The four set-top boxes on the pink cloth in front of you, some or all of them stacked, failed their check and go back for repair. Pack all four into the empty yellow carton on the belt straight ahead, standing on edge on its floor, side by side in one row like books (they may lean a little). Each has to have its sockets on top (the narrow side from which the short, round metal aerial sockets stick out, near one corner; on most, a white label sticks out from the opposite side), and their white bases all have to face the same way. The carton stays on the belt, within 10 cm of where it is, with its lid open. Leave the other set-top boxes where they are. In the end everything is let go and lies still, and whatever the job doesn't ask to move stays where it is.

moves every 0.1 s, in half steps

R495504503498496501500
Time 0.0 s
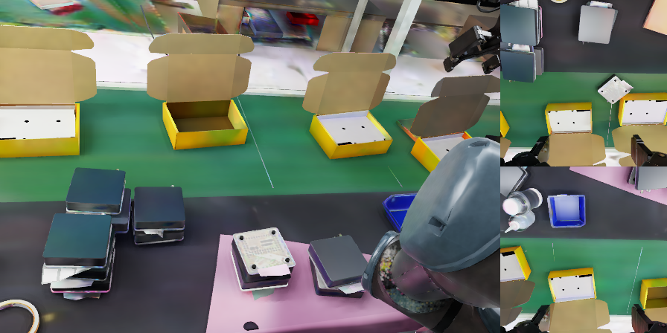C539 R617580439489587547403500476088 L400582386488588546403500476087

R483518510493488502500
R462538520484474506500
R435564532473456508500
R402592540462438511500
R368620542453422515500
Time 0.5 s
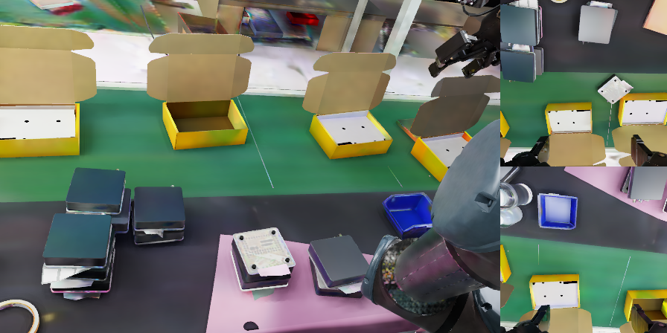C539 R612585441481590538407495464088 L400582386488588546403500476087

R337646537444406517500
R306670521438394520500
R343636511451416517500
R323650490446410518500
R306664468442404519500
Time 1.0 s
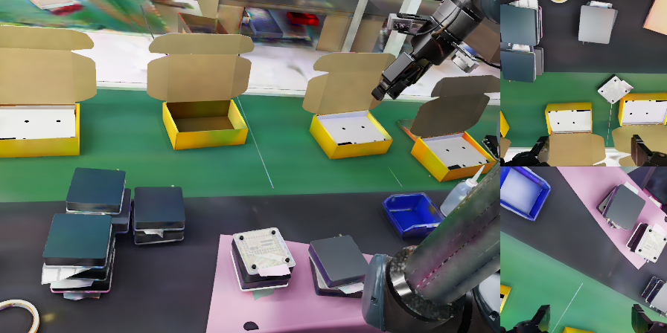C539 R585609446463593494437470428088 L400582386488588546403500476087

R343634468453422515500
R322652443447414516500
R313666416440410517500
R351634427452428513500
R341648402445422514500
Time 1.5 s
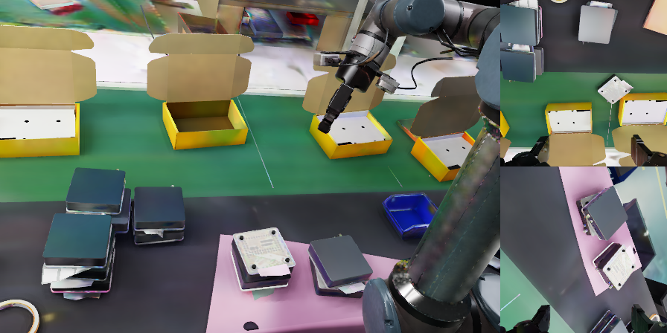C539 R559632437468582453475445421088 L400582386488588546403500476087

R344652380443420513500
R376622400454438510500
R378628382452436511500
R388624374453438509500
R396622368453442509500
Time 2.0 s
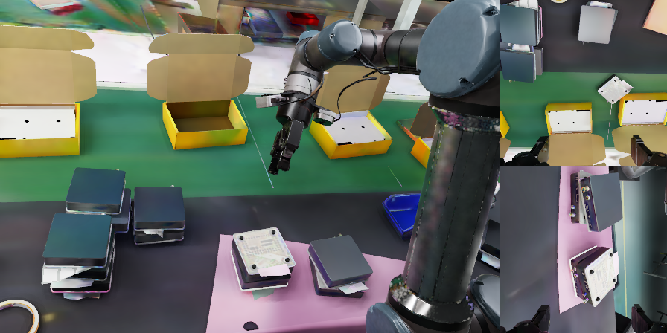C539 R541650423483567427502427432088 L400582386488588546403500476087

R413608376457448508500
R435584402466460506500
R459556432477474503500
R476532461487484501500
R487516478494492501500
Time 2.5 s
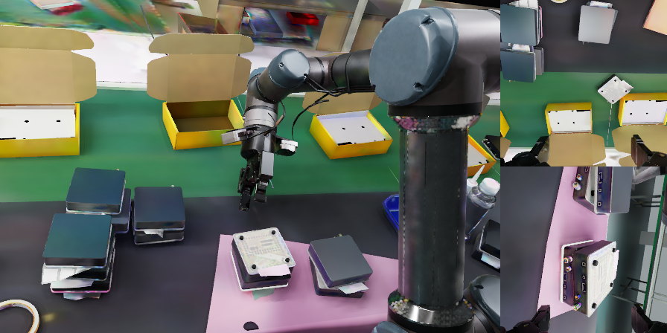C539 R530663407499552414518416449088 L400582386488588546403500476087

R494508490
R497504495
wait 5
L506504508500502500500
L524514526500508502500
L554530558500518502500
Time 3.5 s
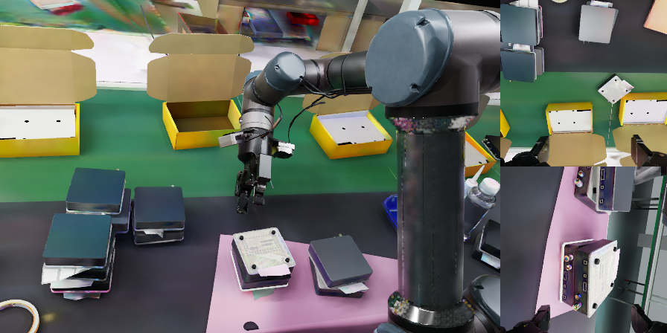C539 R530664406501551414519415450088 L401582387489588546403500477087

L595552591501528504500
L642576621501540506500
L693600639501552506500
L662584611501542506500
L702602610501550506500
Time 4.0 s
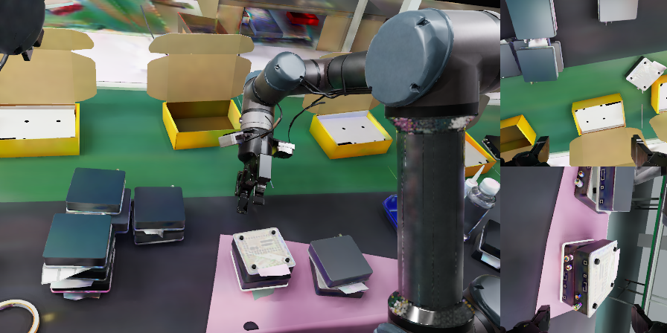C539 R530664406501551414519415450088 L421593404496588548400497497087

L744620598502558507500
L704600574502548507500
L751622561502556507500
L689592537502542507500
L738614520504552507500
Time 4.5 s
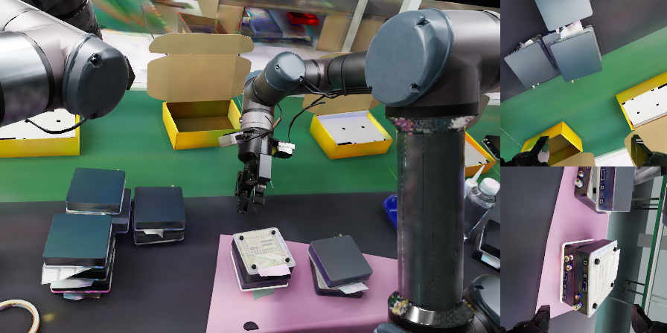C539 R530664406501551414519415450088 L451608415505587549402494521087

L681588507503540505500
L734614484505552505500
L773638453504562507500
L727616454505552505500
L752632419504560507500
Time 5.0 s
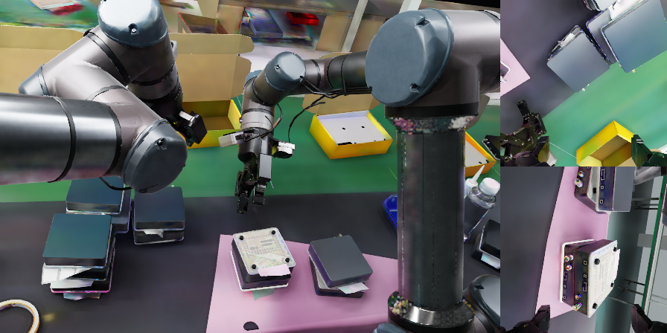C539 R530664406501551414519415450088 L485625414515586548411490545087

L683598433505544505500
L703612401505552505500
L715624369507558506500
L671602387505548503500
L673608361505552503500
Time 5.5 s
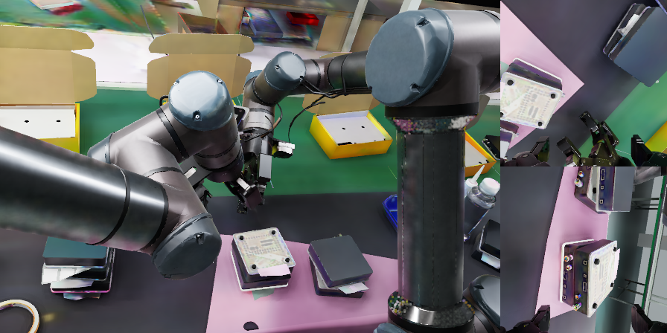C539 R530664406501551414519415450088 L519643399527586544429486569087

L660608347505552503500
L653608335507554504500
L634600335507552504500
L607584355505544503500
L574562388504532501500
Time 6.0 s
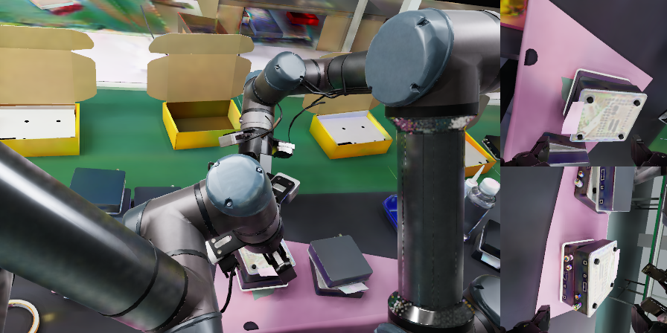C539 R530664406501551414519415450088 L541658376536585539449483585087

L546540427502522500500
L525524457502512500500
L514512477502506500500
L507506489
L503504495
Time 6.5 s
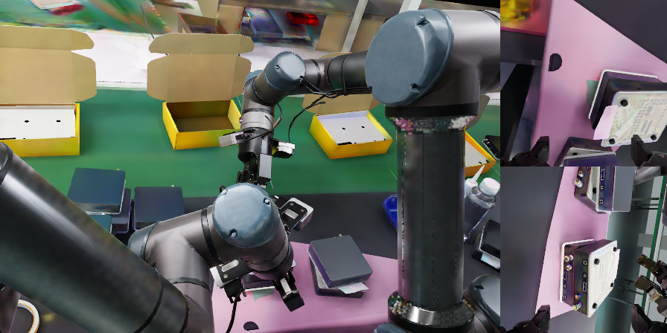C539 R530664406501551414519415450088 L545662369538585537455482588087

hold
hold
hold
hold
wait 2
R501504494500500500482 L500498500500500500460
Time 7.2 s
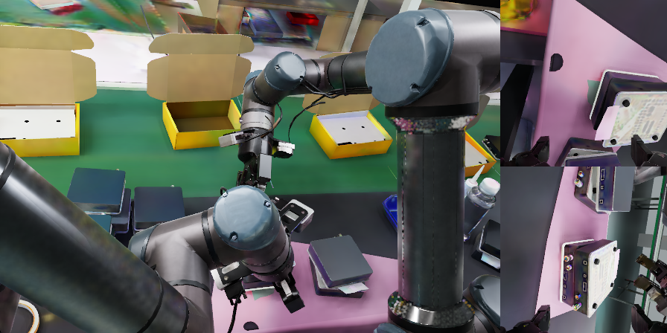C539 R530664406501551414519415450088 L545662368538585537456482588087

R504508491500500500482 L500498500500500500460
R506512485500500500482 L500498500500500500460
R509514481 L500498500
R509516480500500500493 L500498500500500500460
R509516480 L500498500500500500460
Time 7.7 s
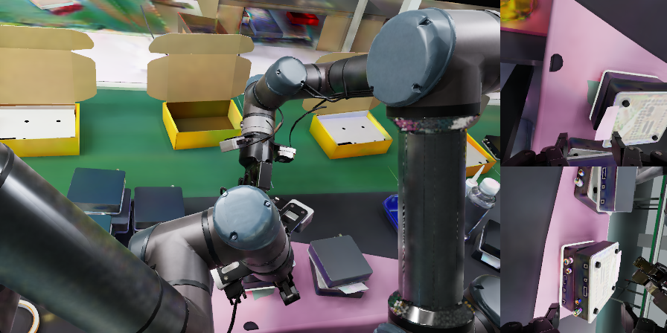C539 R530666404501551414519415450069 L545662368538585537456482588051

R509516480 L499510504500500500460
R510516478 L500522508500500500460
R508516477 L499534512500500500460
R508516477 L499544514500500500466
R508516477 L497548514500500500481
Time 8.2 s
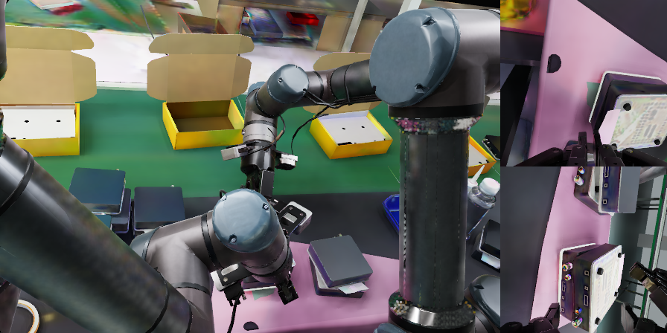C539 R532668401501551414519415450069 L546665370538585537455482588007

R508516477 L497550514500502500491
R510516478500502500500 L495544519500502500494
R510516478 L492538523
R509516480 L489526530
R509516480 L485516536
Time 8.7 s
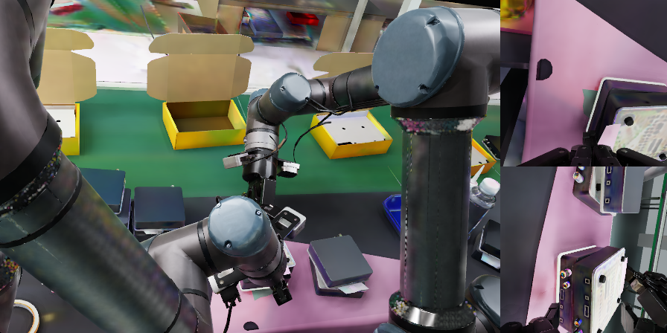C539 R533671397500550414519415450069 L545671373539584537456482588000

R509516480 L484510541
R509516480 L483504545
R506500485 L487502536
R504486491 L490502524
R501470496 L495502513
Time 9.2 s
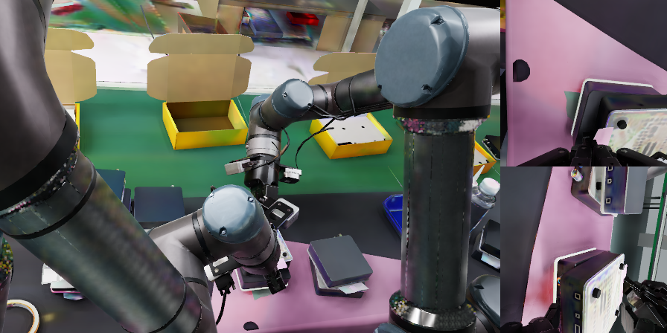C539 R535672395500551414518415450069 L543671378539584537456482588000

R500468498 L496502507
R500462500 L497502503
R500458500 L497502503
R498454501
R497460503
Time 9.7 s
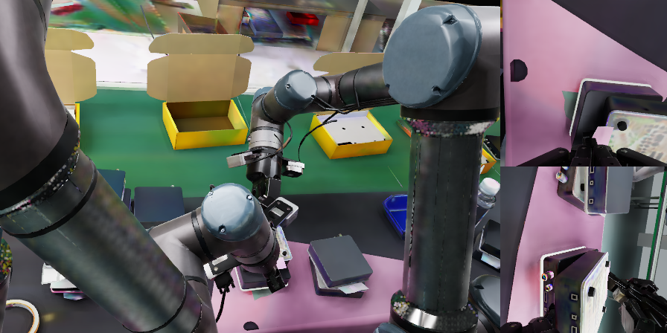C539 R535667394500551414518415450070 L543671378539584537456482588000

R498470501500502500475
R498480501500502500475
R500486502500502500460
R500490502500500500460
R500492502500500500460
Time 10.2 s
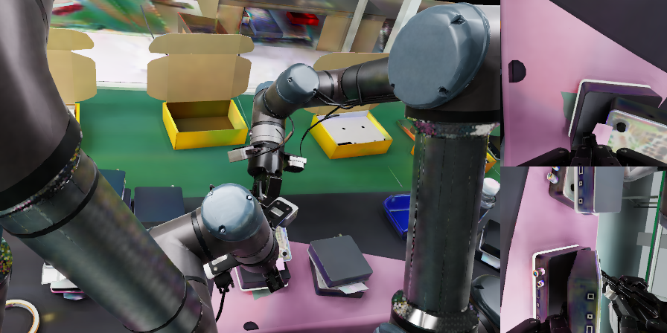C539 R535664394500550414518415450040 L542672379539585537456482588000

R500494502500500500460
R499482504500500500465 L504492491
R496468507500500500466 L509486481
R494448515500500500466 L509472469
R490432522500500500466 L510462459
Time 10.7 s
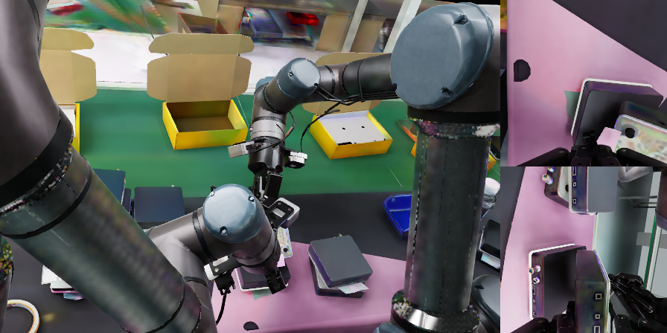C539 R534660395500550414518415450034 L543670377539585537456482588000

R487414538 L504450458
R482400549 L498440456
R477404569512504493490 L492434465
R474410582523508483490 L488432474
R471418596533512473490 L485430484
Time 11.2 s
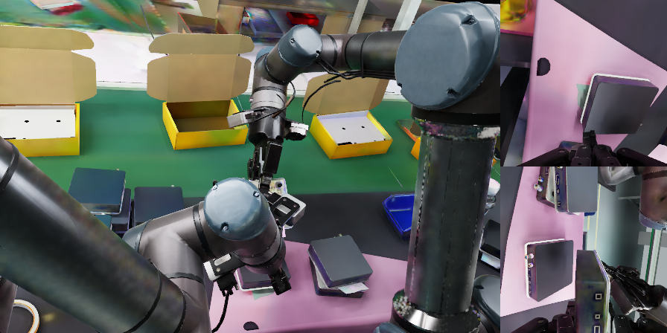C539 R531647403500554416515417447034 L542662372539585537456482588000

R467424603540516469490 L482428488
R464426608543520465490 L481426491
R460426614545522466490 L481424491
R457426617547526468490 L481422493
R454424621549528469490 L481420493
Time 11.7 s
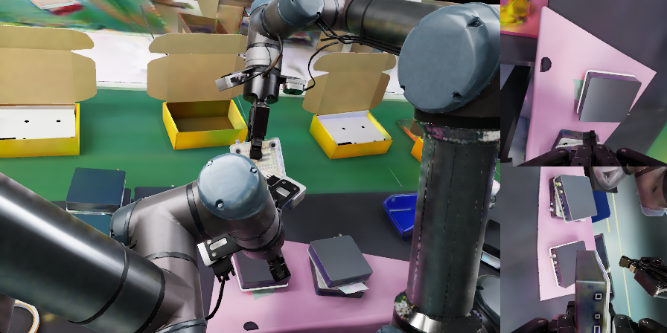C539 R526636420503571429495429429034 L539651371538585537456482588000

R452422622550532471490 L479418493
R449422626550534473490 L479418493
R461442595538526480490 L483436494
R472460565526518488490 L489456495
R483478537514510493490 L495472497
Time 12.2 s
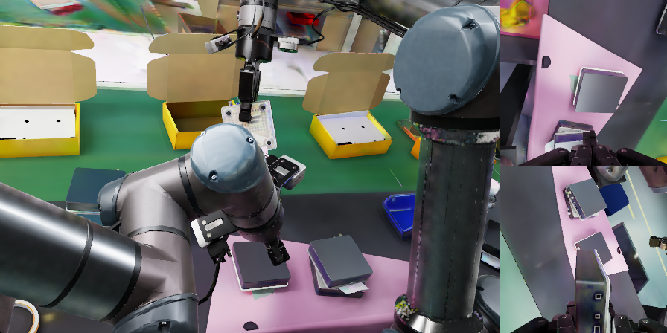C539 R520625435504584446477448418034 L536641370538585537456482588000

R491490520507506496490 L499484498
R495496511 L500490498
R497500505 L502494499
L502496499
hold
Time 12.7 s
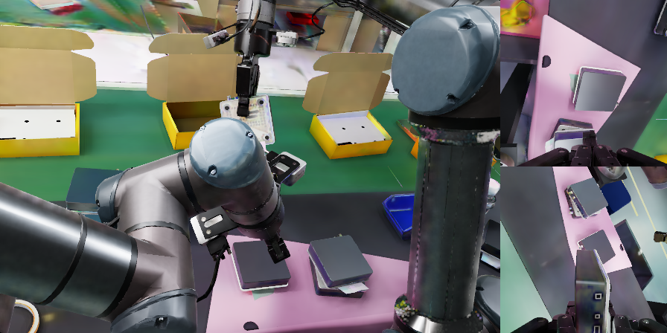C539 R519624437504585448474451417034 L536640370539585537456482588000

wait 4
R499506506502500500490
R490518522507506498490
R478534548516514494490
R462554581527526490490
R446572613540538487490
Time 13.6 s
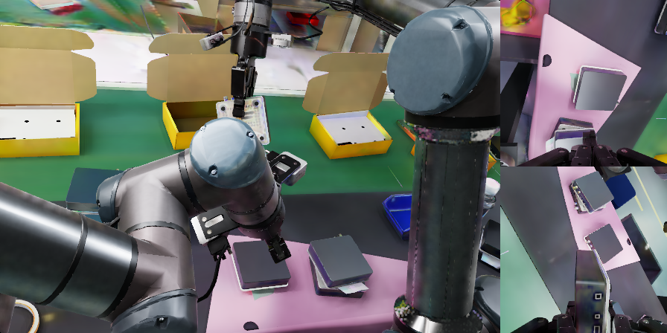C539 R517628442503588453469456416034 L536640370539584537456482588000

R430584644550550487490
R417590665559562487490
R407592681564570491490
R399588690564578497490
R394578691565582503490
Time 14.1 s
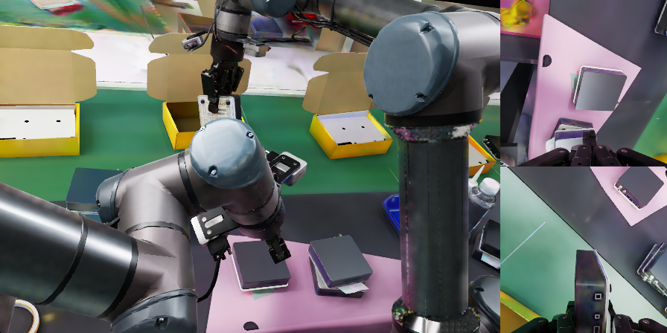C539 R504642467498598481441484421034 L536640370539585537456482588000

R396566683563584511490
R399554671560582516490
R408540653555578519490
R419530631546568521490
R434520603538558522490
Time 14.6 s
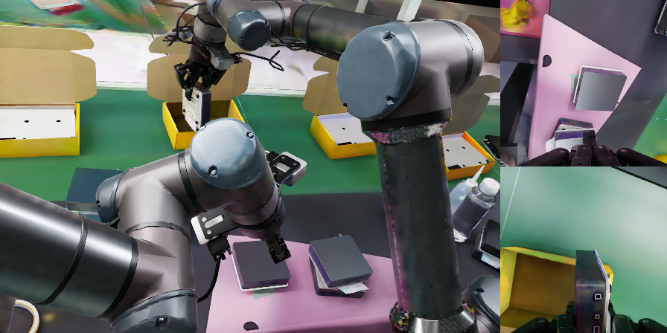C539 R490651491490599513414498449034 L536640370539585537456482588000

R451512575527542517490
R468506548518528512490
R481502528511516507490
R490500514505508503490
R496498507
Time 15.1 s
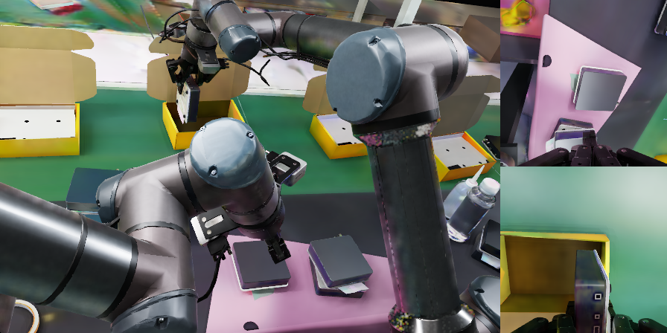C539 R485652498487596524408497462034 L536640370539585537456482588000

R499498504
R499498504
hold
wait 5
R500510498
R500520500
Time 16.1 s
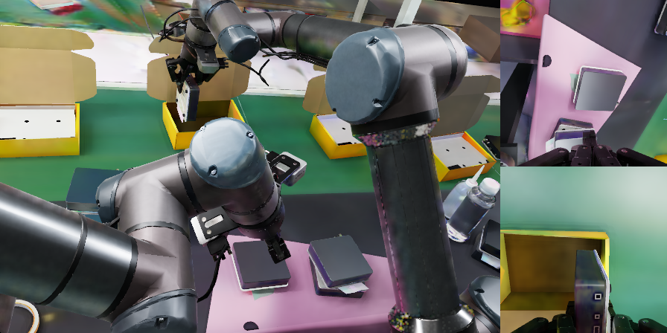C539 R485652499487596525407497462034 L536640370539585537456482588000

R500530500
R502540500
R502542500
R502544500
R502544500
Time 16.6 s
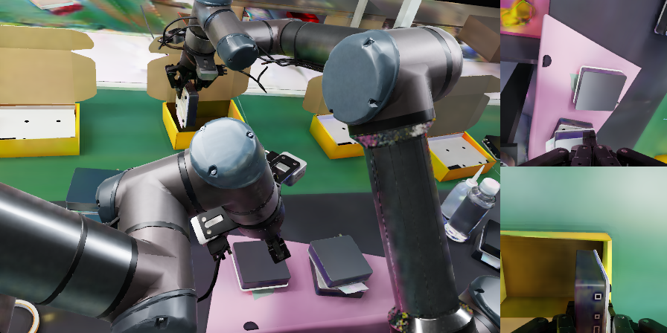C539 R485657499487596525407497462034 L536640370539585537456482588000

R500546500
R500546500
R500546500
R500546498
R499544498
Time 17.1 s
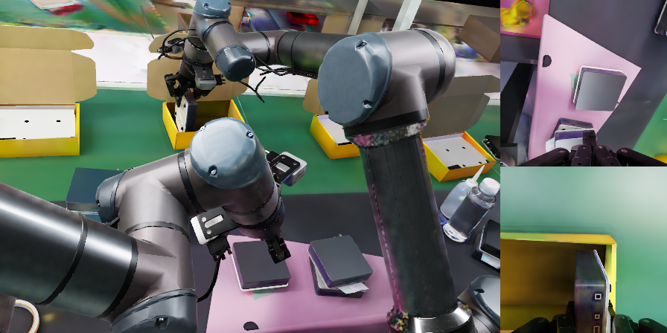C539 R485663499487596525407497462034 L536640370539585537456482588000

R499542498
R497538497
R499532498
R499526498
R499520498500498500514
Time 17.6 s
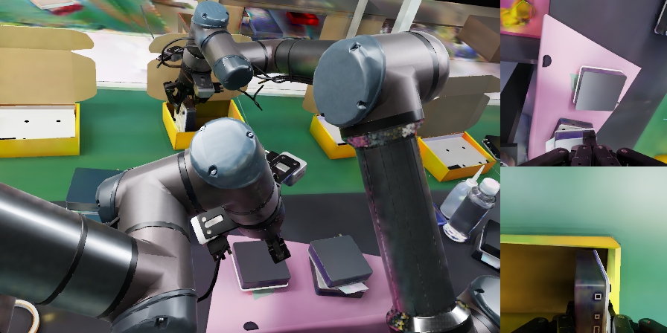C539 R485668499487596525407497462034 L536640370539585537456482588000

R499514498500498500509
R499510498500498500509
R499508498500498500509
R499504498500498500509
R500504498
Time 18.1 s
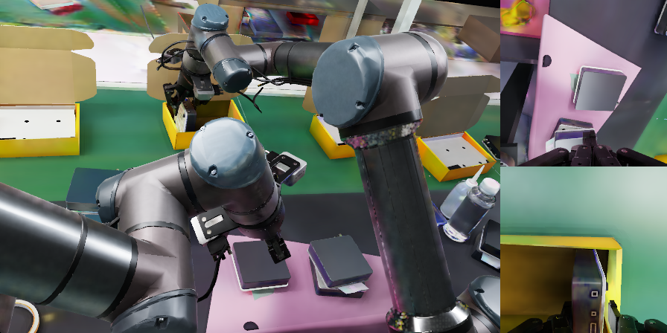C539 R485670499487596525408497462042 L536640370539585537456482588000

R500490498
R500478498
R500452500
R500426500
R500394502502502500527
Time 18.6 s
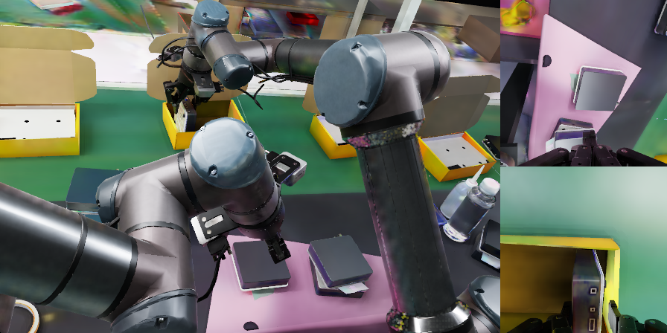C539 R485666499487596524408497461043 L536640370539585537456482588000

R500374502502502500527
R510380476490512498527
R520390451481524495527
R520420451481524495516
R516444461484520496500
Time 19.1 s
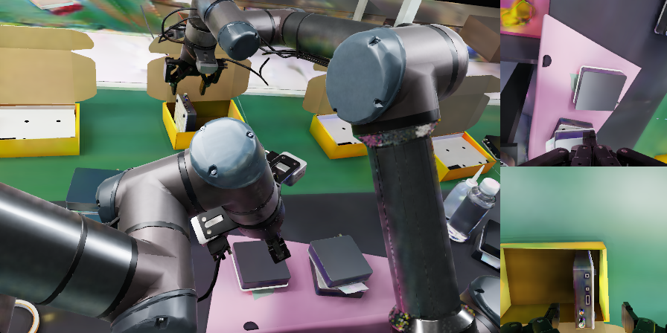C539 R486652496489597520406497466070 L536640370539585537456482588000

R510464476492512498500
R505476489496508499500
R503484495
R502488499
R502490500
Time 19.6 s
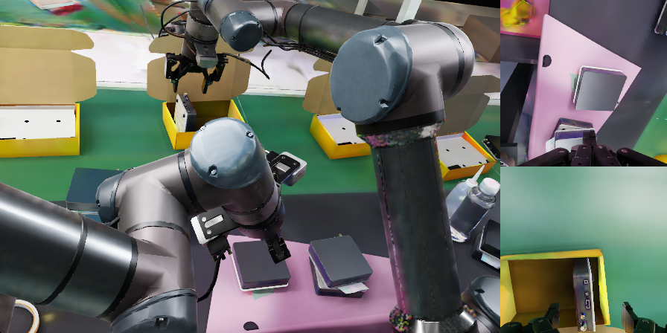C539 R487649492491598517404496471070 L536640370539585537456482588000

R500492502
R500496502
hold
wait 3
R501506496
R506516483494506499500
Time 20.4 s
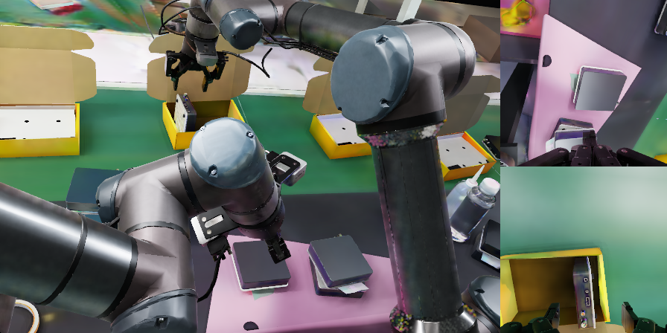C539 R487648493491598517404496472070 L536640370539585537456482588000

R515532463487514495500
R525548438478526490500
R538564410468538486500
R551578383460550480500
R563586359455560475500
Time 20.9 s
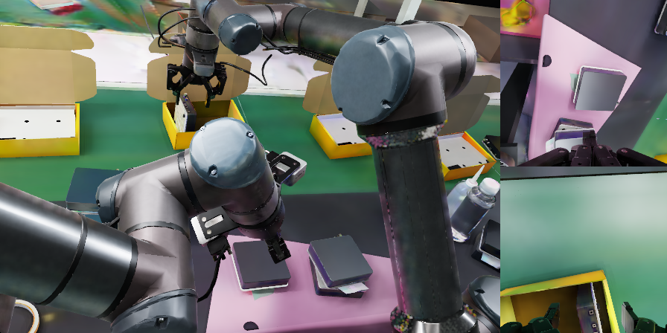C539 R491655483498600506401499486070 L536640370539585537456482588000

R575588335451570465500
R586586315448576459500
R596580299449582449500
R605570287451584441500
R611556280452584433500
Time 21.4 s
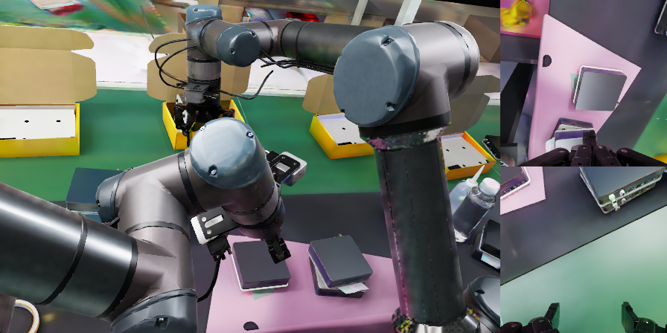C539 R504668456517596477405522523070 L536640370539585537456482588000

R615540279456584426500
R617522281462580421500
R615506287465576415500
R612492299471568415500
R605480313476562414500
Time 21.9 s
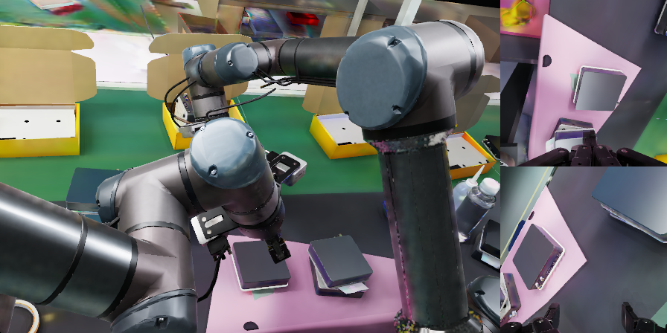C539 R521672424537577448438562548070 L536640370539585537456482588000

R596470332479552417500
R585466352483544424500
R571464375487536433500
R557468401490528446500
R542474428493520459500
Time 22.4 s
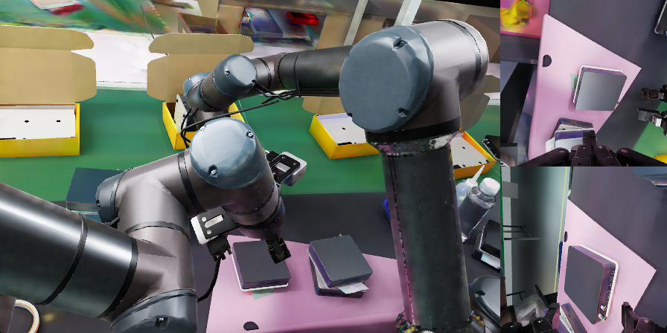C539 R533667403549556433477582552070 L536640370539585537456482588000

R526482453494512474500
R515488473496508485500
R508494485498504491500
R504496491
R503498495
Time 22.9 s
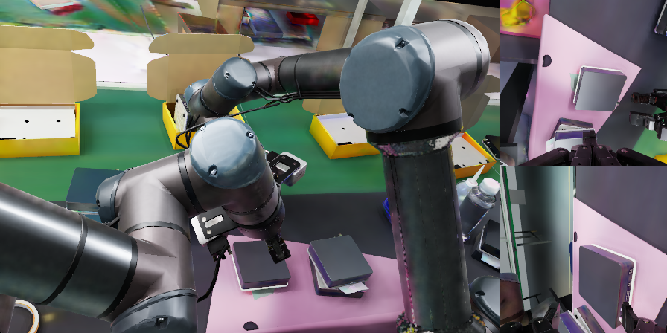C539 R536665399550551430486585551070 L536640370539585537456482588000

R501500496
hold
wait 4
L505512503500500502500
L520542511498504508500
L538586523497508514500
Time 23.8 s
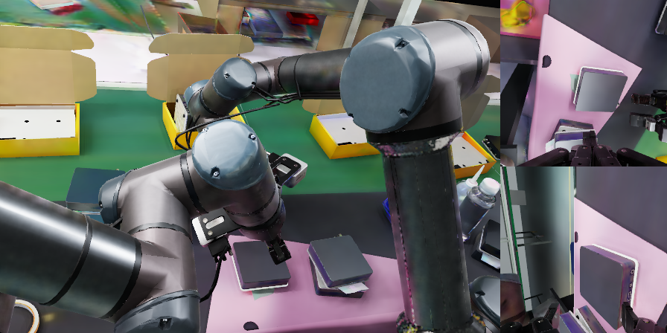C539 R536665398550550430487585551070 L537642370538585536457481588000

L551630535494512517500
L554664542493516521500
L547674542493516521500
L535652535494514517500
L523608526495510511500
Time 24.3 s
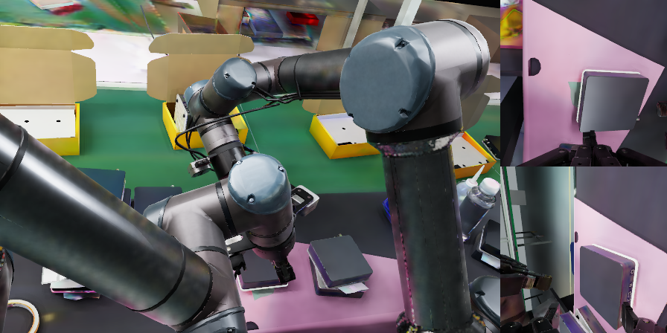C539 R536665398550550430487585551070 L544663375532590531465480592000

L513568515496506507500
L506536510
L503518505
L501508502
hold
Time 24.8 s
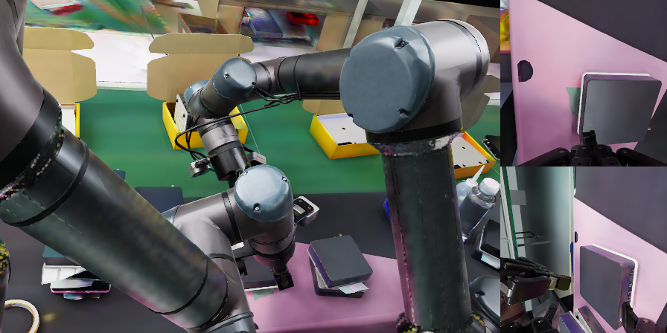C539 R536665398550550430487585551070 L545670377530591529467481593000

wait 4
R502498500 L498502500
R504498501 L498506500
R504498501 L496510499
R504498501 L496514499
R504498499 L494516499
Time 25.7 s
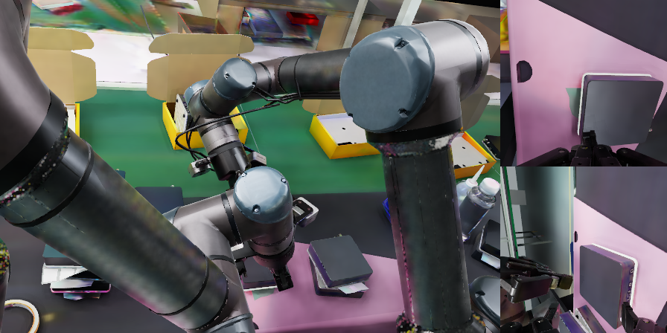C539 R536665398551550430487585551070 L545671377530591529467481593000

R504498499 L494516499
R504498499 L494514499
L496514499
R504500501 L496512499
L496510499
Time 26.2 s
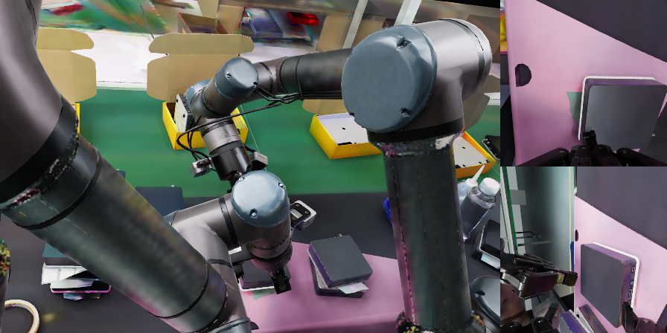C539 R537665398550550430487585551070 L545672377530591529467481593000

L496510499
L496510499
L496510499
R502500500 L496510499
L496510499
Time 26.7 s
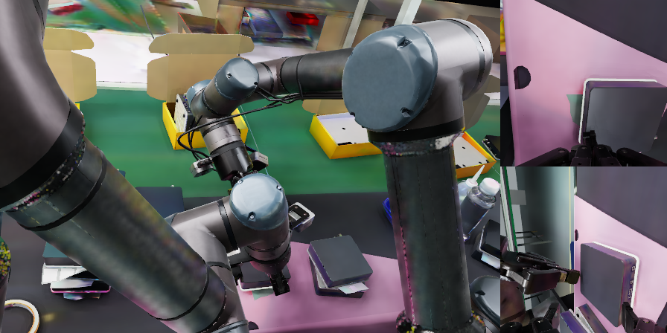C539 R537665398550550430487585551070 L545674377530591529467481593000

L496510499
L496510499
L496510499
R502500500 L496508499
L498506500
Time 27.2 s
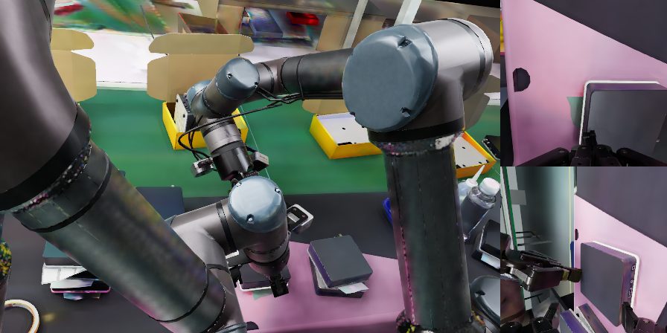C539 R537665398550550430487585551070 L544675377530591529467481593000

L498504500
L498504500
L498504500
L498504500
L496504499
L496502499
L496502499
L499502496
L499504494
L500504492
L500504490
L501504488
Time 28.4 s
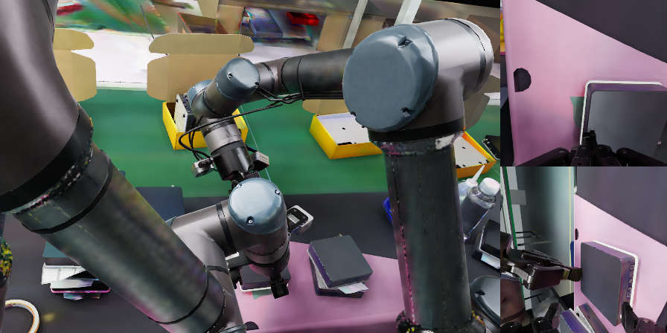C539 R537665398550550430487585551070 L545675376530591530467481593000

L501504486
L499504485
L499506487
L499506487
L498506489
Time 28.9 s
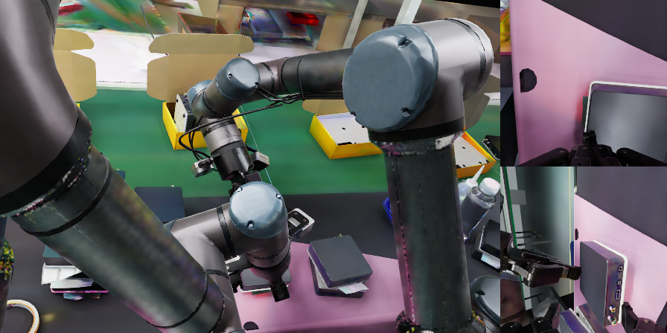C539 R537665398550550430487585551070 L545675375530591530467481593000

L500506490
L501506488
L501506488
L499506487
L499506487
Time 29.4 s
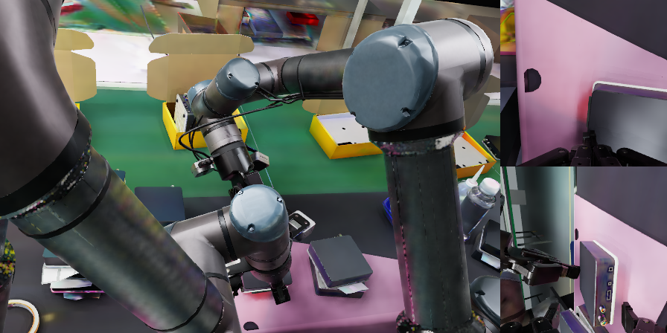C539 R537665398550550430487585551070 L545676374531590530467481593000

L499506487
L498506489
L498506491
L497504495
L497504495
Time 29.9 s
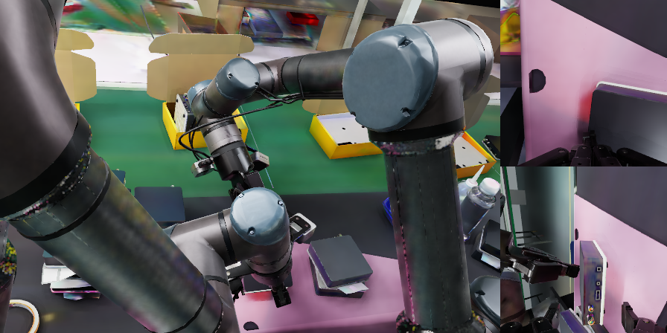C539 R537665398550550430487585551070 L546676373531591529467481593000

L497504497
L497504497
L497504497
L497504497
L497504497
R502504492 L497504497
R504510483 L497504497
R507516473 L497504497
R508518467 L497504497
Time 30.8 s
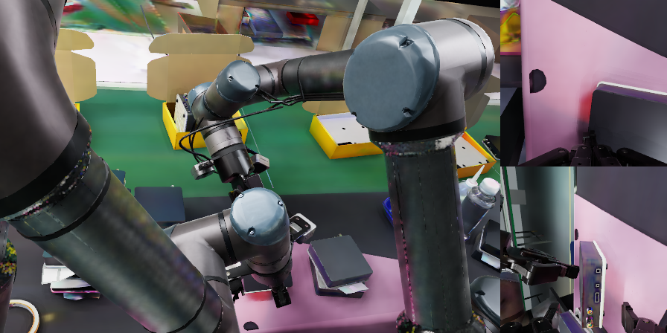C539 R538666397551550430487585551070 L546676372531591529467481593000

R509520463 L497504497
R511522464 L497504497
R511522462 L497504497
R511524462 L496504499
R509524461 L496504499
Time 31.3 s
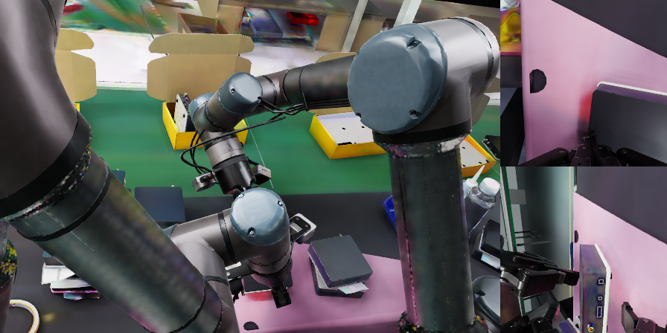C539 R539669392551550430487585551070 L546676372531591529467481593000

R509524461 L496504499
R508520467 L496504499
R507516471 L497504497
R505512479500500500475 L497504497
R504508484500500500475 L497504497
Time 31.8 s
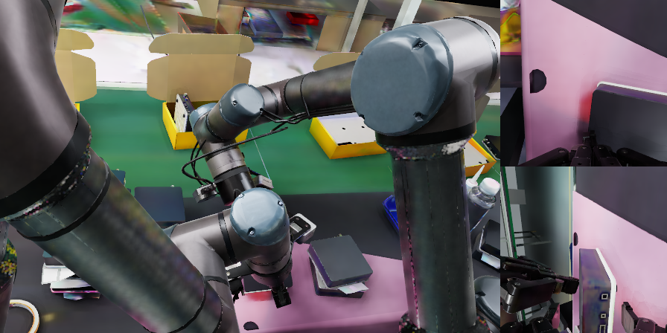C539 R540672387551550430486585551070 L546676372531591529467481593000

R502506490500500500460 L495498497
R502504492500500500460 L493492494
R501502494500500500460 L490482491
R501502494500500500460 L488474489
R500486500500502500465 L488468489
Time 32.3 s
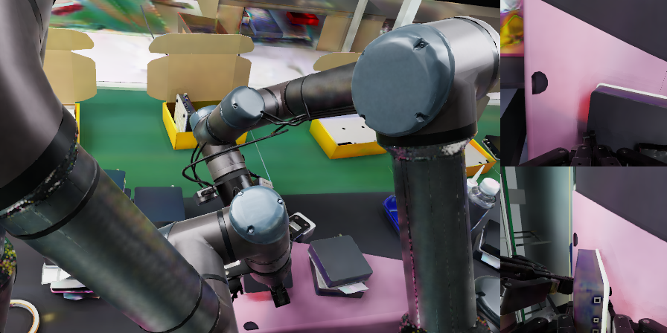C539 R541673386551550430486585551034 L545674372530591529467481593000

R499472504500502500466 L488466489
R495450513500500500466 L483462486
R492432523500500500466 L478458482
R489414536 L470448478
R488400551 L464440477
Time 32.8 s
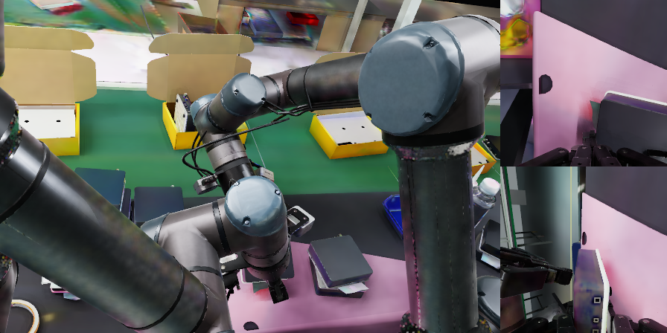C539 R540665388550550430487585551034 L542668370530591529467481593000

R478404565501496513490 L466438479
R469412577504492528490 L469436484
R461420585505488540490 L474436488
R456428590507484549490 L476436490
R452430595510480554490 L479434493
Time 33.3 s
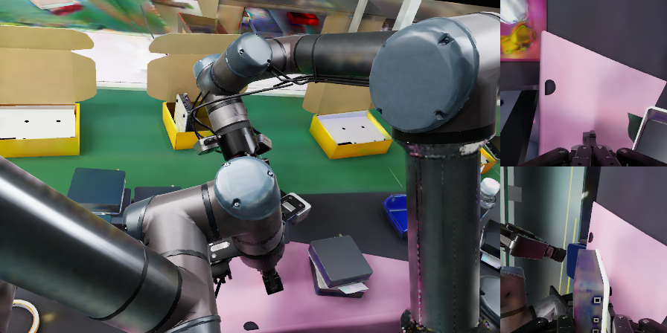C539 R536654398547557432475582552034 L538660368530591529467481593000

R450430597510478554490 L479432493
R449430601512476554490 L479432493
R448430603514474555490 L479430493
R447426609515472555490 L479428493
R446424613515470555490 L479424495
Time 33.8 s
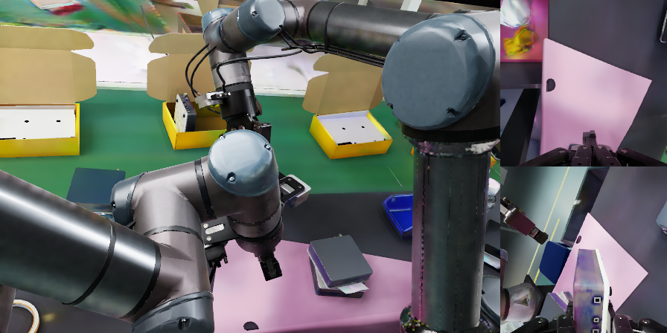C539 R527643415535574442445566551034 L535648367530591529467481593000

R447420619518468554490 L477422494
R446418623520466554490 L477418494
R459436595517474541490 L481438495
R472456565512482528490 L487456495
R485474537506490516490 L493476496
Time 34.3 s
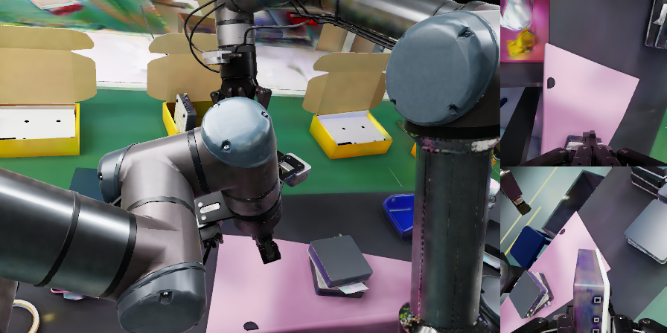C539 R521633430523585453424546546034 L532638366530591529467481593000

R491486519504494509490 L497488497
R496492509 L499494498
R499496506
hold
hold
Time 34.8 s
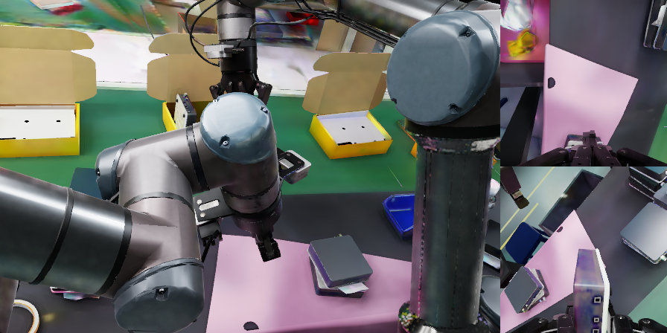C539 R520631432522586454422543545034 L531637366530591529467481593000

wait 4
R497504503
R491514519502494507490
R481528543507488514490
R470544573514478526490
R458560605520468536490
R450570632527460543490
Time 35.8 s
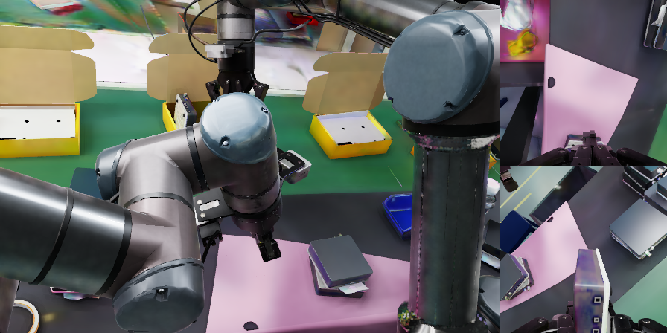C539 R517635440516590461415533541034 L531637366530591529467481593000

R444576657533452549490
R441578677539444551490
R439576691547438552490
R442570698552432550490
R447560701557430547490
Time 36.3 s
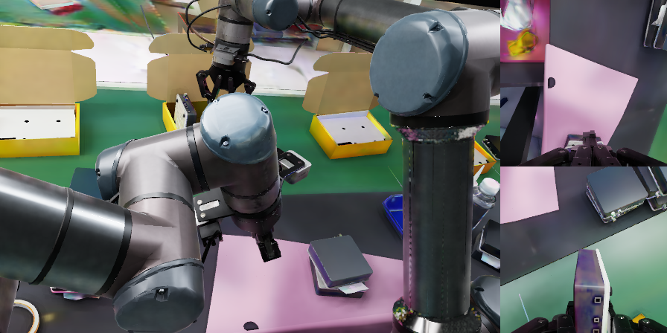C539 R509645463501598480402505520034 L531637366530591529467481593000

R453548696560430541490
R461538688562432533490
R468528673561436527490
R475520654556442522490
R483512632552450517490
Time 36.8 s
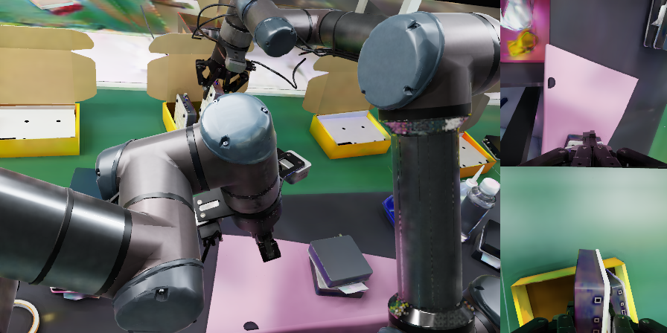C539 R502651494482598511403484480034 L531637366530591529467481593000

R489508604542460512490
R494506577531470508490
R497506549519482505490
R498506526512490501490
R499506512506494499490
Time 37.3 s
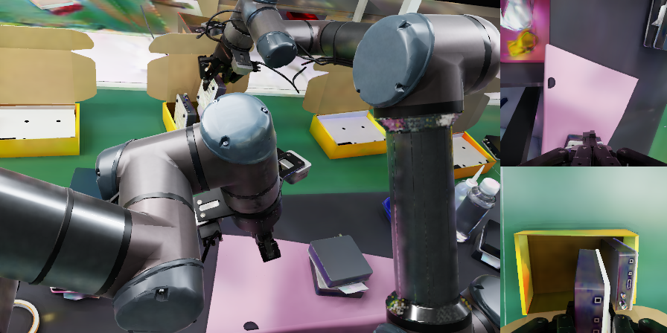C539 R501651505475594523408484464034 L531637366530591529467481593000

R499506506
R501508502
R500508500
R500506500
R500506500
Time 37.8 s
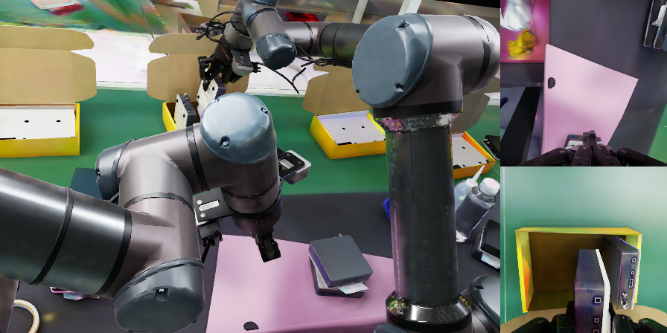C539 R501651506475594524408485463034 L531637366530591529467481593000

hold
hold
hold
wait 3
R497508497
R493518496500502502490
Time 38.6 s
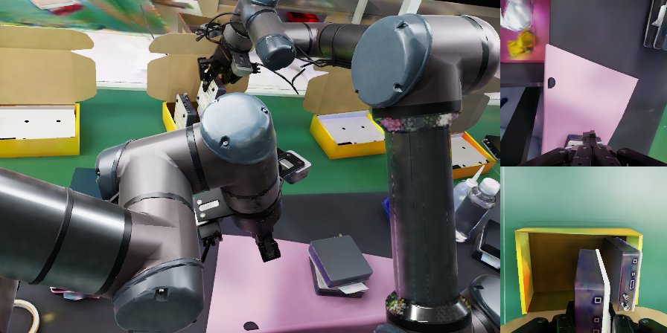C539 R501652506475594524408485463034 L531637366530591529467481593000

R489528495
R485536492
R483540492500504502490
R483542492
R485542492
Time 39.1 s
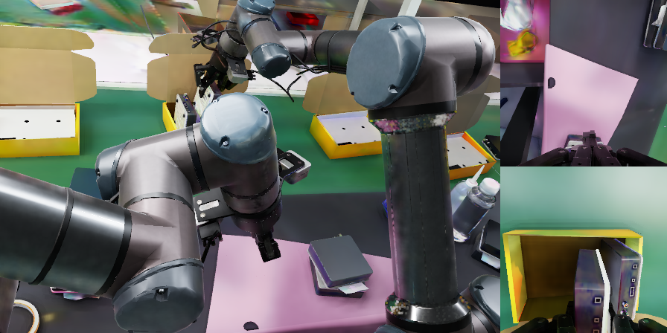C539 R498657505475594524408485463034 L531637366530591529467481593000

R487544493500504500490
R489544495
R491544496
R493546496
R493546496
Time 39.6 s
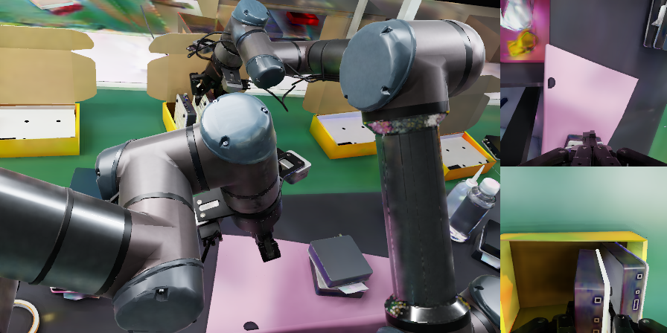C539 R497663504475594525408485464034 L531637366530591529467481593000

R495542497
R495538497
R497532497
R498526500
R500520500500502500514
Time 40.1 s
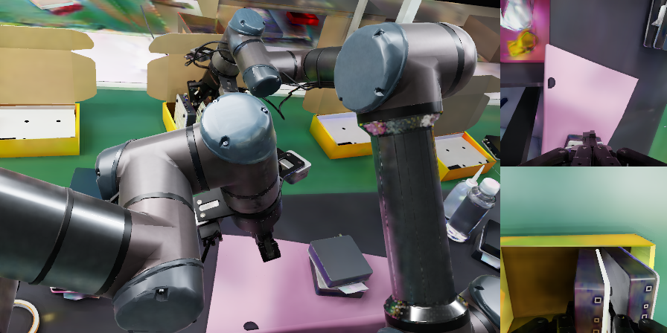C539 R496668504475594525408485464034 L531637366530591529467481593000

R500514500500502500509
R500510500500502500509
R500508500500502500509
R500504500500502500509
hold
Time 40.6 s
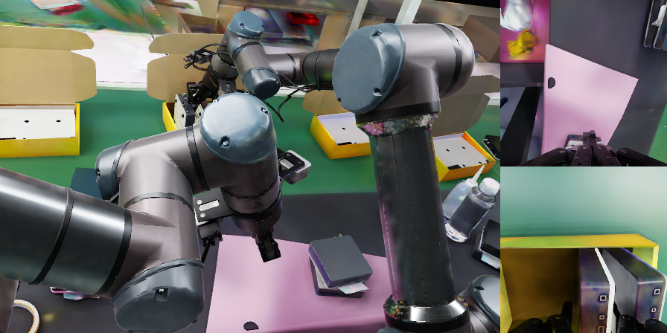C539 R496670504475594525408485465042 L531637366530591529467481593000

R506490501
R510478502
R516452504
R521426507
R522398510500498500528
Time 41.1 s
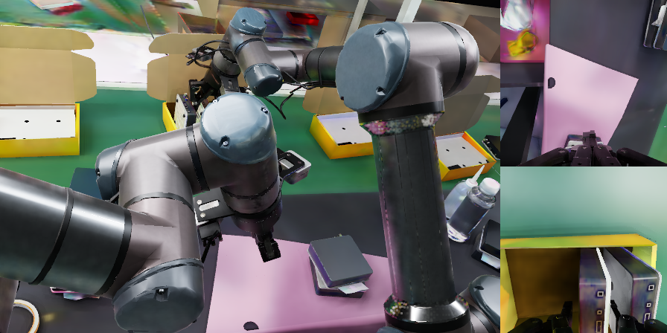C539 R497666504476594525407485466042 L531637366530591529467481593000

R522378511500498500528
R534382488490508498528
R543394465481518493528
R555406443472530489516
R561414428466538486500
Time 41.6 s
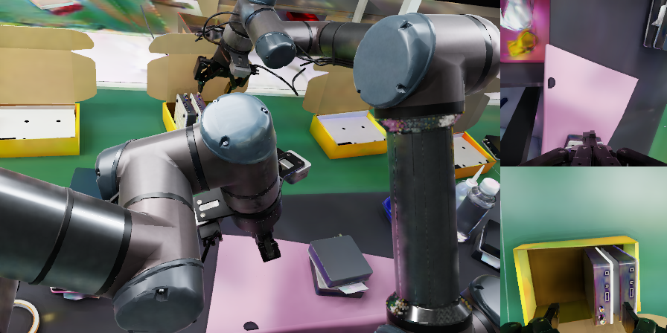C539 R503652501480596519405485473070 L531637366530591529467481593000

R549434440474530488500
R535452457481522491500
R520468476491512494500
R511480488497506497500
R505486495
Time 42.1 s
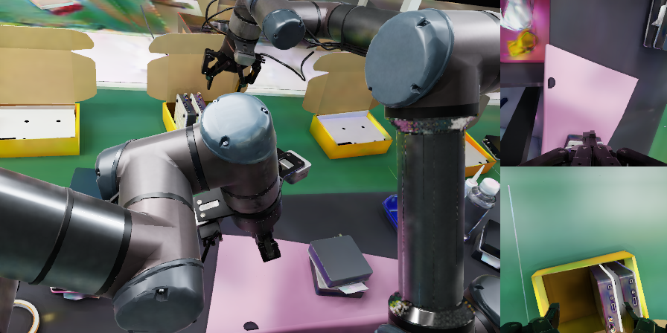C539 R508646495486598512402488485070 L531637366530591529467481593000

R502488499
R500490500
R500494500
hold
hold
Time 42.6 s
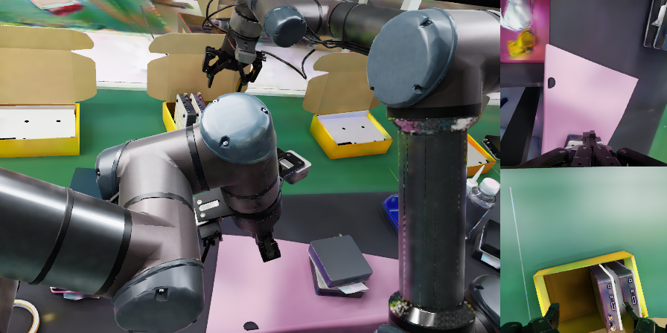C539 R508644494486598512402488485070 L531637366530591529467481593000

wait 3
R503506497498502500500
R512518484493506496500
R527534465485516492500
R545554441477528486500
R564572415468540478500
R584584389460552470500
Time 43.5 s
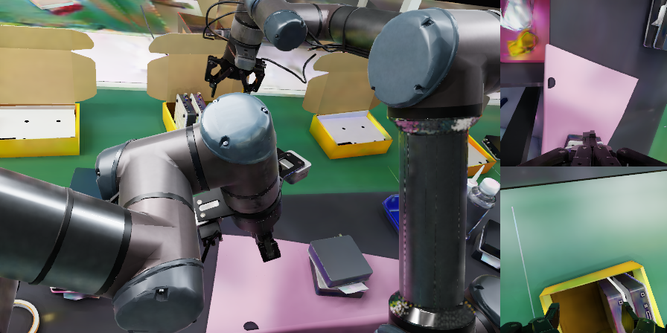C539 R512650489492600505400492496070 L531637366530591529467481593000

R603594362456560461500
R619596339452568453500
R632592318450572445500
R642582304451576437500
R649570291453576429500
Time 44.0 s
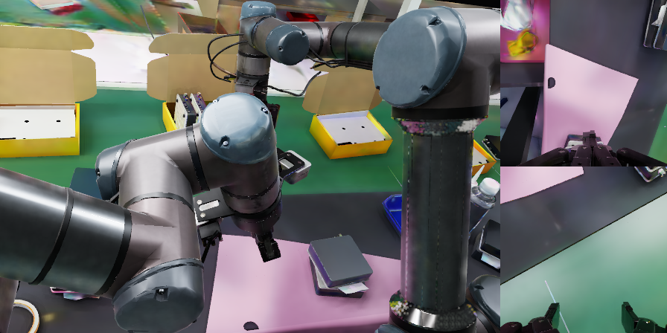C539 R528663468511598482405515526070 L531637366530591529467481593000

R617548339465558442500
R618534335468554437500
R621522332471552433500
R629510321471552425500
R635498315472552419500
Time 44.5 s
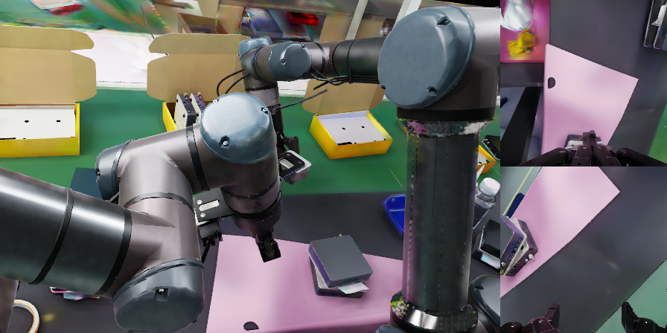C539 R549670438535583456431555548070 L531637366530591529467481593000

R632486320475546418500
R624476335478540421500
R609470354482532428500
R594468376487526435500
R575470401490518448500
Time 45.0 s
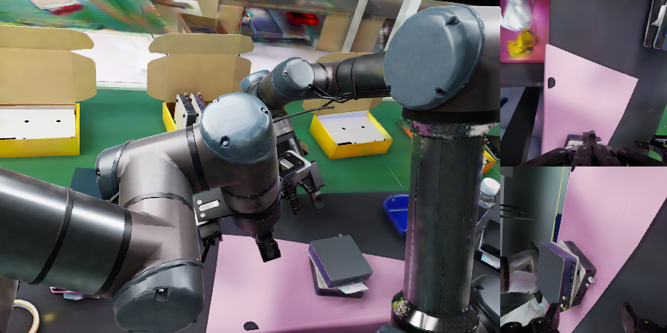C539 R566667415552560439468580551070 L531637366530591529467481593000

R554474429493512461500
R536482453496508474500
R521488472497504485500
R512494486498502491500
R506496493
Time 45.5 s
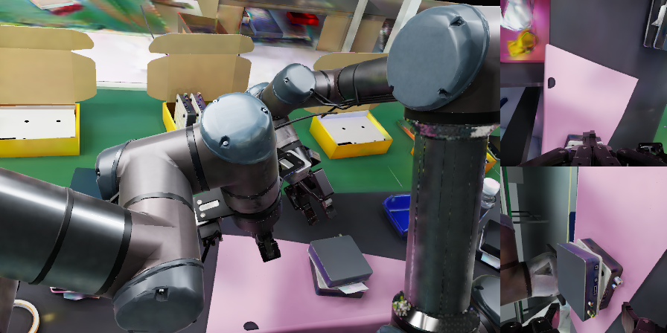C539 R572664408557551435481585550070 L531637366530591529467481593000

R503498497
hold
hold
hold
hold
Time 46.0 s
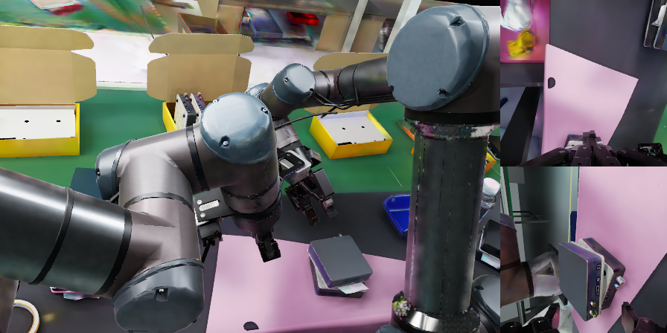C539 R572664407557550435482585549070 L531637366530591529467481593000

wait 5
L508502502
L528504505501500496500
L558512508500500490500
L592520510500500484500
L626530514499500477500
L652542516501500471500
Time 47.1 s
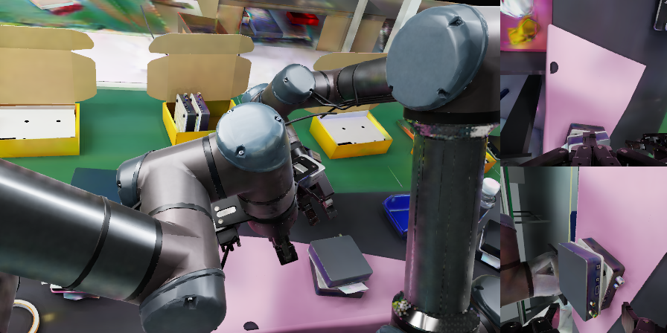C539 R572664407557550435482585549070 L539639367534589529467482593000

L671554517500500467500
L681564517501500463500
L680576515499500461500
L672584513499500461500
L656588509499500463500
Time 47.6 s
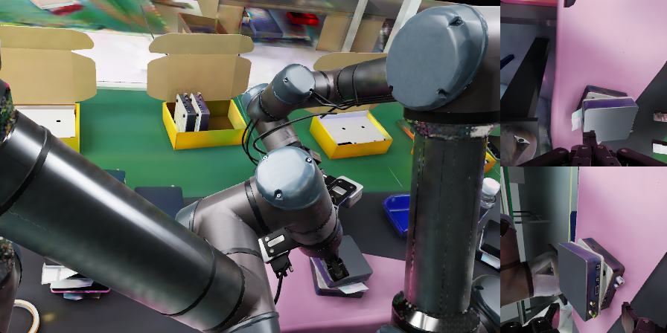C539 R572664407557550435482585549070 L567649369551581529464489593000

L636588506498500465500
L615582503499500469500
L588570501500500475500
L562554500500500482500
L539536499499500487500
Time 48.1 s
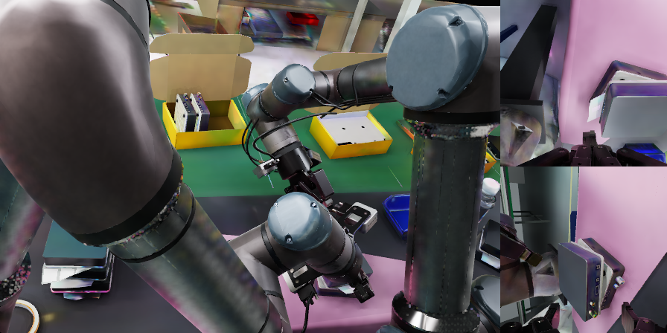C539 R572664407557550435482585549070 L583660370562573529463495593000

L523522499500500492500
L513512499
L506506499
L502502499
hold
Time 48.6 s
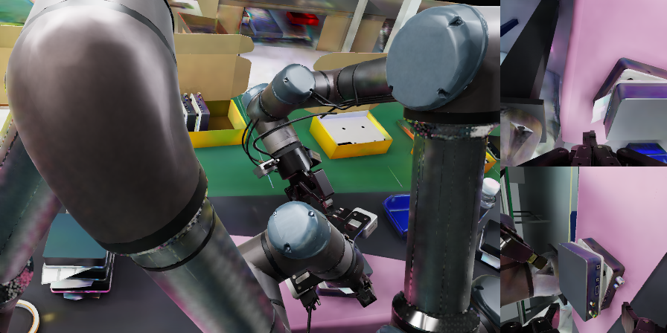C539 R572664407557550435482585549070 L586662370565570529462496593000

hold
hold
R504504493 L500512502
R507510487 L497522503
R509514481 L497532505
R511518478 L496538507
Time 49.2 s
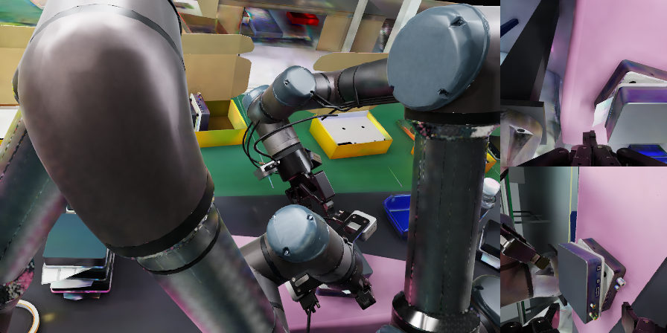C539 R573665406557550435482585549070 L586664370565570529462496593000

R511520478 L496540509
R512522476 L496542509
R512522476 L493538513
R512522476 L492534517
R512522476 L490524524
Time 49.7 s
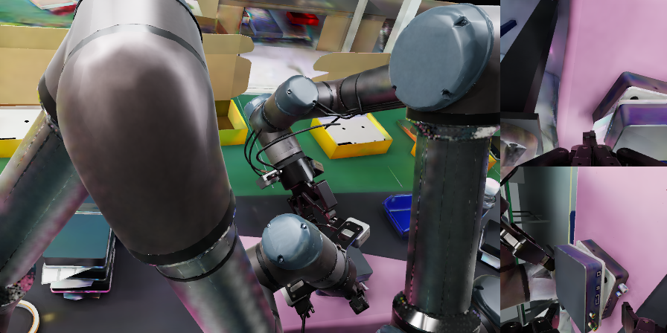C539 R574668403557550435482585549070 L586670371565570529462497593000

R512522476 L486514532
R512522476500502500500 L485506537
R512522474 L486502540
R512522474 L486500542
R512522474 L485498544
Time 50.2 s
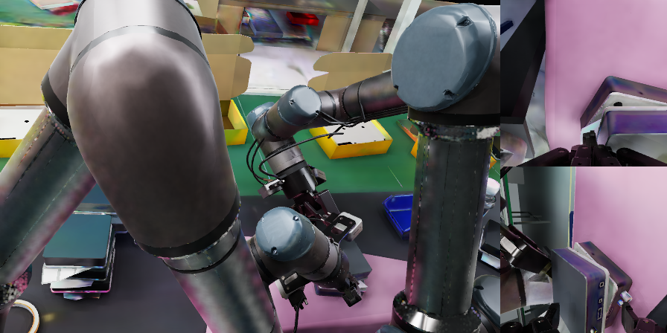C539 R576671399557550435482585549070 L584671376565570529462497593000

R509504481 L488500534
R507486489 L490500524
R503472495 L494500515
R502468499 L496500509
R500462500 L497500505
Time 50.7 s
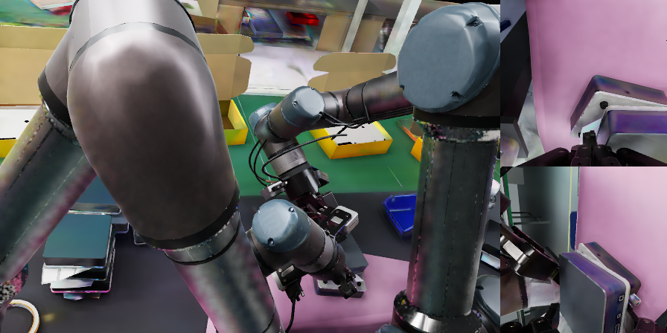C539 R577670397557550435482585550070 L583671379565570529463497593000

R500458500 L497500505
R500454500 L497500505
R500462498 L497500505
R500472500500500500475
R500482500500500500475
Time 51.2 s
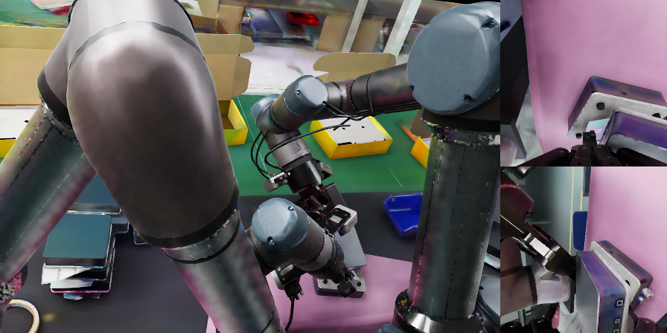C539 R577664398557550435482585549070 L582671380565570529462496593000

R500488500500500500460
R500492500500500500460
R500494500500500500460
R500494500500500500460
R499482504500500500465 L505492489
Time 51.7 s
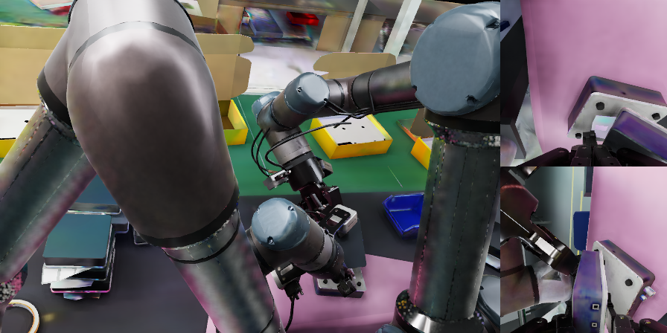C539 R577663398557550435482585550035 L582671380565570529462496593000

R499468506500500500465 L507484479
R495448513500500500465 L500474465
R493434521 L492466455
R487414536 L477452449
R484402550 L465442448
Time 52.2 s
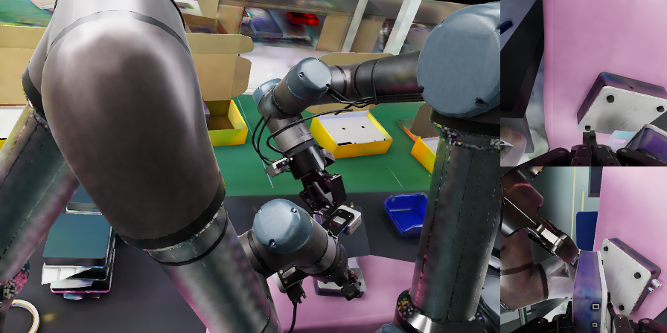C539 R576655400556550435482585550034 L581667376565570529462496593000

R467402568503496515490 L453434456
R453406583506492528490 L443428464
R440410597508486543490 L437424472
R430414604510484552490 L432420475
R424414611511478556490 L429418479
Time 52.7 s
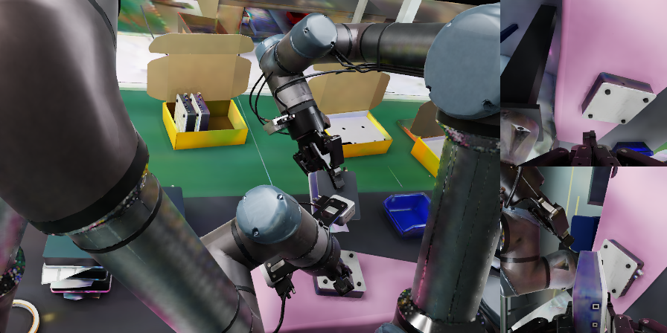C539 R569641413551560439467579551034 L573656371565570529462496593000

R421414615513476559490 L425416478
R420412619515472557490 L423414479
R419412622517470558490 L421414479
R419412624517470556490 L423414479
R421412623518468554490 L423416479
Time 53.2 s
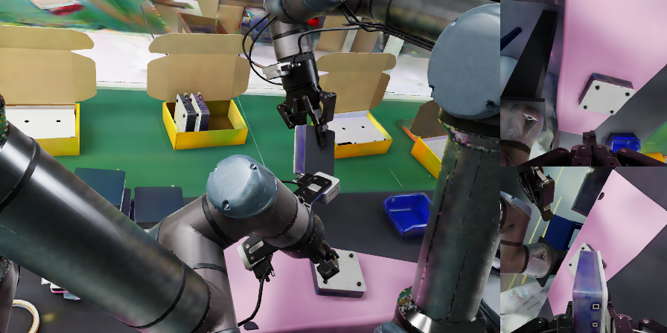C539 R557628430538578450438561549034 L562643368565570529462496593000

R440434595513476540490 L442438484
R460458564510482527490 L460458488
R477478538505490514490 L477478492
R487490520502494507490 L489490493
R493498511 L495496495
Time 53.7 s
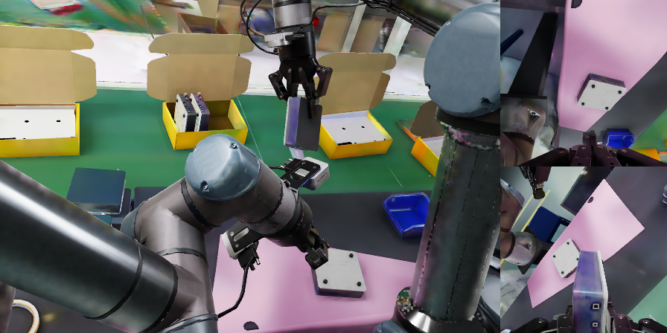C539 R551621440530585457426550546034 L556636366565570529462496593000

R497500505 L499500496
R497502503 L499500498
hold
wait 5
R499504504501500502490
R492514517504496507490
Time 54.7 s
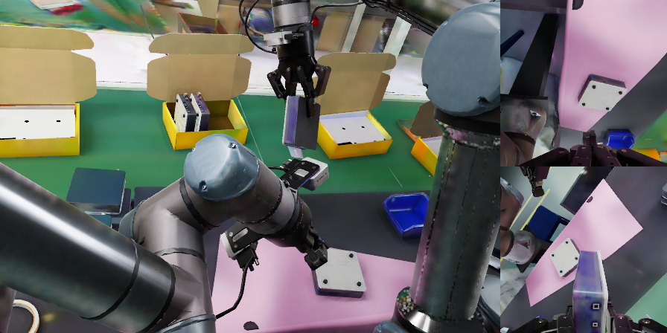C539 R550621440530585458426549546034 L556636366565570529462496593000

R478530538507490514490
R462548565513482524490
R445566594517474531490
R430580619524464539490
R419590641530456544490
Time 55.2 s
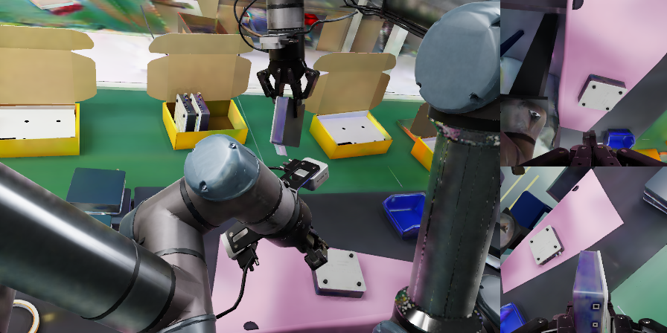C539 R544629451523592467416536541034 L556636366565570529462496593000

R408594659536450548490
R401594672540444549490
R398590677546438548490
R397582679549434545490
R398572675554432542490
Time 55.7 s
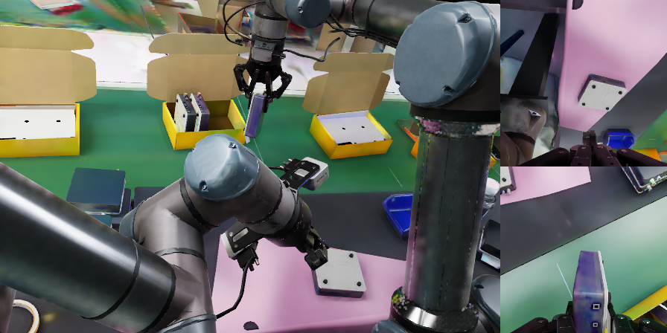C539 R529643476505600491402506518034 L556636366565570529462496593000

R402560668555432538490
R409548655556434532490
R419538639553438527490
R430528621550444522490
R441520601545452517490
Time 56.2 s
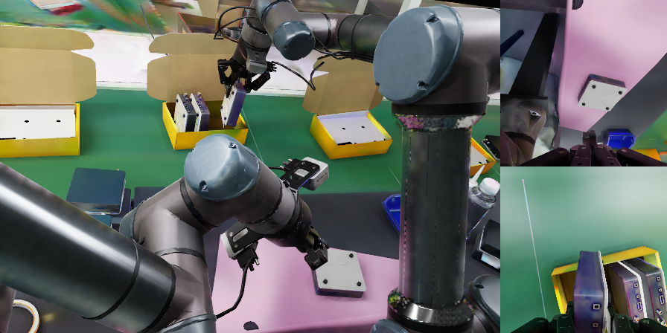C539 R515650499486597518402489484034 L556636366565570529462496593000

R454514579538460513490
R467508558529472509490
R481504537517482504490
R489502522510490502490
R495502511506494501490
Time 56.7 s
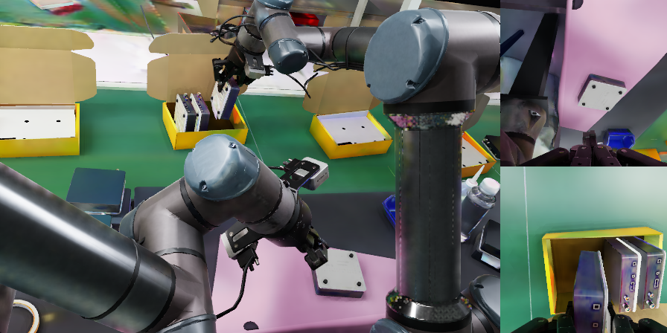C539 R510651507479593528406488469034 L556636366565570529462496593000

R499500506
R499500504
hold
hold
hold
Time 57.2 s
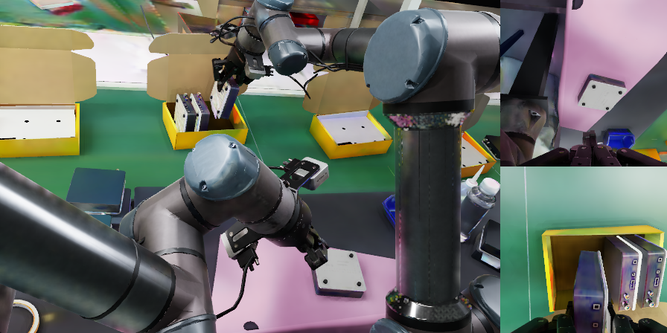C539 R510651508478593529406488468034 L556636366565570529462496593000

hold
R496510499
R493520496498498500490
R489530495
R485536494
R483540494500496502490
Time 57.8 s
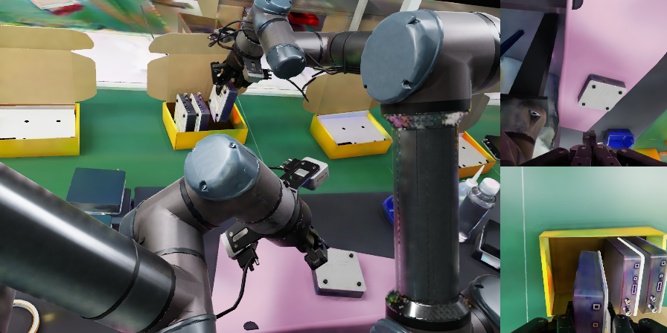C539 R510654508478593529406488467034 L556636366565570529462496593000

R483540494
R483542494
R483542494
R487544495
R489544495
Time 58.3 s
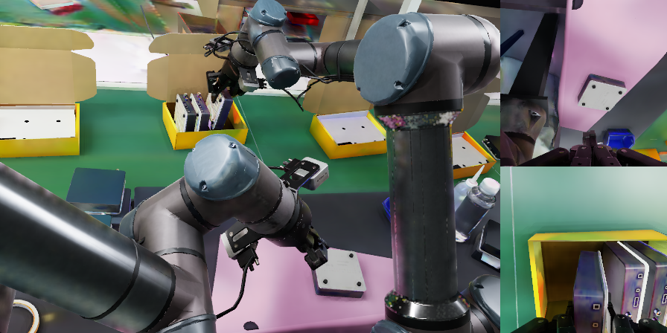C539 R507661507477593528407487466034 L556636366565570529462496593000

R491544496
R491544496
R493540496
R493538496
R495530497
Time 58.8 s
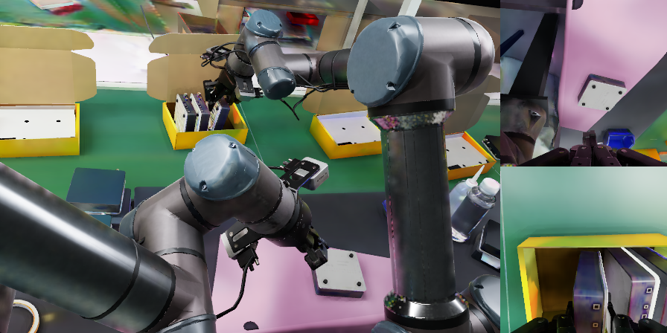C539 R506667506476593528407487465034 L556636366565570529462496593000

R497524497
R498518500498500500514
R498512500498500500509
R498508500500500500509
R498504500500500500509
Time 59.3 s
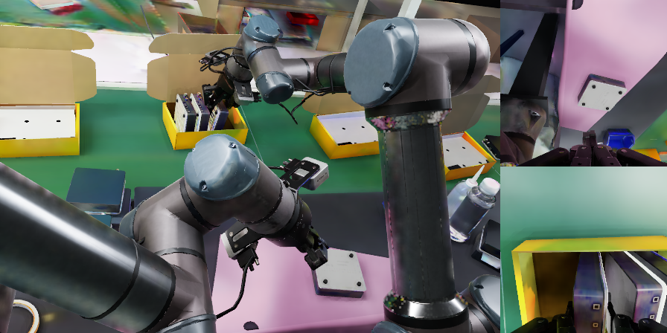C539 R506670506476593528407487465034 L556636366565570529462496593000

R498502500500500500509
hold
R504488501
R508478502
R513452505
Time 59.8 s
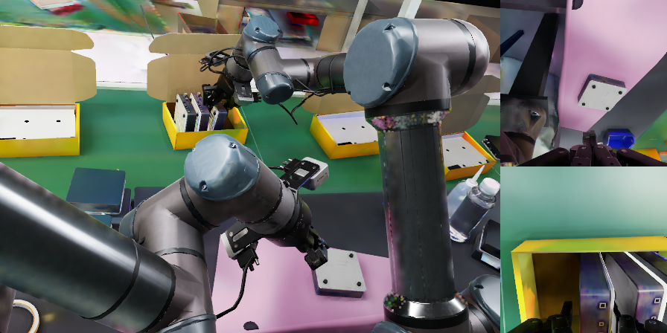C539 R506670506476593528407487465043 L556636366565570529462496593000

R519426507
R522396510500500500527
R522378510500500500527
R552376490493490494527
R580380468485480486527
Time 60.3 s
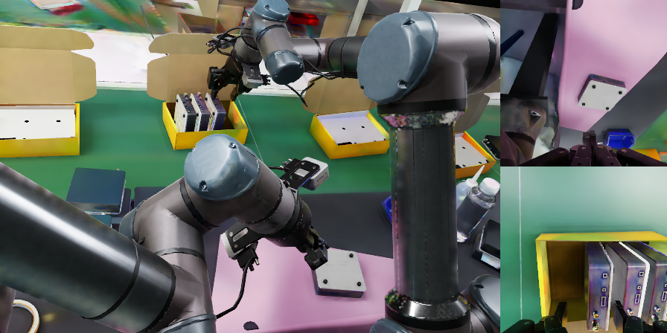C539 R509658507477593527407487465054 L556636366565570529462496593000

R572408466484482488516
R556436472488486491500
R533460481493492494500
R517476490497496497500
R509486496
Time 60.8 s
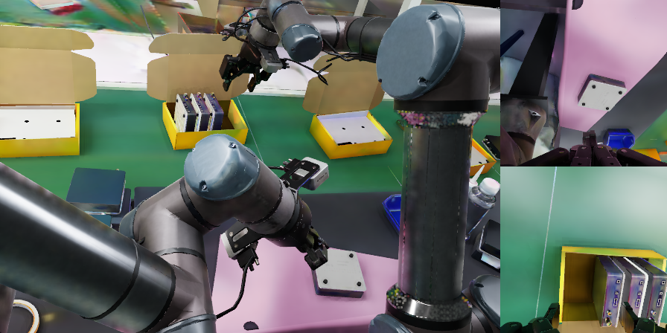C539 R518648503480596519410490458070 L556636366565570529462496593000

R504490499
R502492500
R501494502
hold
hold
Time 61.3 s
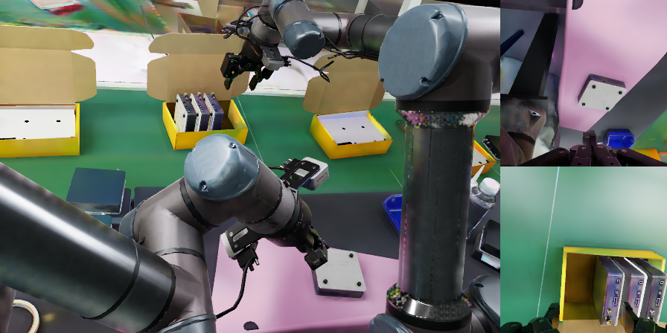C539 R518646503480596519410490458070 L556636366565570529462496593000

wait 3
R503506497500498500500
R515514489497494497500
R535528475491488494500
R557544458484480490500
R581558437476472488500
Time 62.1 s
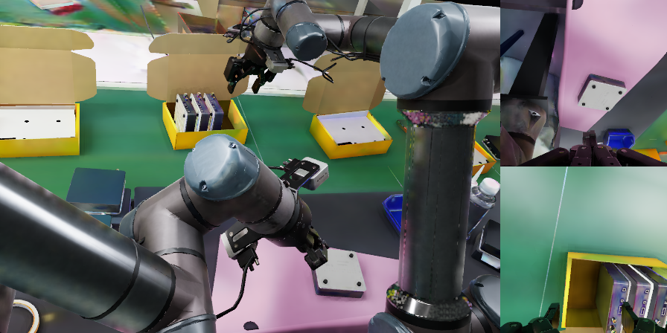C539 R522649501482597516411491455070 L556636366565570529462496593000

R603572416470466487500
R622582394462458487500
R636586370458452488500
R645588350450446492500
R650584328445442497500
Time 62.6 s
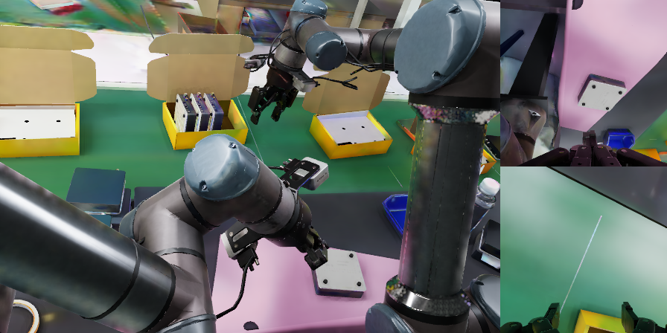C539 R540661485487599493422486438070 L556636366565570529462496593000

R651578308441440504500
R647566291437438514500
R610546335452454513500
R603536327450454521500
R597524318448456527500
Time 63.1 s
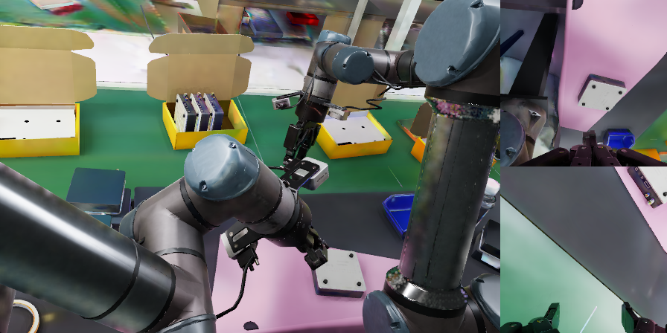C539 R560670458489592463443464426070 L556636366565570529462496593000

R596516299444454534500
R591506285443454542500
R582494281443456548500
R570484288446462553500
R557474300450468554500
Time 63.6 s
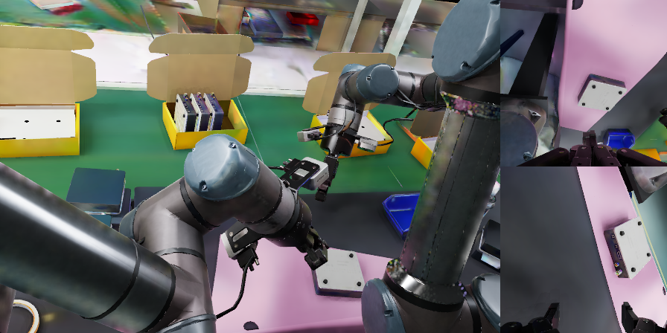C539 R574671428484574435471434431070 L556636366565570529462496593000

R544468319456474553500
R533464339461480550500
R522464365466484545500
R516468393475488537500
R509476422481492528500
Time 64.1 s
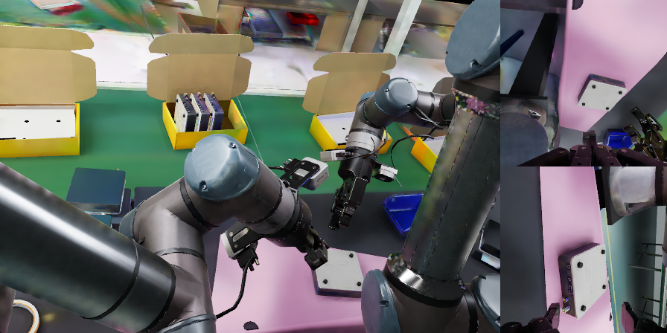C539 R579666405476556420497418444070 L556636366565570529462496593000

R506484450488496518500
R503490470493498511500
R500494484497500505500
R500496490
R499498494
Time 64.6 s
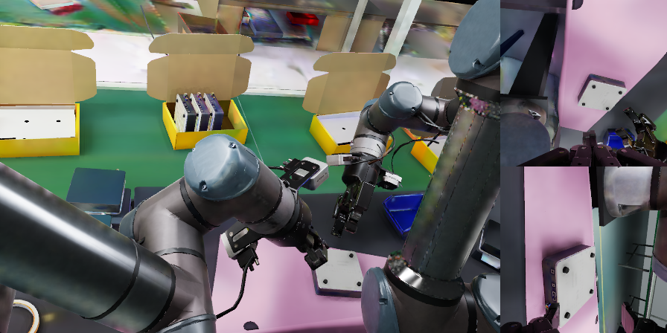C539 R579665400474551418502416446070 L556636366565570529462496593000

R499498496
hold
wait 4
L508506502
L529520509502506499500
L557542518505510497500
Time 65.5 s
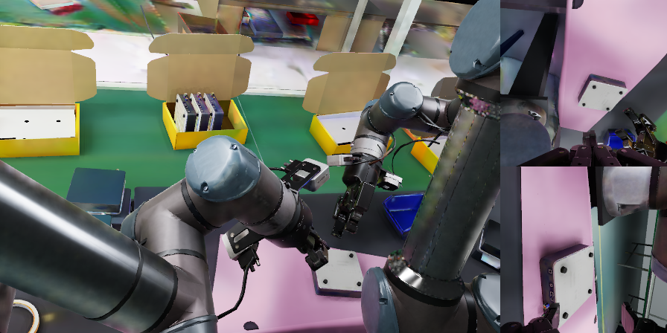C539 R579665400473551418502415447070 L557637366565570529463496593000

L586568529508516494500
L604598537511520490500
L612626546513524489500
L606646548513524487500
L590654546515524487500
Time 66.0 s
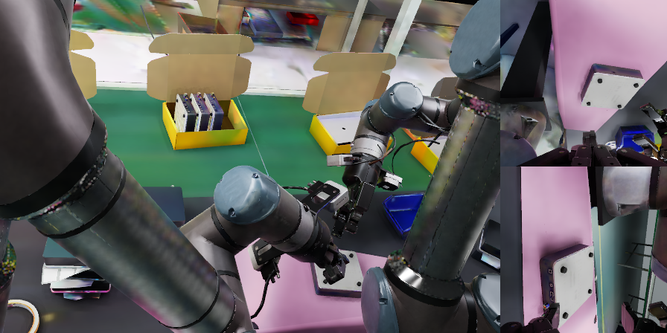C539 R579665400473551418502415447070 L570649371570566526471493596000

L569644539513522487500
L546616530513516491500
L528580521508512494500
L514548512505506495500
L506526508
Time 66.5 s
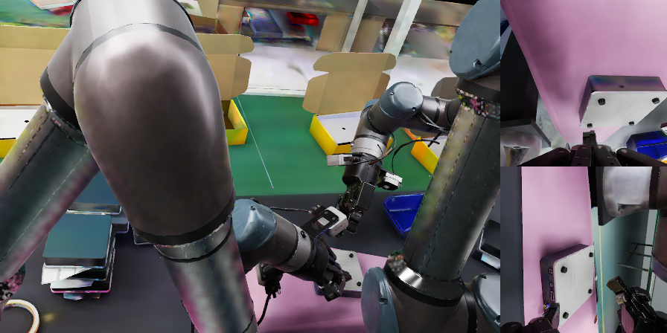C539 R579665400474551418502415447070 L579668376576561523480489597000

L503512505
L501506502
hold
hold
hold
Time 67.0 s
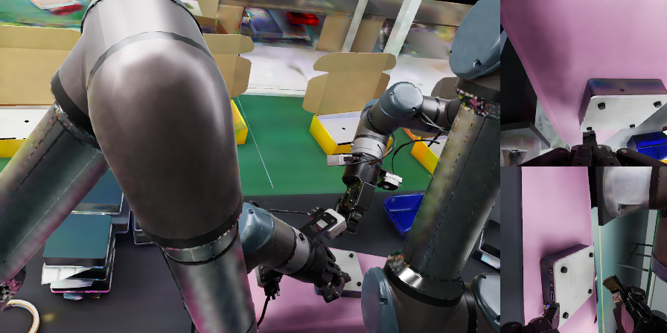C539 R579665400474551418502415447070 L579669376577560523480488597000

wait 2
R498502500 L506500501
L509500504
R496502499 L515500506
R496502499 L515502506
R496500499 L511506505
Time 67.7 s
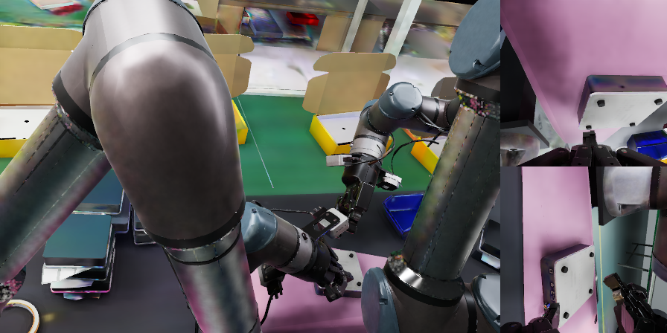C539 R579665400474551418502415447070 L581669377577560523480488597000

R496500499 L508510502
L504512501
R496500499 L502514500
L500512500
L500512500
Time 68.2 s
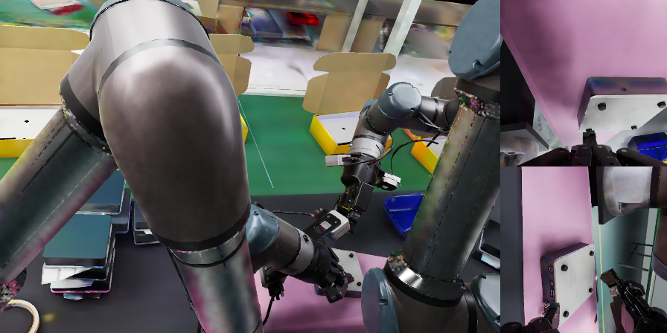C539 R579665400474551418502415447070 L581670377576560523480488597000

L500510500
R498502500 L500508500
L500508500
L500508500
L500508500
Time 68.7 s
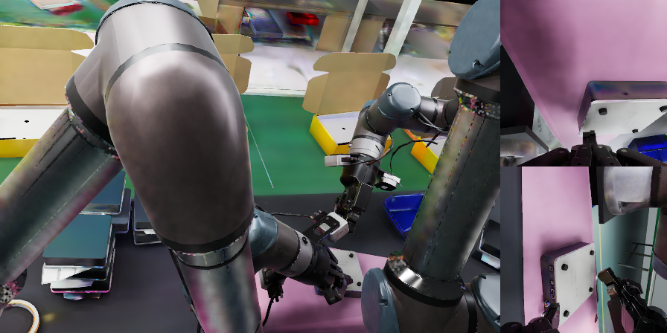C539 R578665400474551418502415447070 L581672377576560523480488597000

L500508498
L500508498
R498500500 L500508498
L500508498
L500508500
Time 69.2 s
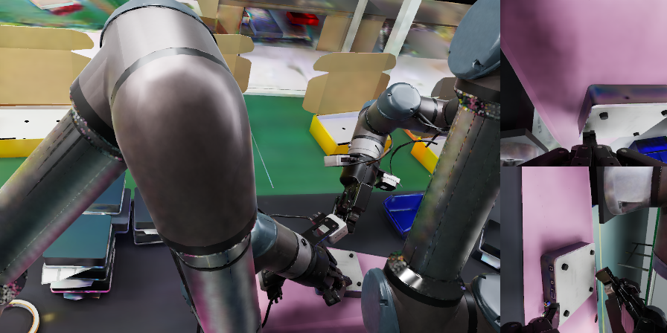C539 R578665400474551418502415447070 L581673377576560523480488597000

L500510500
L500508500
L500506498
hold
hold
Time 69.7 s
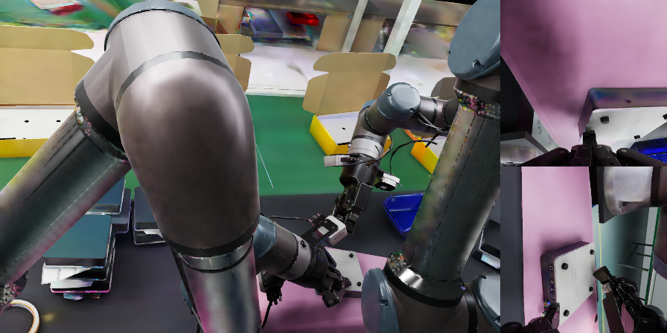C539 R578665400474551418502415447070 L581674377577560523480488597000

hold
hold
L500502500
L500504500
L500504500
L500504500
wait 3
L499504496
L500504492
L500504490
L501504488
L499504487
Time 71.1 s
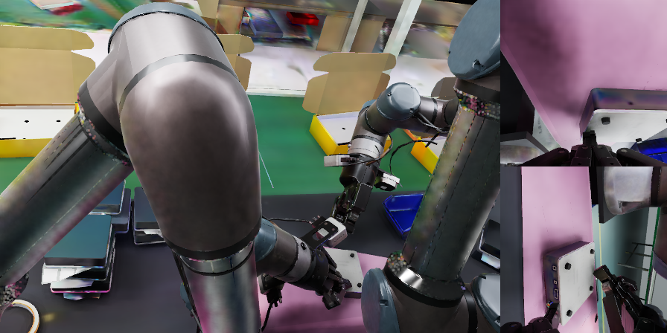C539 R578665400474551418502415447070 L581674376577560523480488597000

L499504487
L499504487
L499504487
L499506487
L498506489
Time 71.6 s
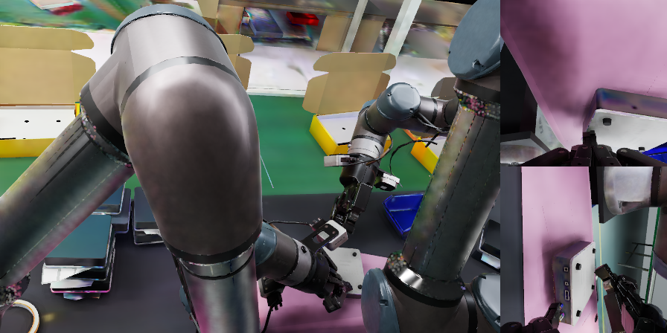C539 R578665400474551418502415447070 L581674375577560523480488597000

L498506489
L498506489
L498506489
L498506489
L498506489
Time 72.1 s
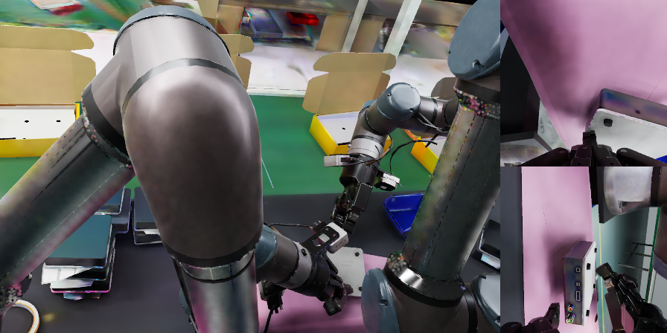C539 R578665400474551418502415447070 L582674373577560523480488597000

L498506491
L498506491
L498504493
L497504495
L499504496
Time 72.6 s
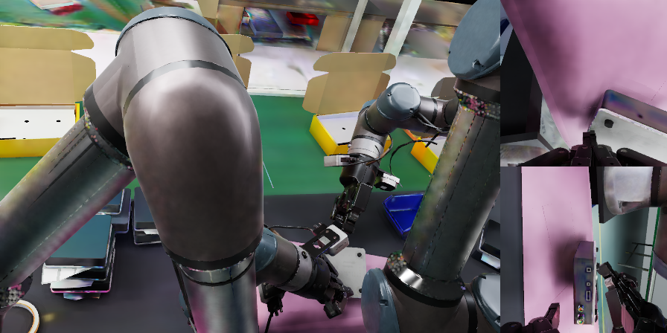C539 R578665400474551418502415447070 L582675372577560523480488597000

L499504498
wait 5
R500504492
R500510482
R501514471
R500516465
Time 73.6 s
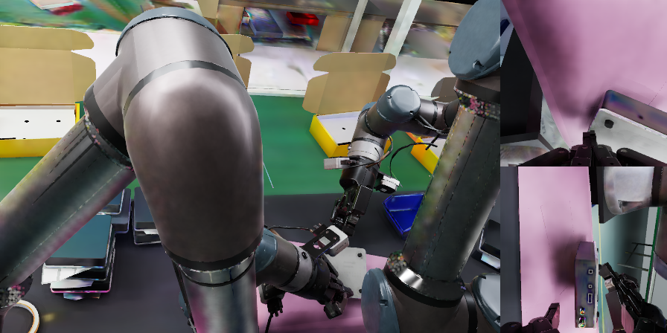C539 R578666398474551418502415447070 L582675372577560523480488597000

R501518463
R501518461500498500500
R503520462
R503522464
R503522464
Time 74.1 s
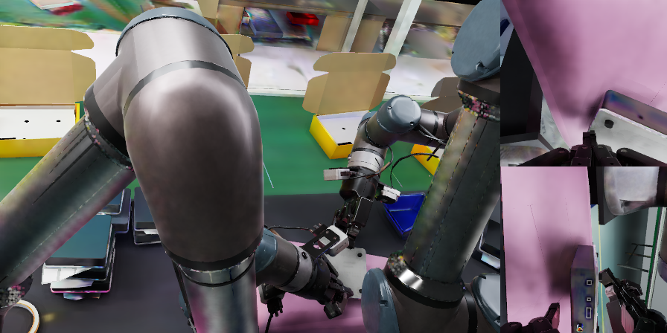C539 R578669393474551418502415447070 L582675372577560523480488597000

R503522464
R502520467
R503518472
R501512480500500502475
R501508486500500502475
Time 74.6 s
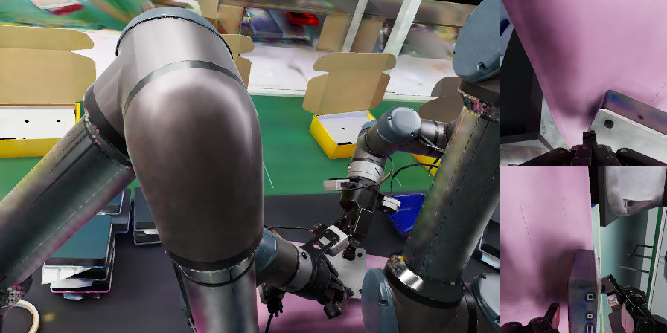C539 R578672388474550418503415447070 L582675372577560523480488597000

R500506492500500502460 L494500499
R501504494500500500460 L488496497
R501504496500500500460 L481488495
R501502496500500500460 L473482493
R500486500500500500465 L471474493
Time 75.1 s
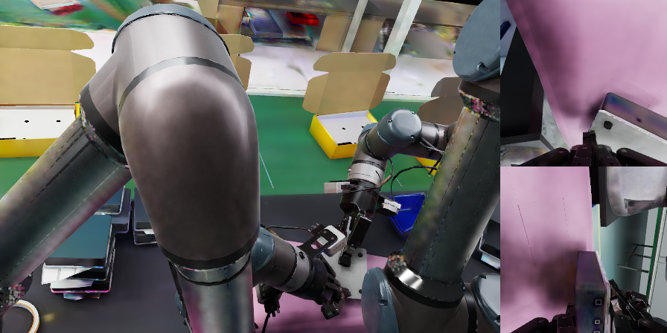C539 R579672387474550418503415447034 L580674371576560523480488597000

R499472506500500500466 L473468493
R499450514500500500466 L465462492
R498432524502500500466 L460456488
R496414540 L446446485500500500540
R496400552 L436438483500500500540
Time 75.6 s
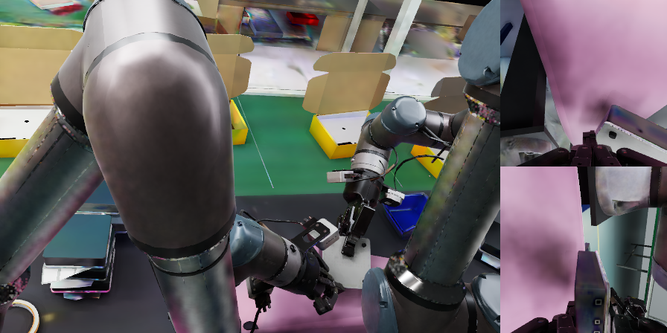C539 R579666388474550418503415447034 L575669370576560523480488597000

R492396584509504488490 L442426484500500500540
R488394610516508475490 L450416486500500500540
R482396635525514463490 L458408488500500500540
R478396651531518456490 L463402491500500500540
R482420619527516465490 L473424493500500500533
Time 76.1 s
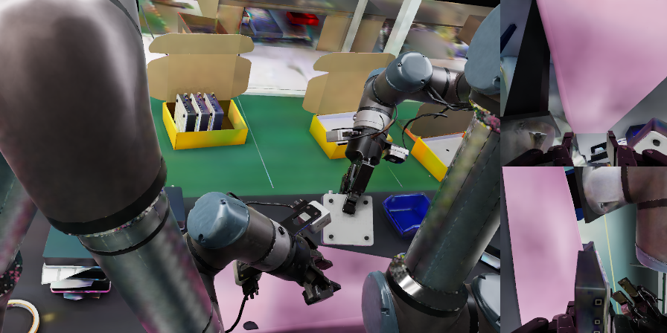C539 R577650406478561424490421440034 L567656368576560523480488597041

R477420620527518465490 L475422494500500500530
R474420623529520466490 L475422494500500500526
R467412636531524466490 L473414493500500500516
R460406647535526465490 L471406493
R455402654535530465490 L471402493
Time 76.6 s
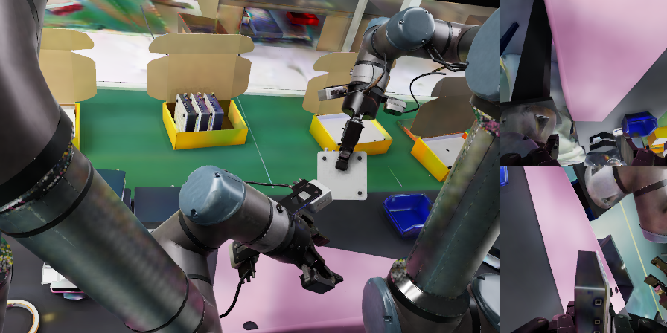C539 R573638425482575437469435431034 L563644367576560523480488597069

R463424619526524476490 L477424494
R461424620528524476490 L476422496
R471446586520518484490 L482444498
R480462559515512489490 L488460499
R487478536510508494490 L492476500
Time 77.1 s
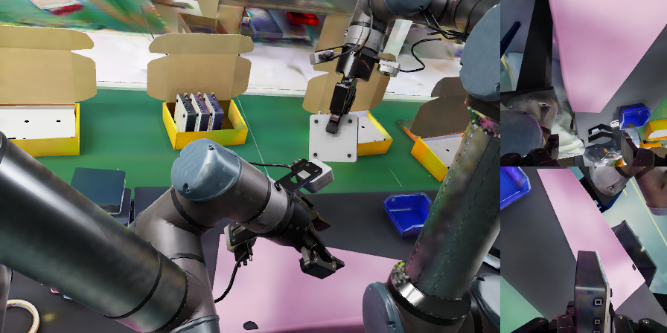C539 R568628441485585449455448427034 L560634366576561523480488597069

R493488519505504497490 L496486501
R496494509 L498492501
R497498505 L500494502
L500496500
hold
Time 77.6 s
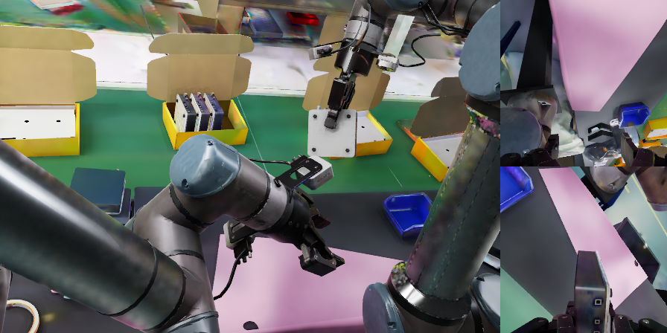C539 R567627443485586450454450427034 L560633366576561523480488597069

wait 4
R499504506500502498490
R490514526505506495490
R478530558514514491490
R460546599524522487490
R440562636533532483490
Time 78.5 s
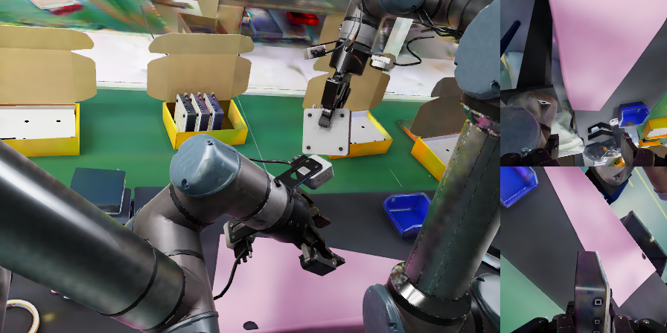C539 R565630449486588455448455427034 L560633366576560523480488597069

R420574670541542483490
R400580694547552485490
R379582710552558488490
R364578714555564495490
R390558665542550498490
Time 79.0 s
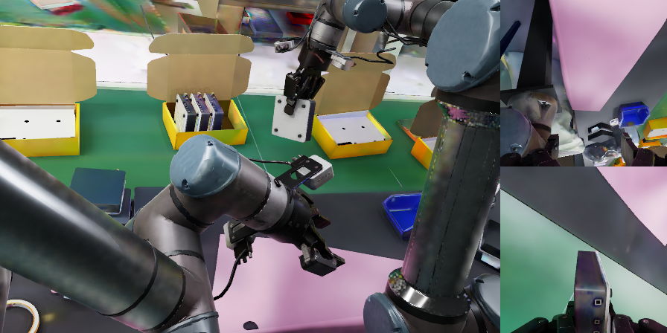C539 R552641474485597479430475434034 L560633366576560523480488597069

R383552659542550504490
R378546649541550510490
R367542649542554514490
R365538642541554518490
R372530623537550519490
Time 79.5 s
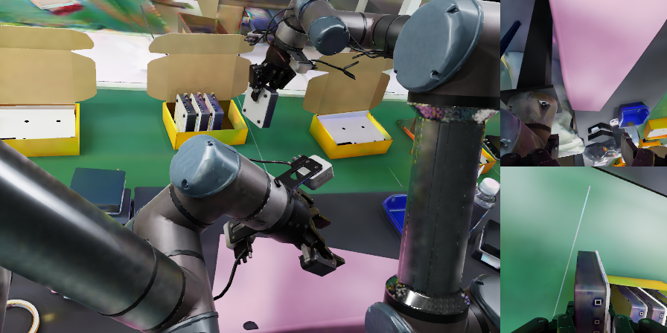C539 R531649500479597508413485453034 L560633366576560523480488597069

R390522599530542520490
R417514572521530515490
R446508545514520512490
R469504525509510506490
R484502515505506503490
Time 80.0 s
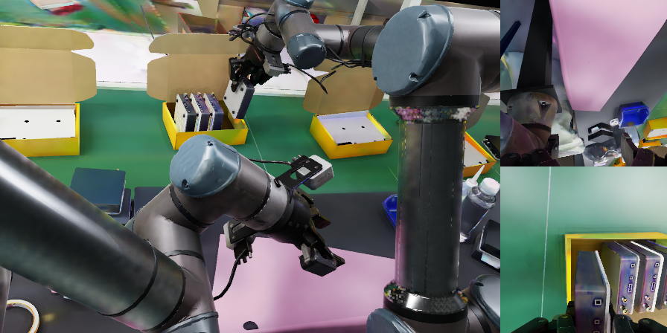C539 R519651510474594522408483465034 L560633366576560523480488597069

R492500506
R497500503
hold
hold
hold
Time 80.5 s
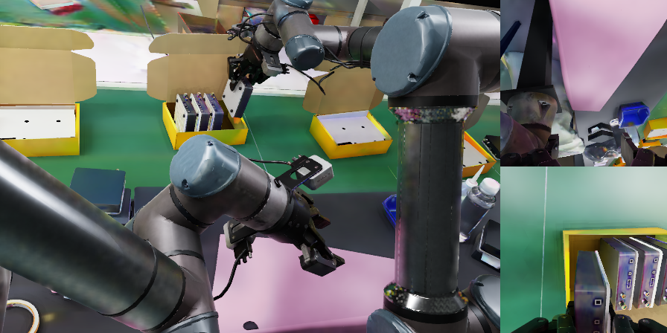C539 R518651511474593524408483466034 L560633366576560523480488597069

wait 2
R496510499
R492520498
R490530498
R489536495500498498490
R487538495
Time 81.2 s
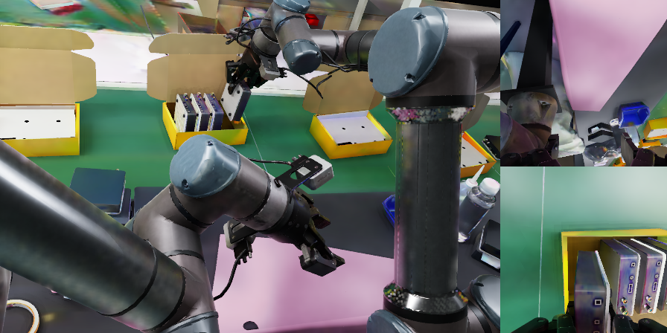C539 R518654511474594524408483466034 L560633366576560523480488597069

R487540495
R486542497
R486542497
R488542497
R490542498
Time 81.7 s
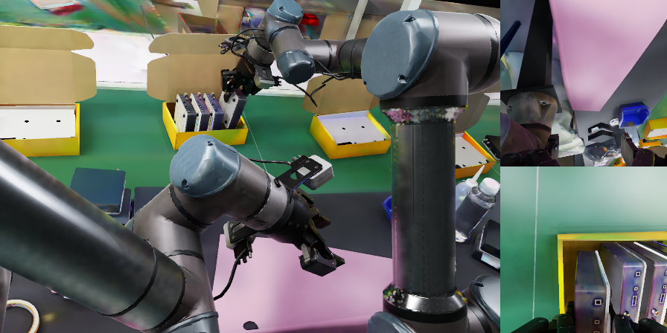C539 R516661510474594524408484465034 L560633366576560523480488597069

R492544498
R492544498
R494540499
R494536499
R496530499
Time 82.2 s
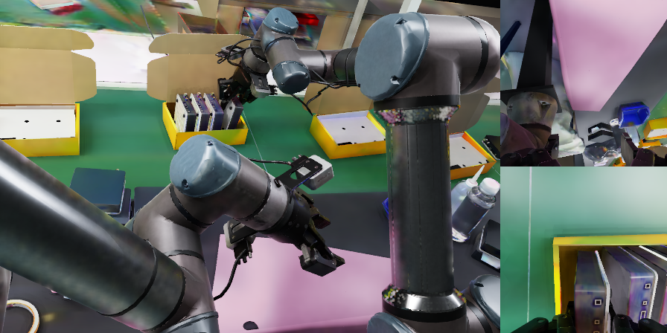C539 R515667510474594524408484465034 L560633366576560523480488597069

R498524500
R498516500500500500514
R498512500500500500509
R500508500500500500509
R500504500500500500509
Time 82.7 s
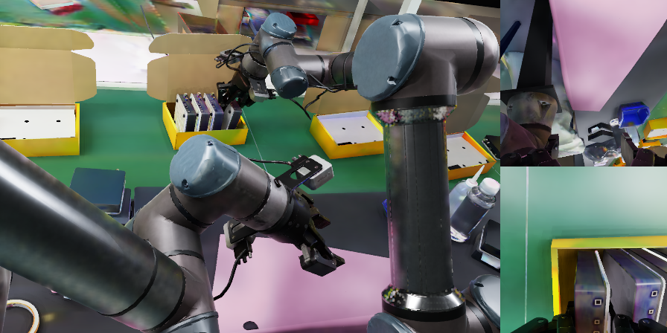C539 R514670510474594524408484465039 L560633366576560523480488597069

R500502500500500500509
hold
R504488501
R510478502
R515452506
R519426509
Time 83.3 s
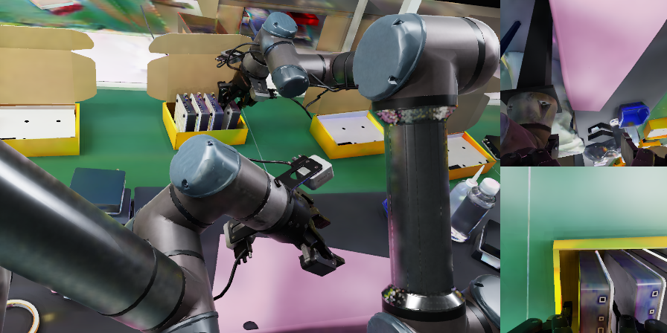C539 R515668510475594523408484465043 L560633366576560523480488597069

R522398511500500500527
R522378511500498500527
R522366510500498500527
R522360510502498500527
R517390506502498500516
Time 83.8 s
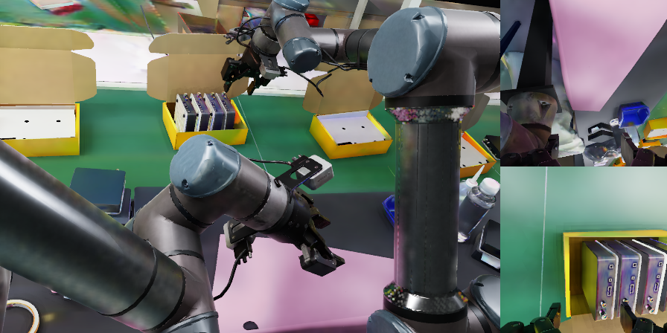C539 R518652511475594523408484465069 L560633366576560523480488597069

R511422505
R505452503
R503472503
R501482502
R501486502
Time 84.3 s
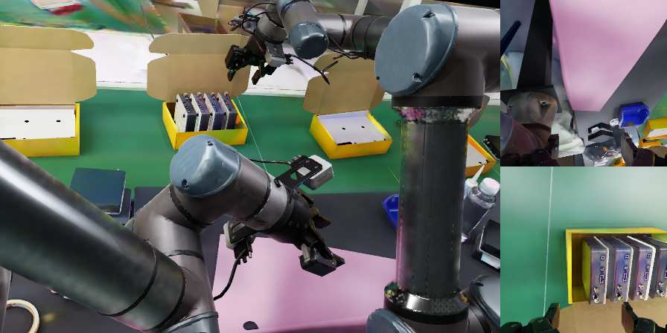C539 R520645512475594523408484465070 L560633366576560523480488597069

R500490502
R500492500
hold
hold
hold
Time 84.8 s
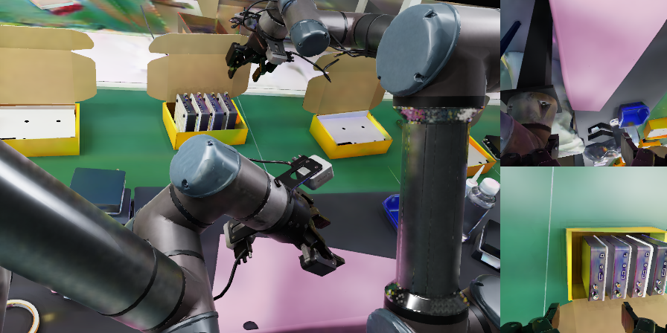C539 R520644512474594524408484464070 L560633366576560523480488597069

hold
R500504500
R500504500
R500504500
hold
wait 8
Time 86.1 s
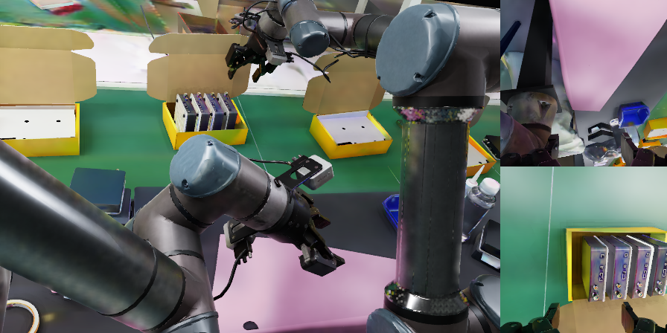C539 R520644512474594524408484464070 L560633366576560523480488597069

hold
hold
hold
hold
hold
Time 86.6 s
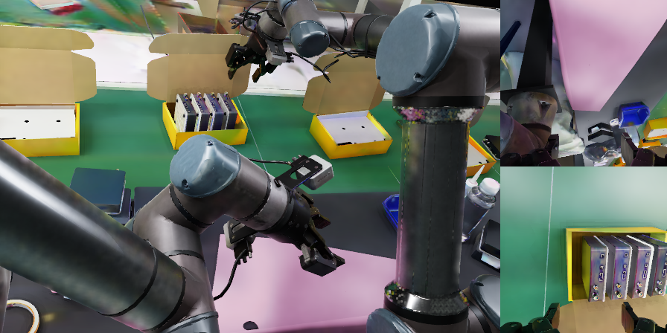C539 R520644512475594524408484465070 L560633366576560523480488597069

hold
hold
hold
hold
hold
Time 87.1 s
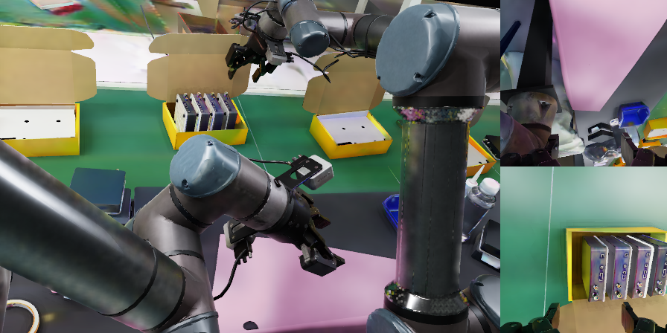C539 R520644512475594524408484465070 L560633366576560523480488597069

done
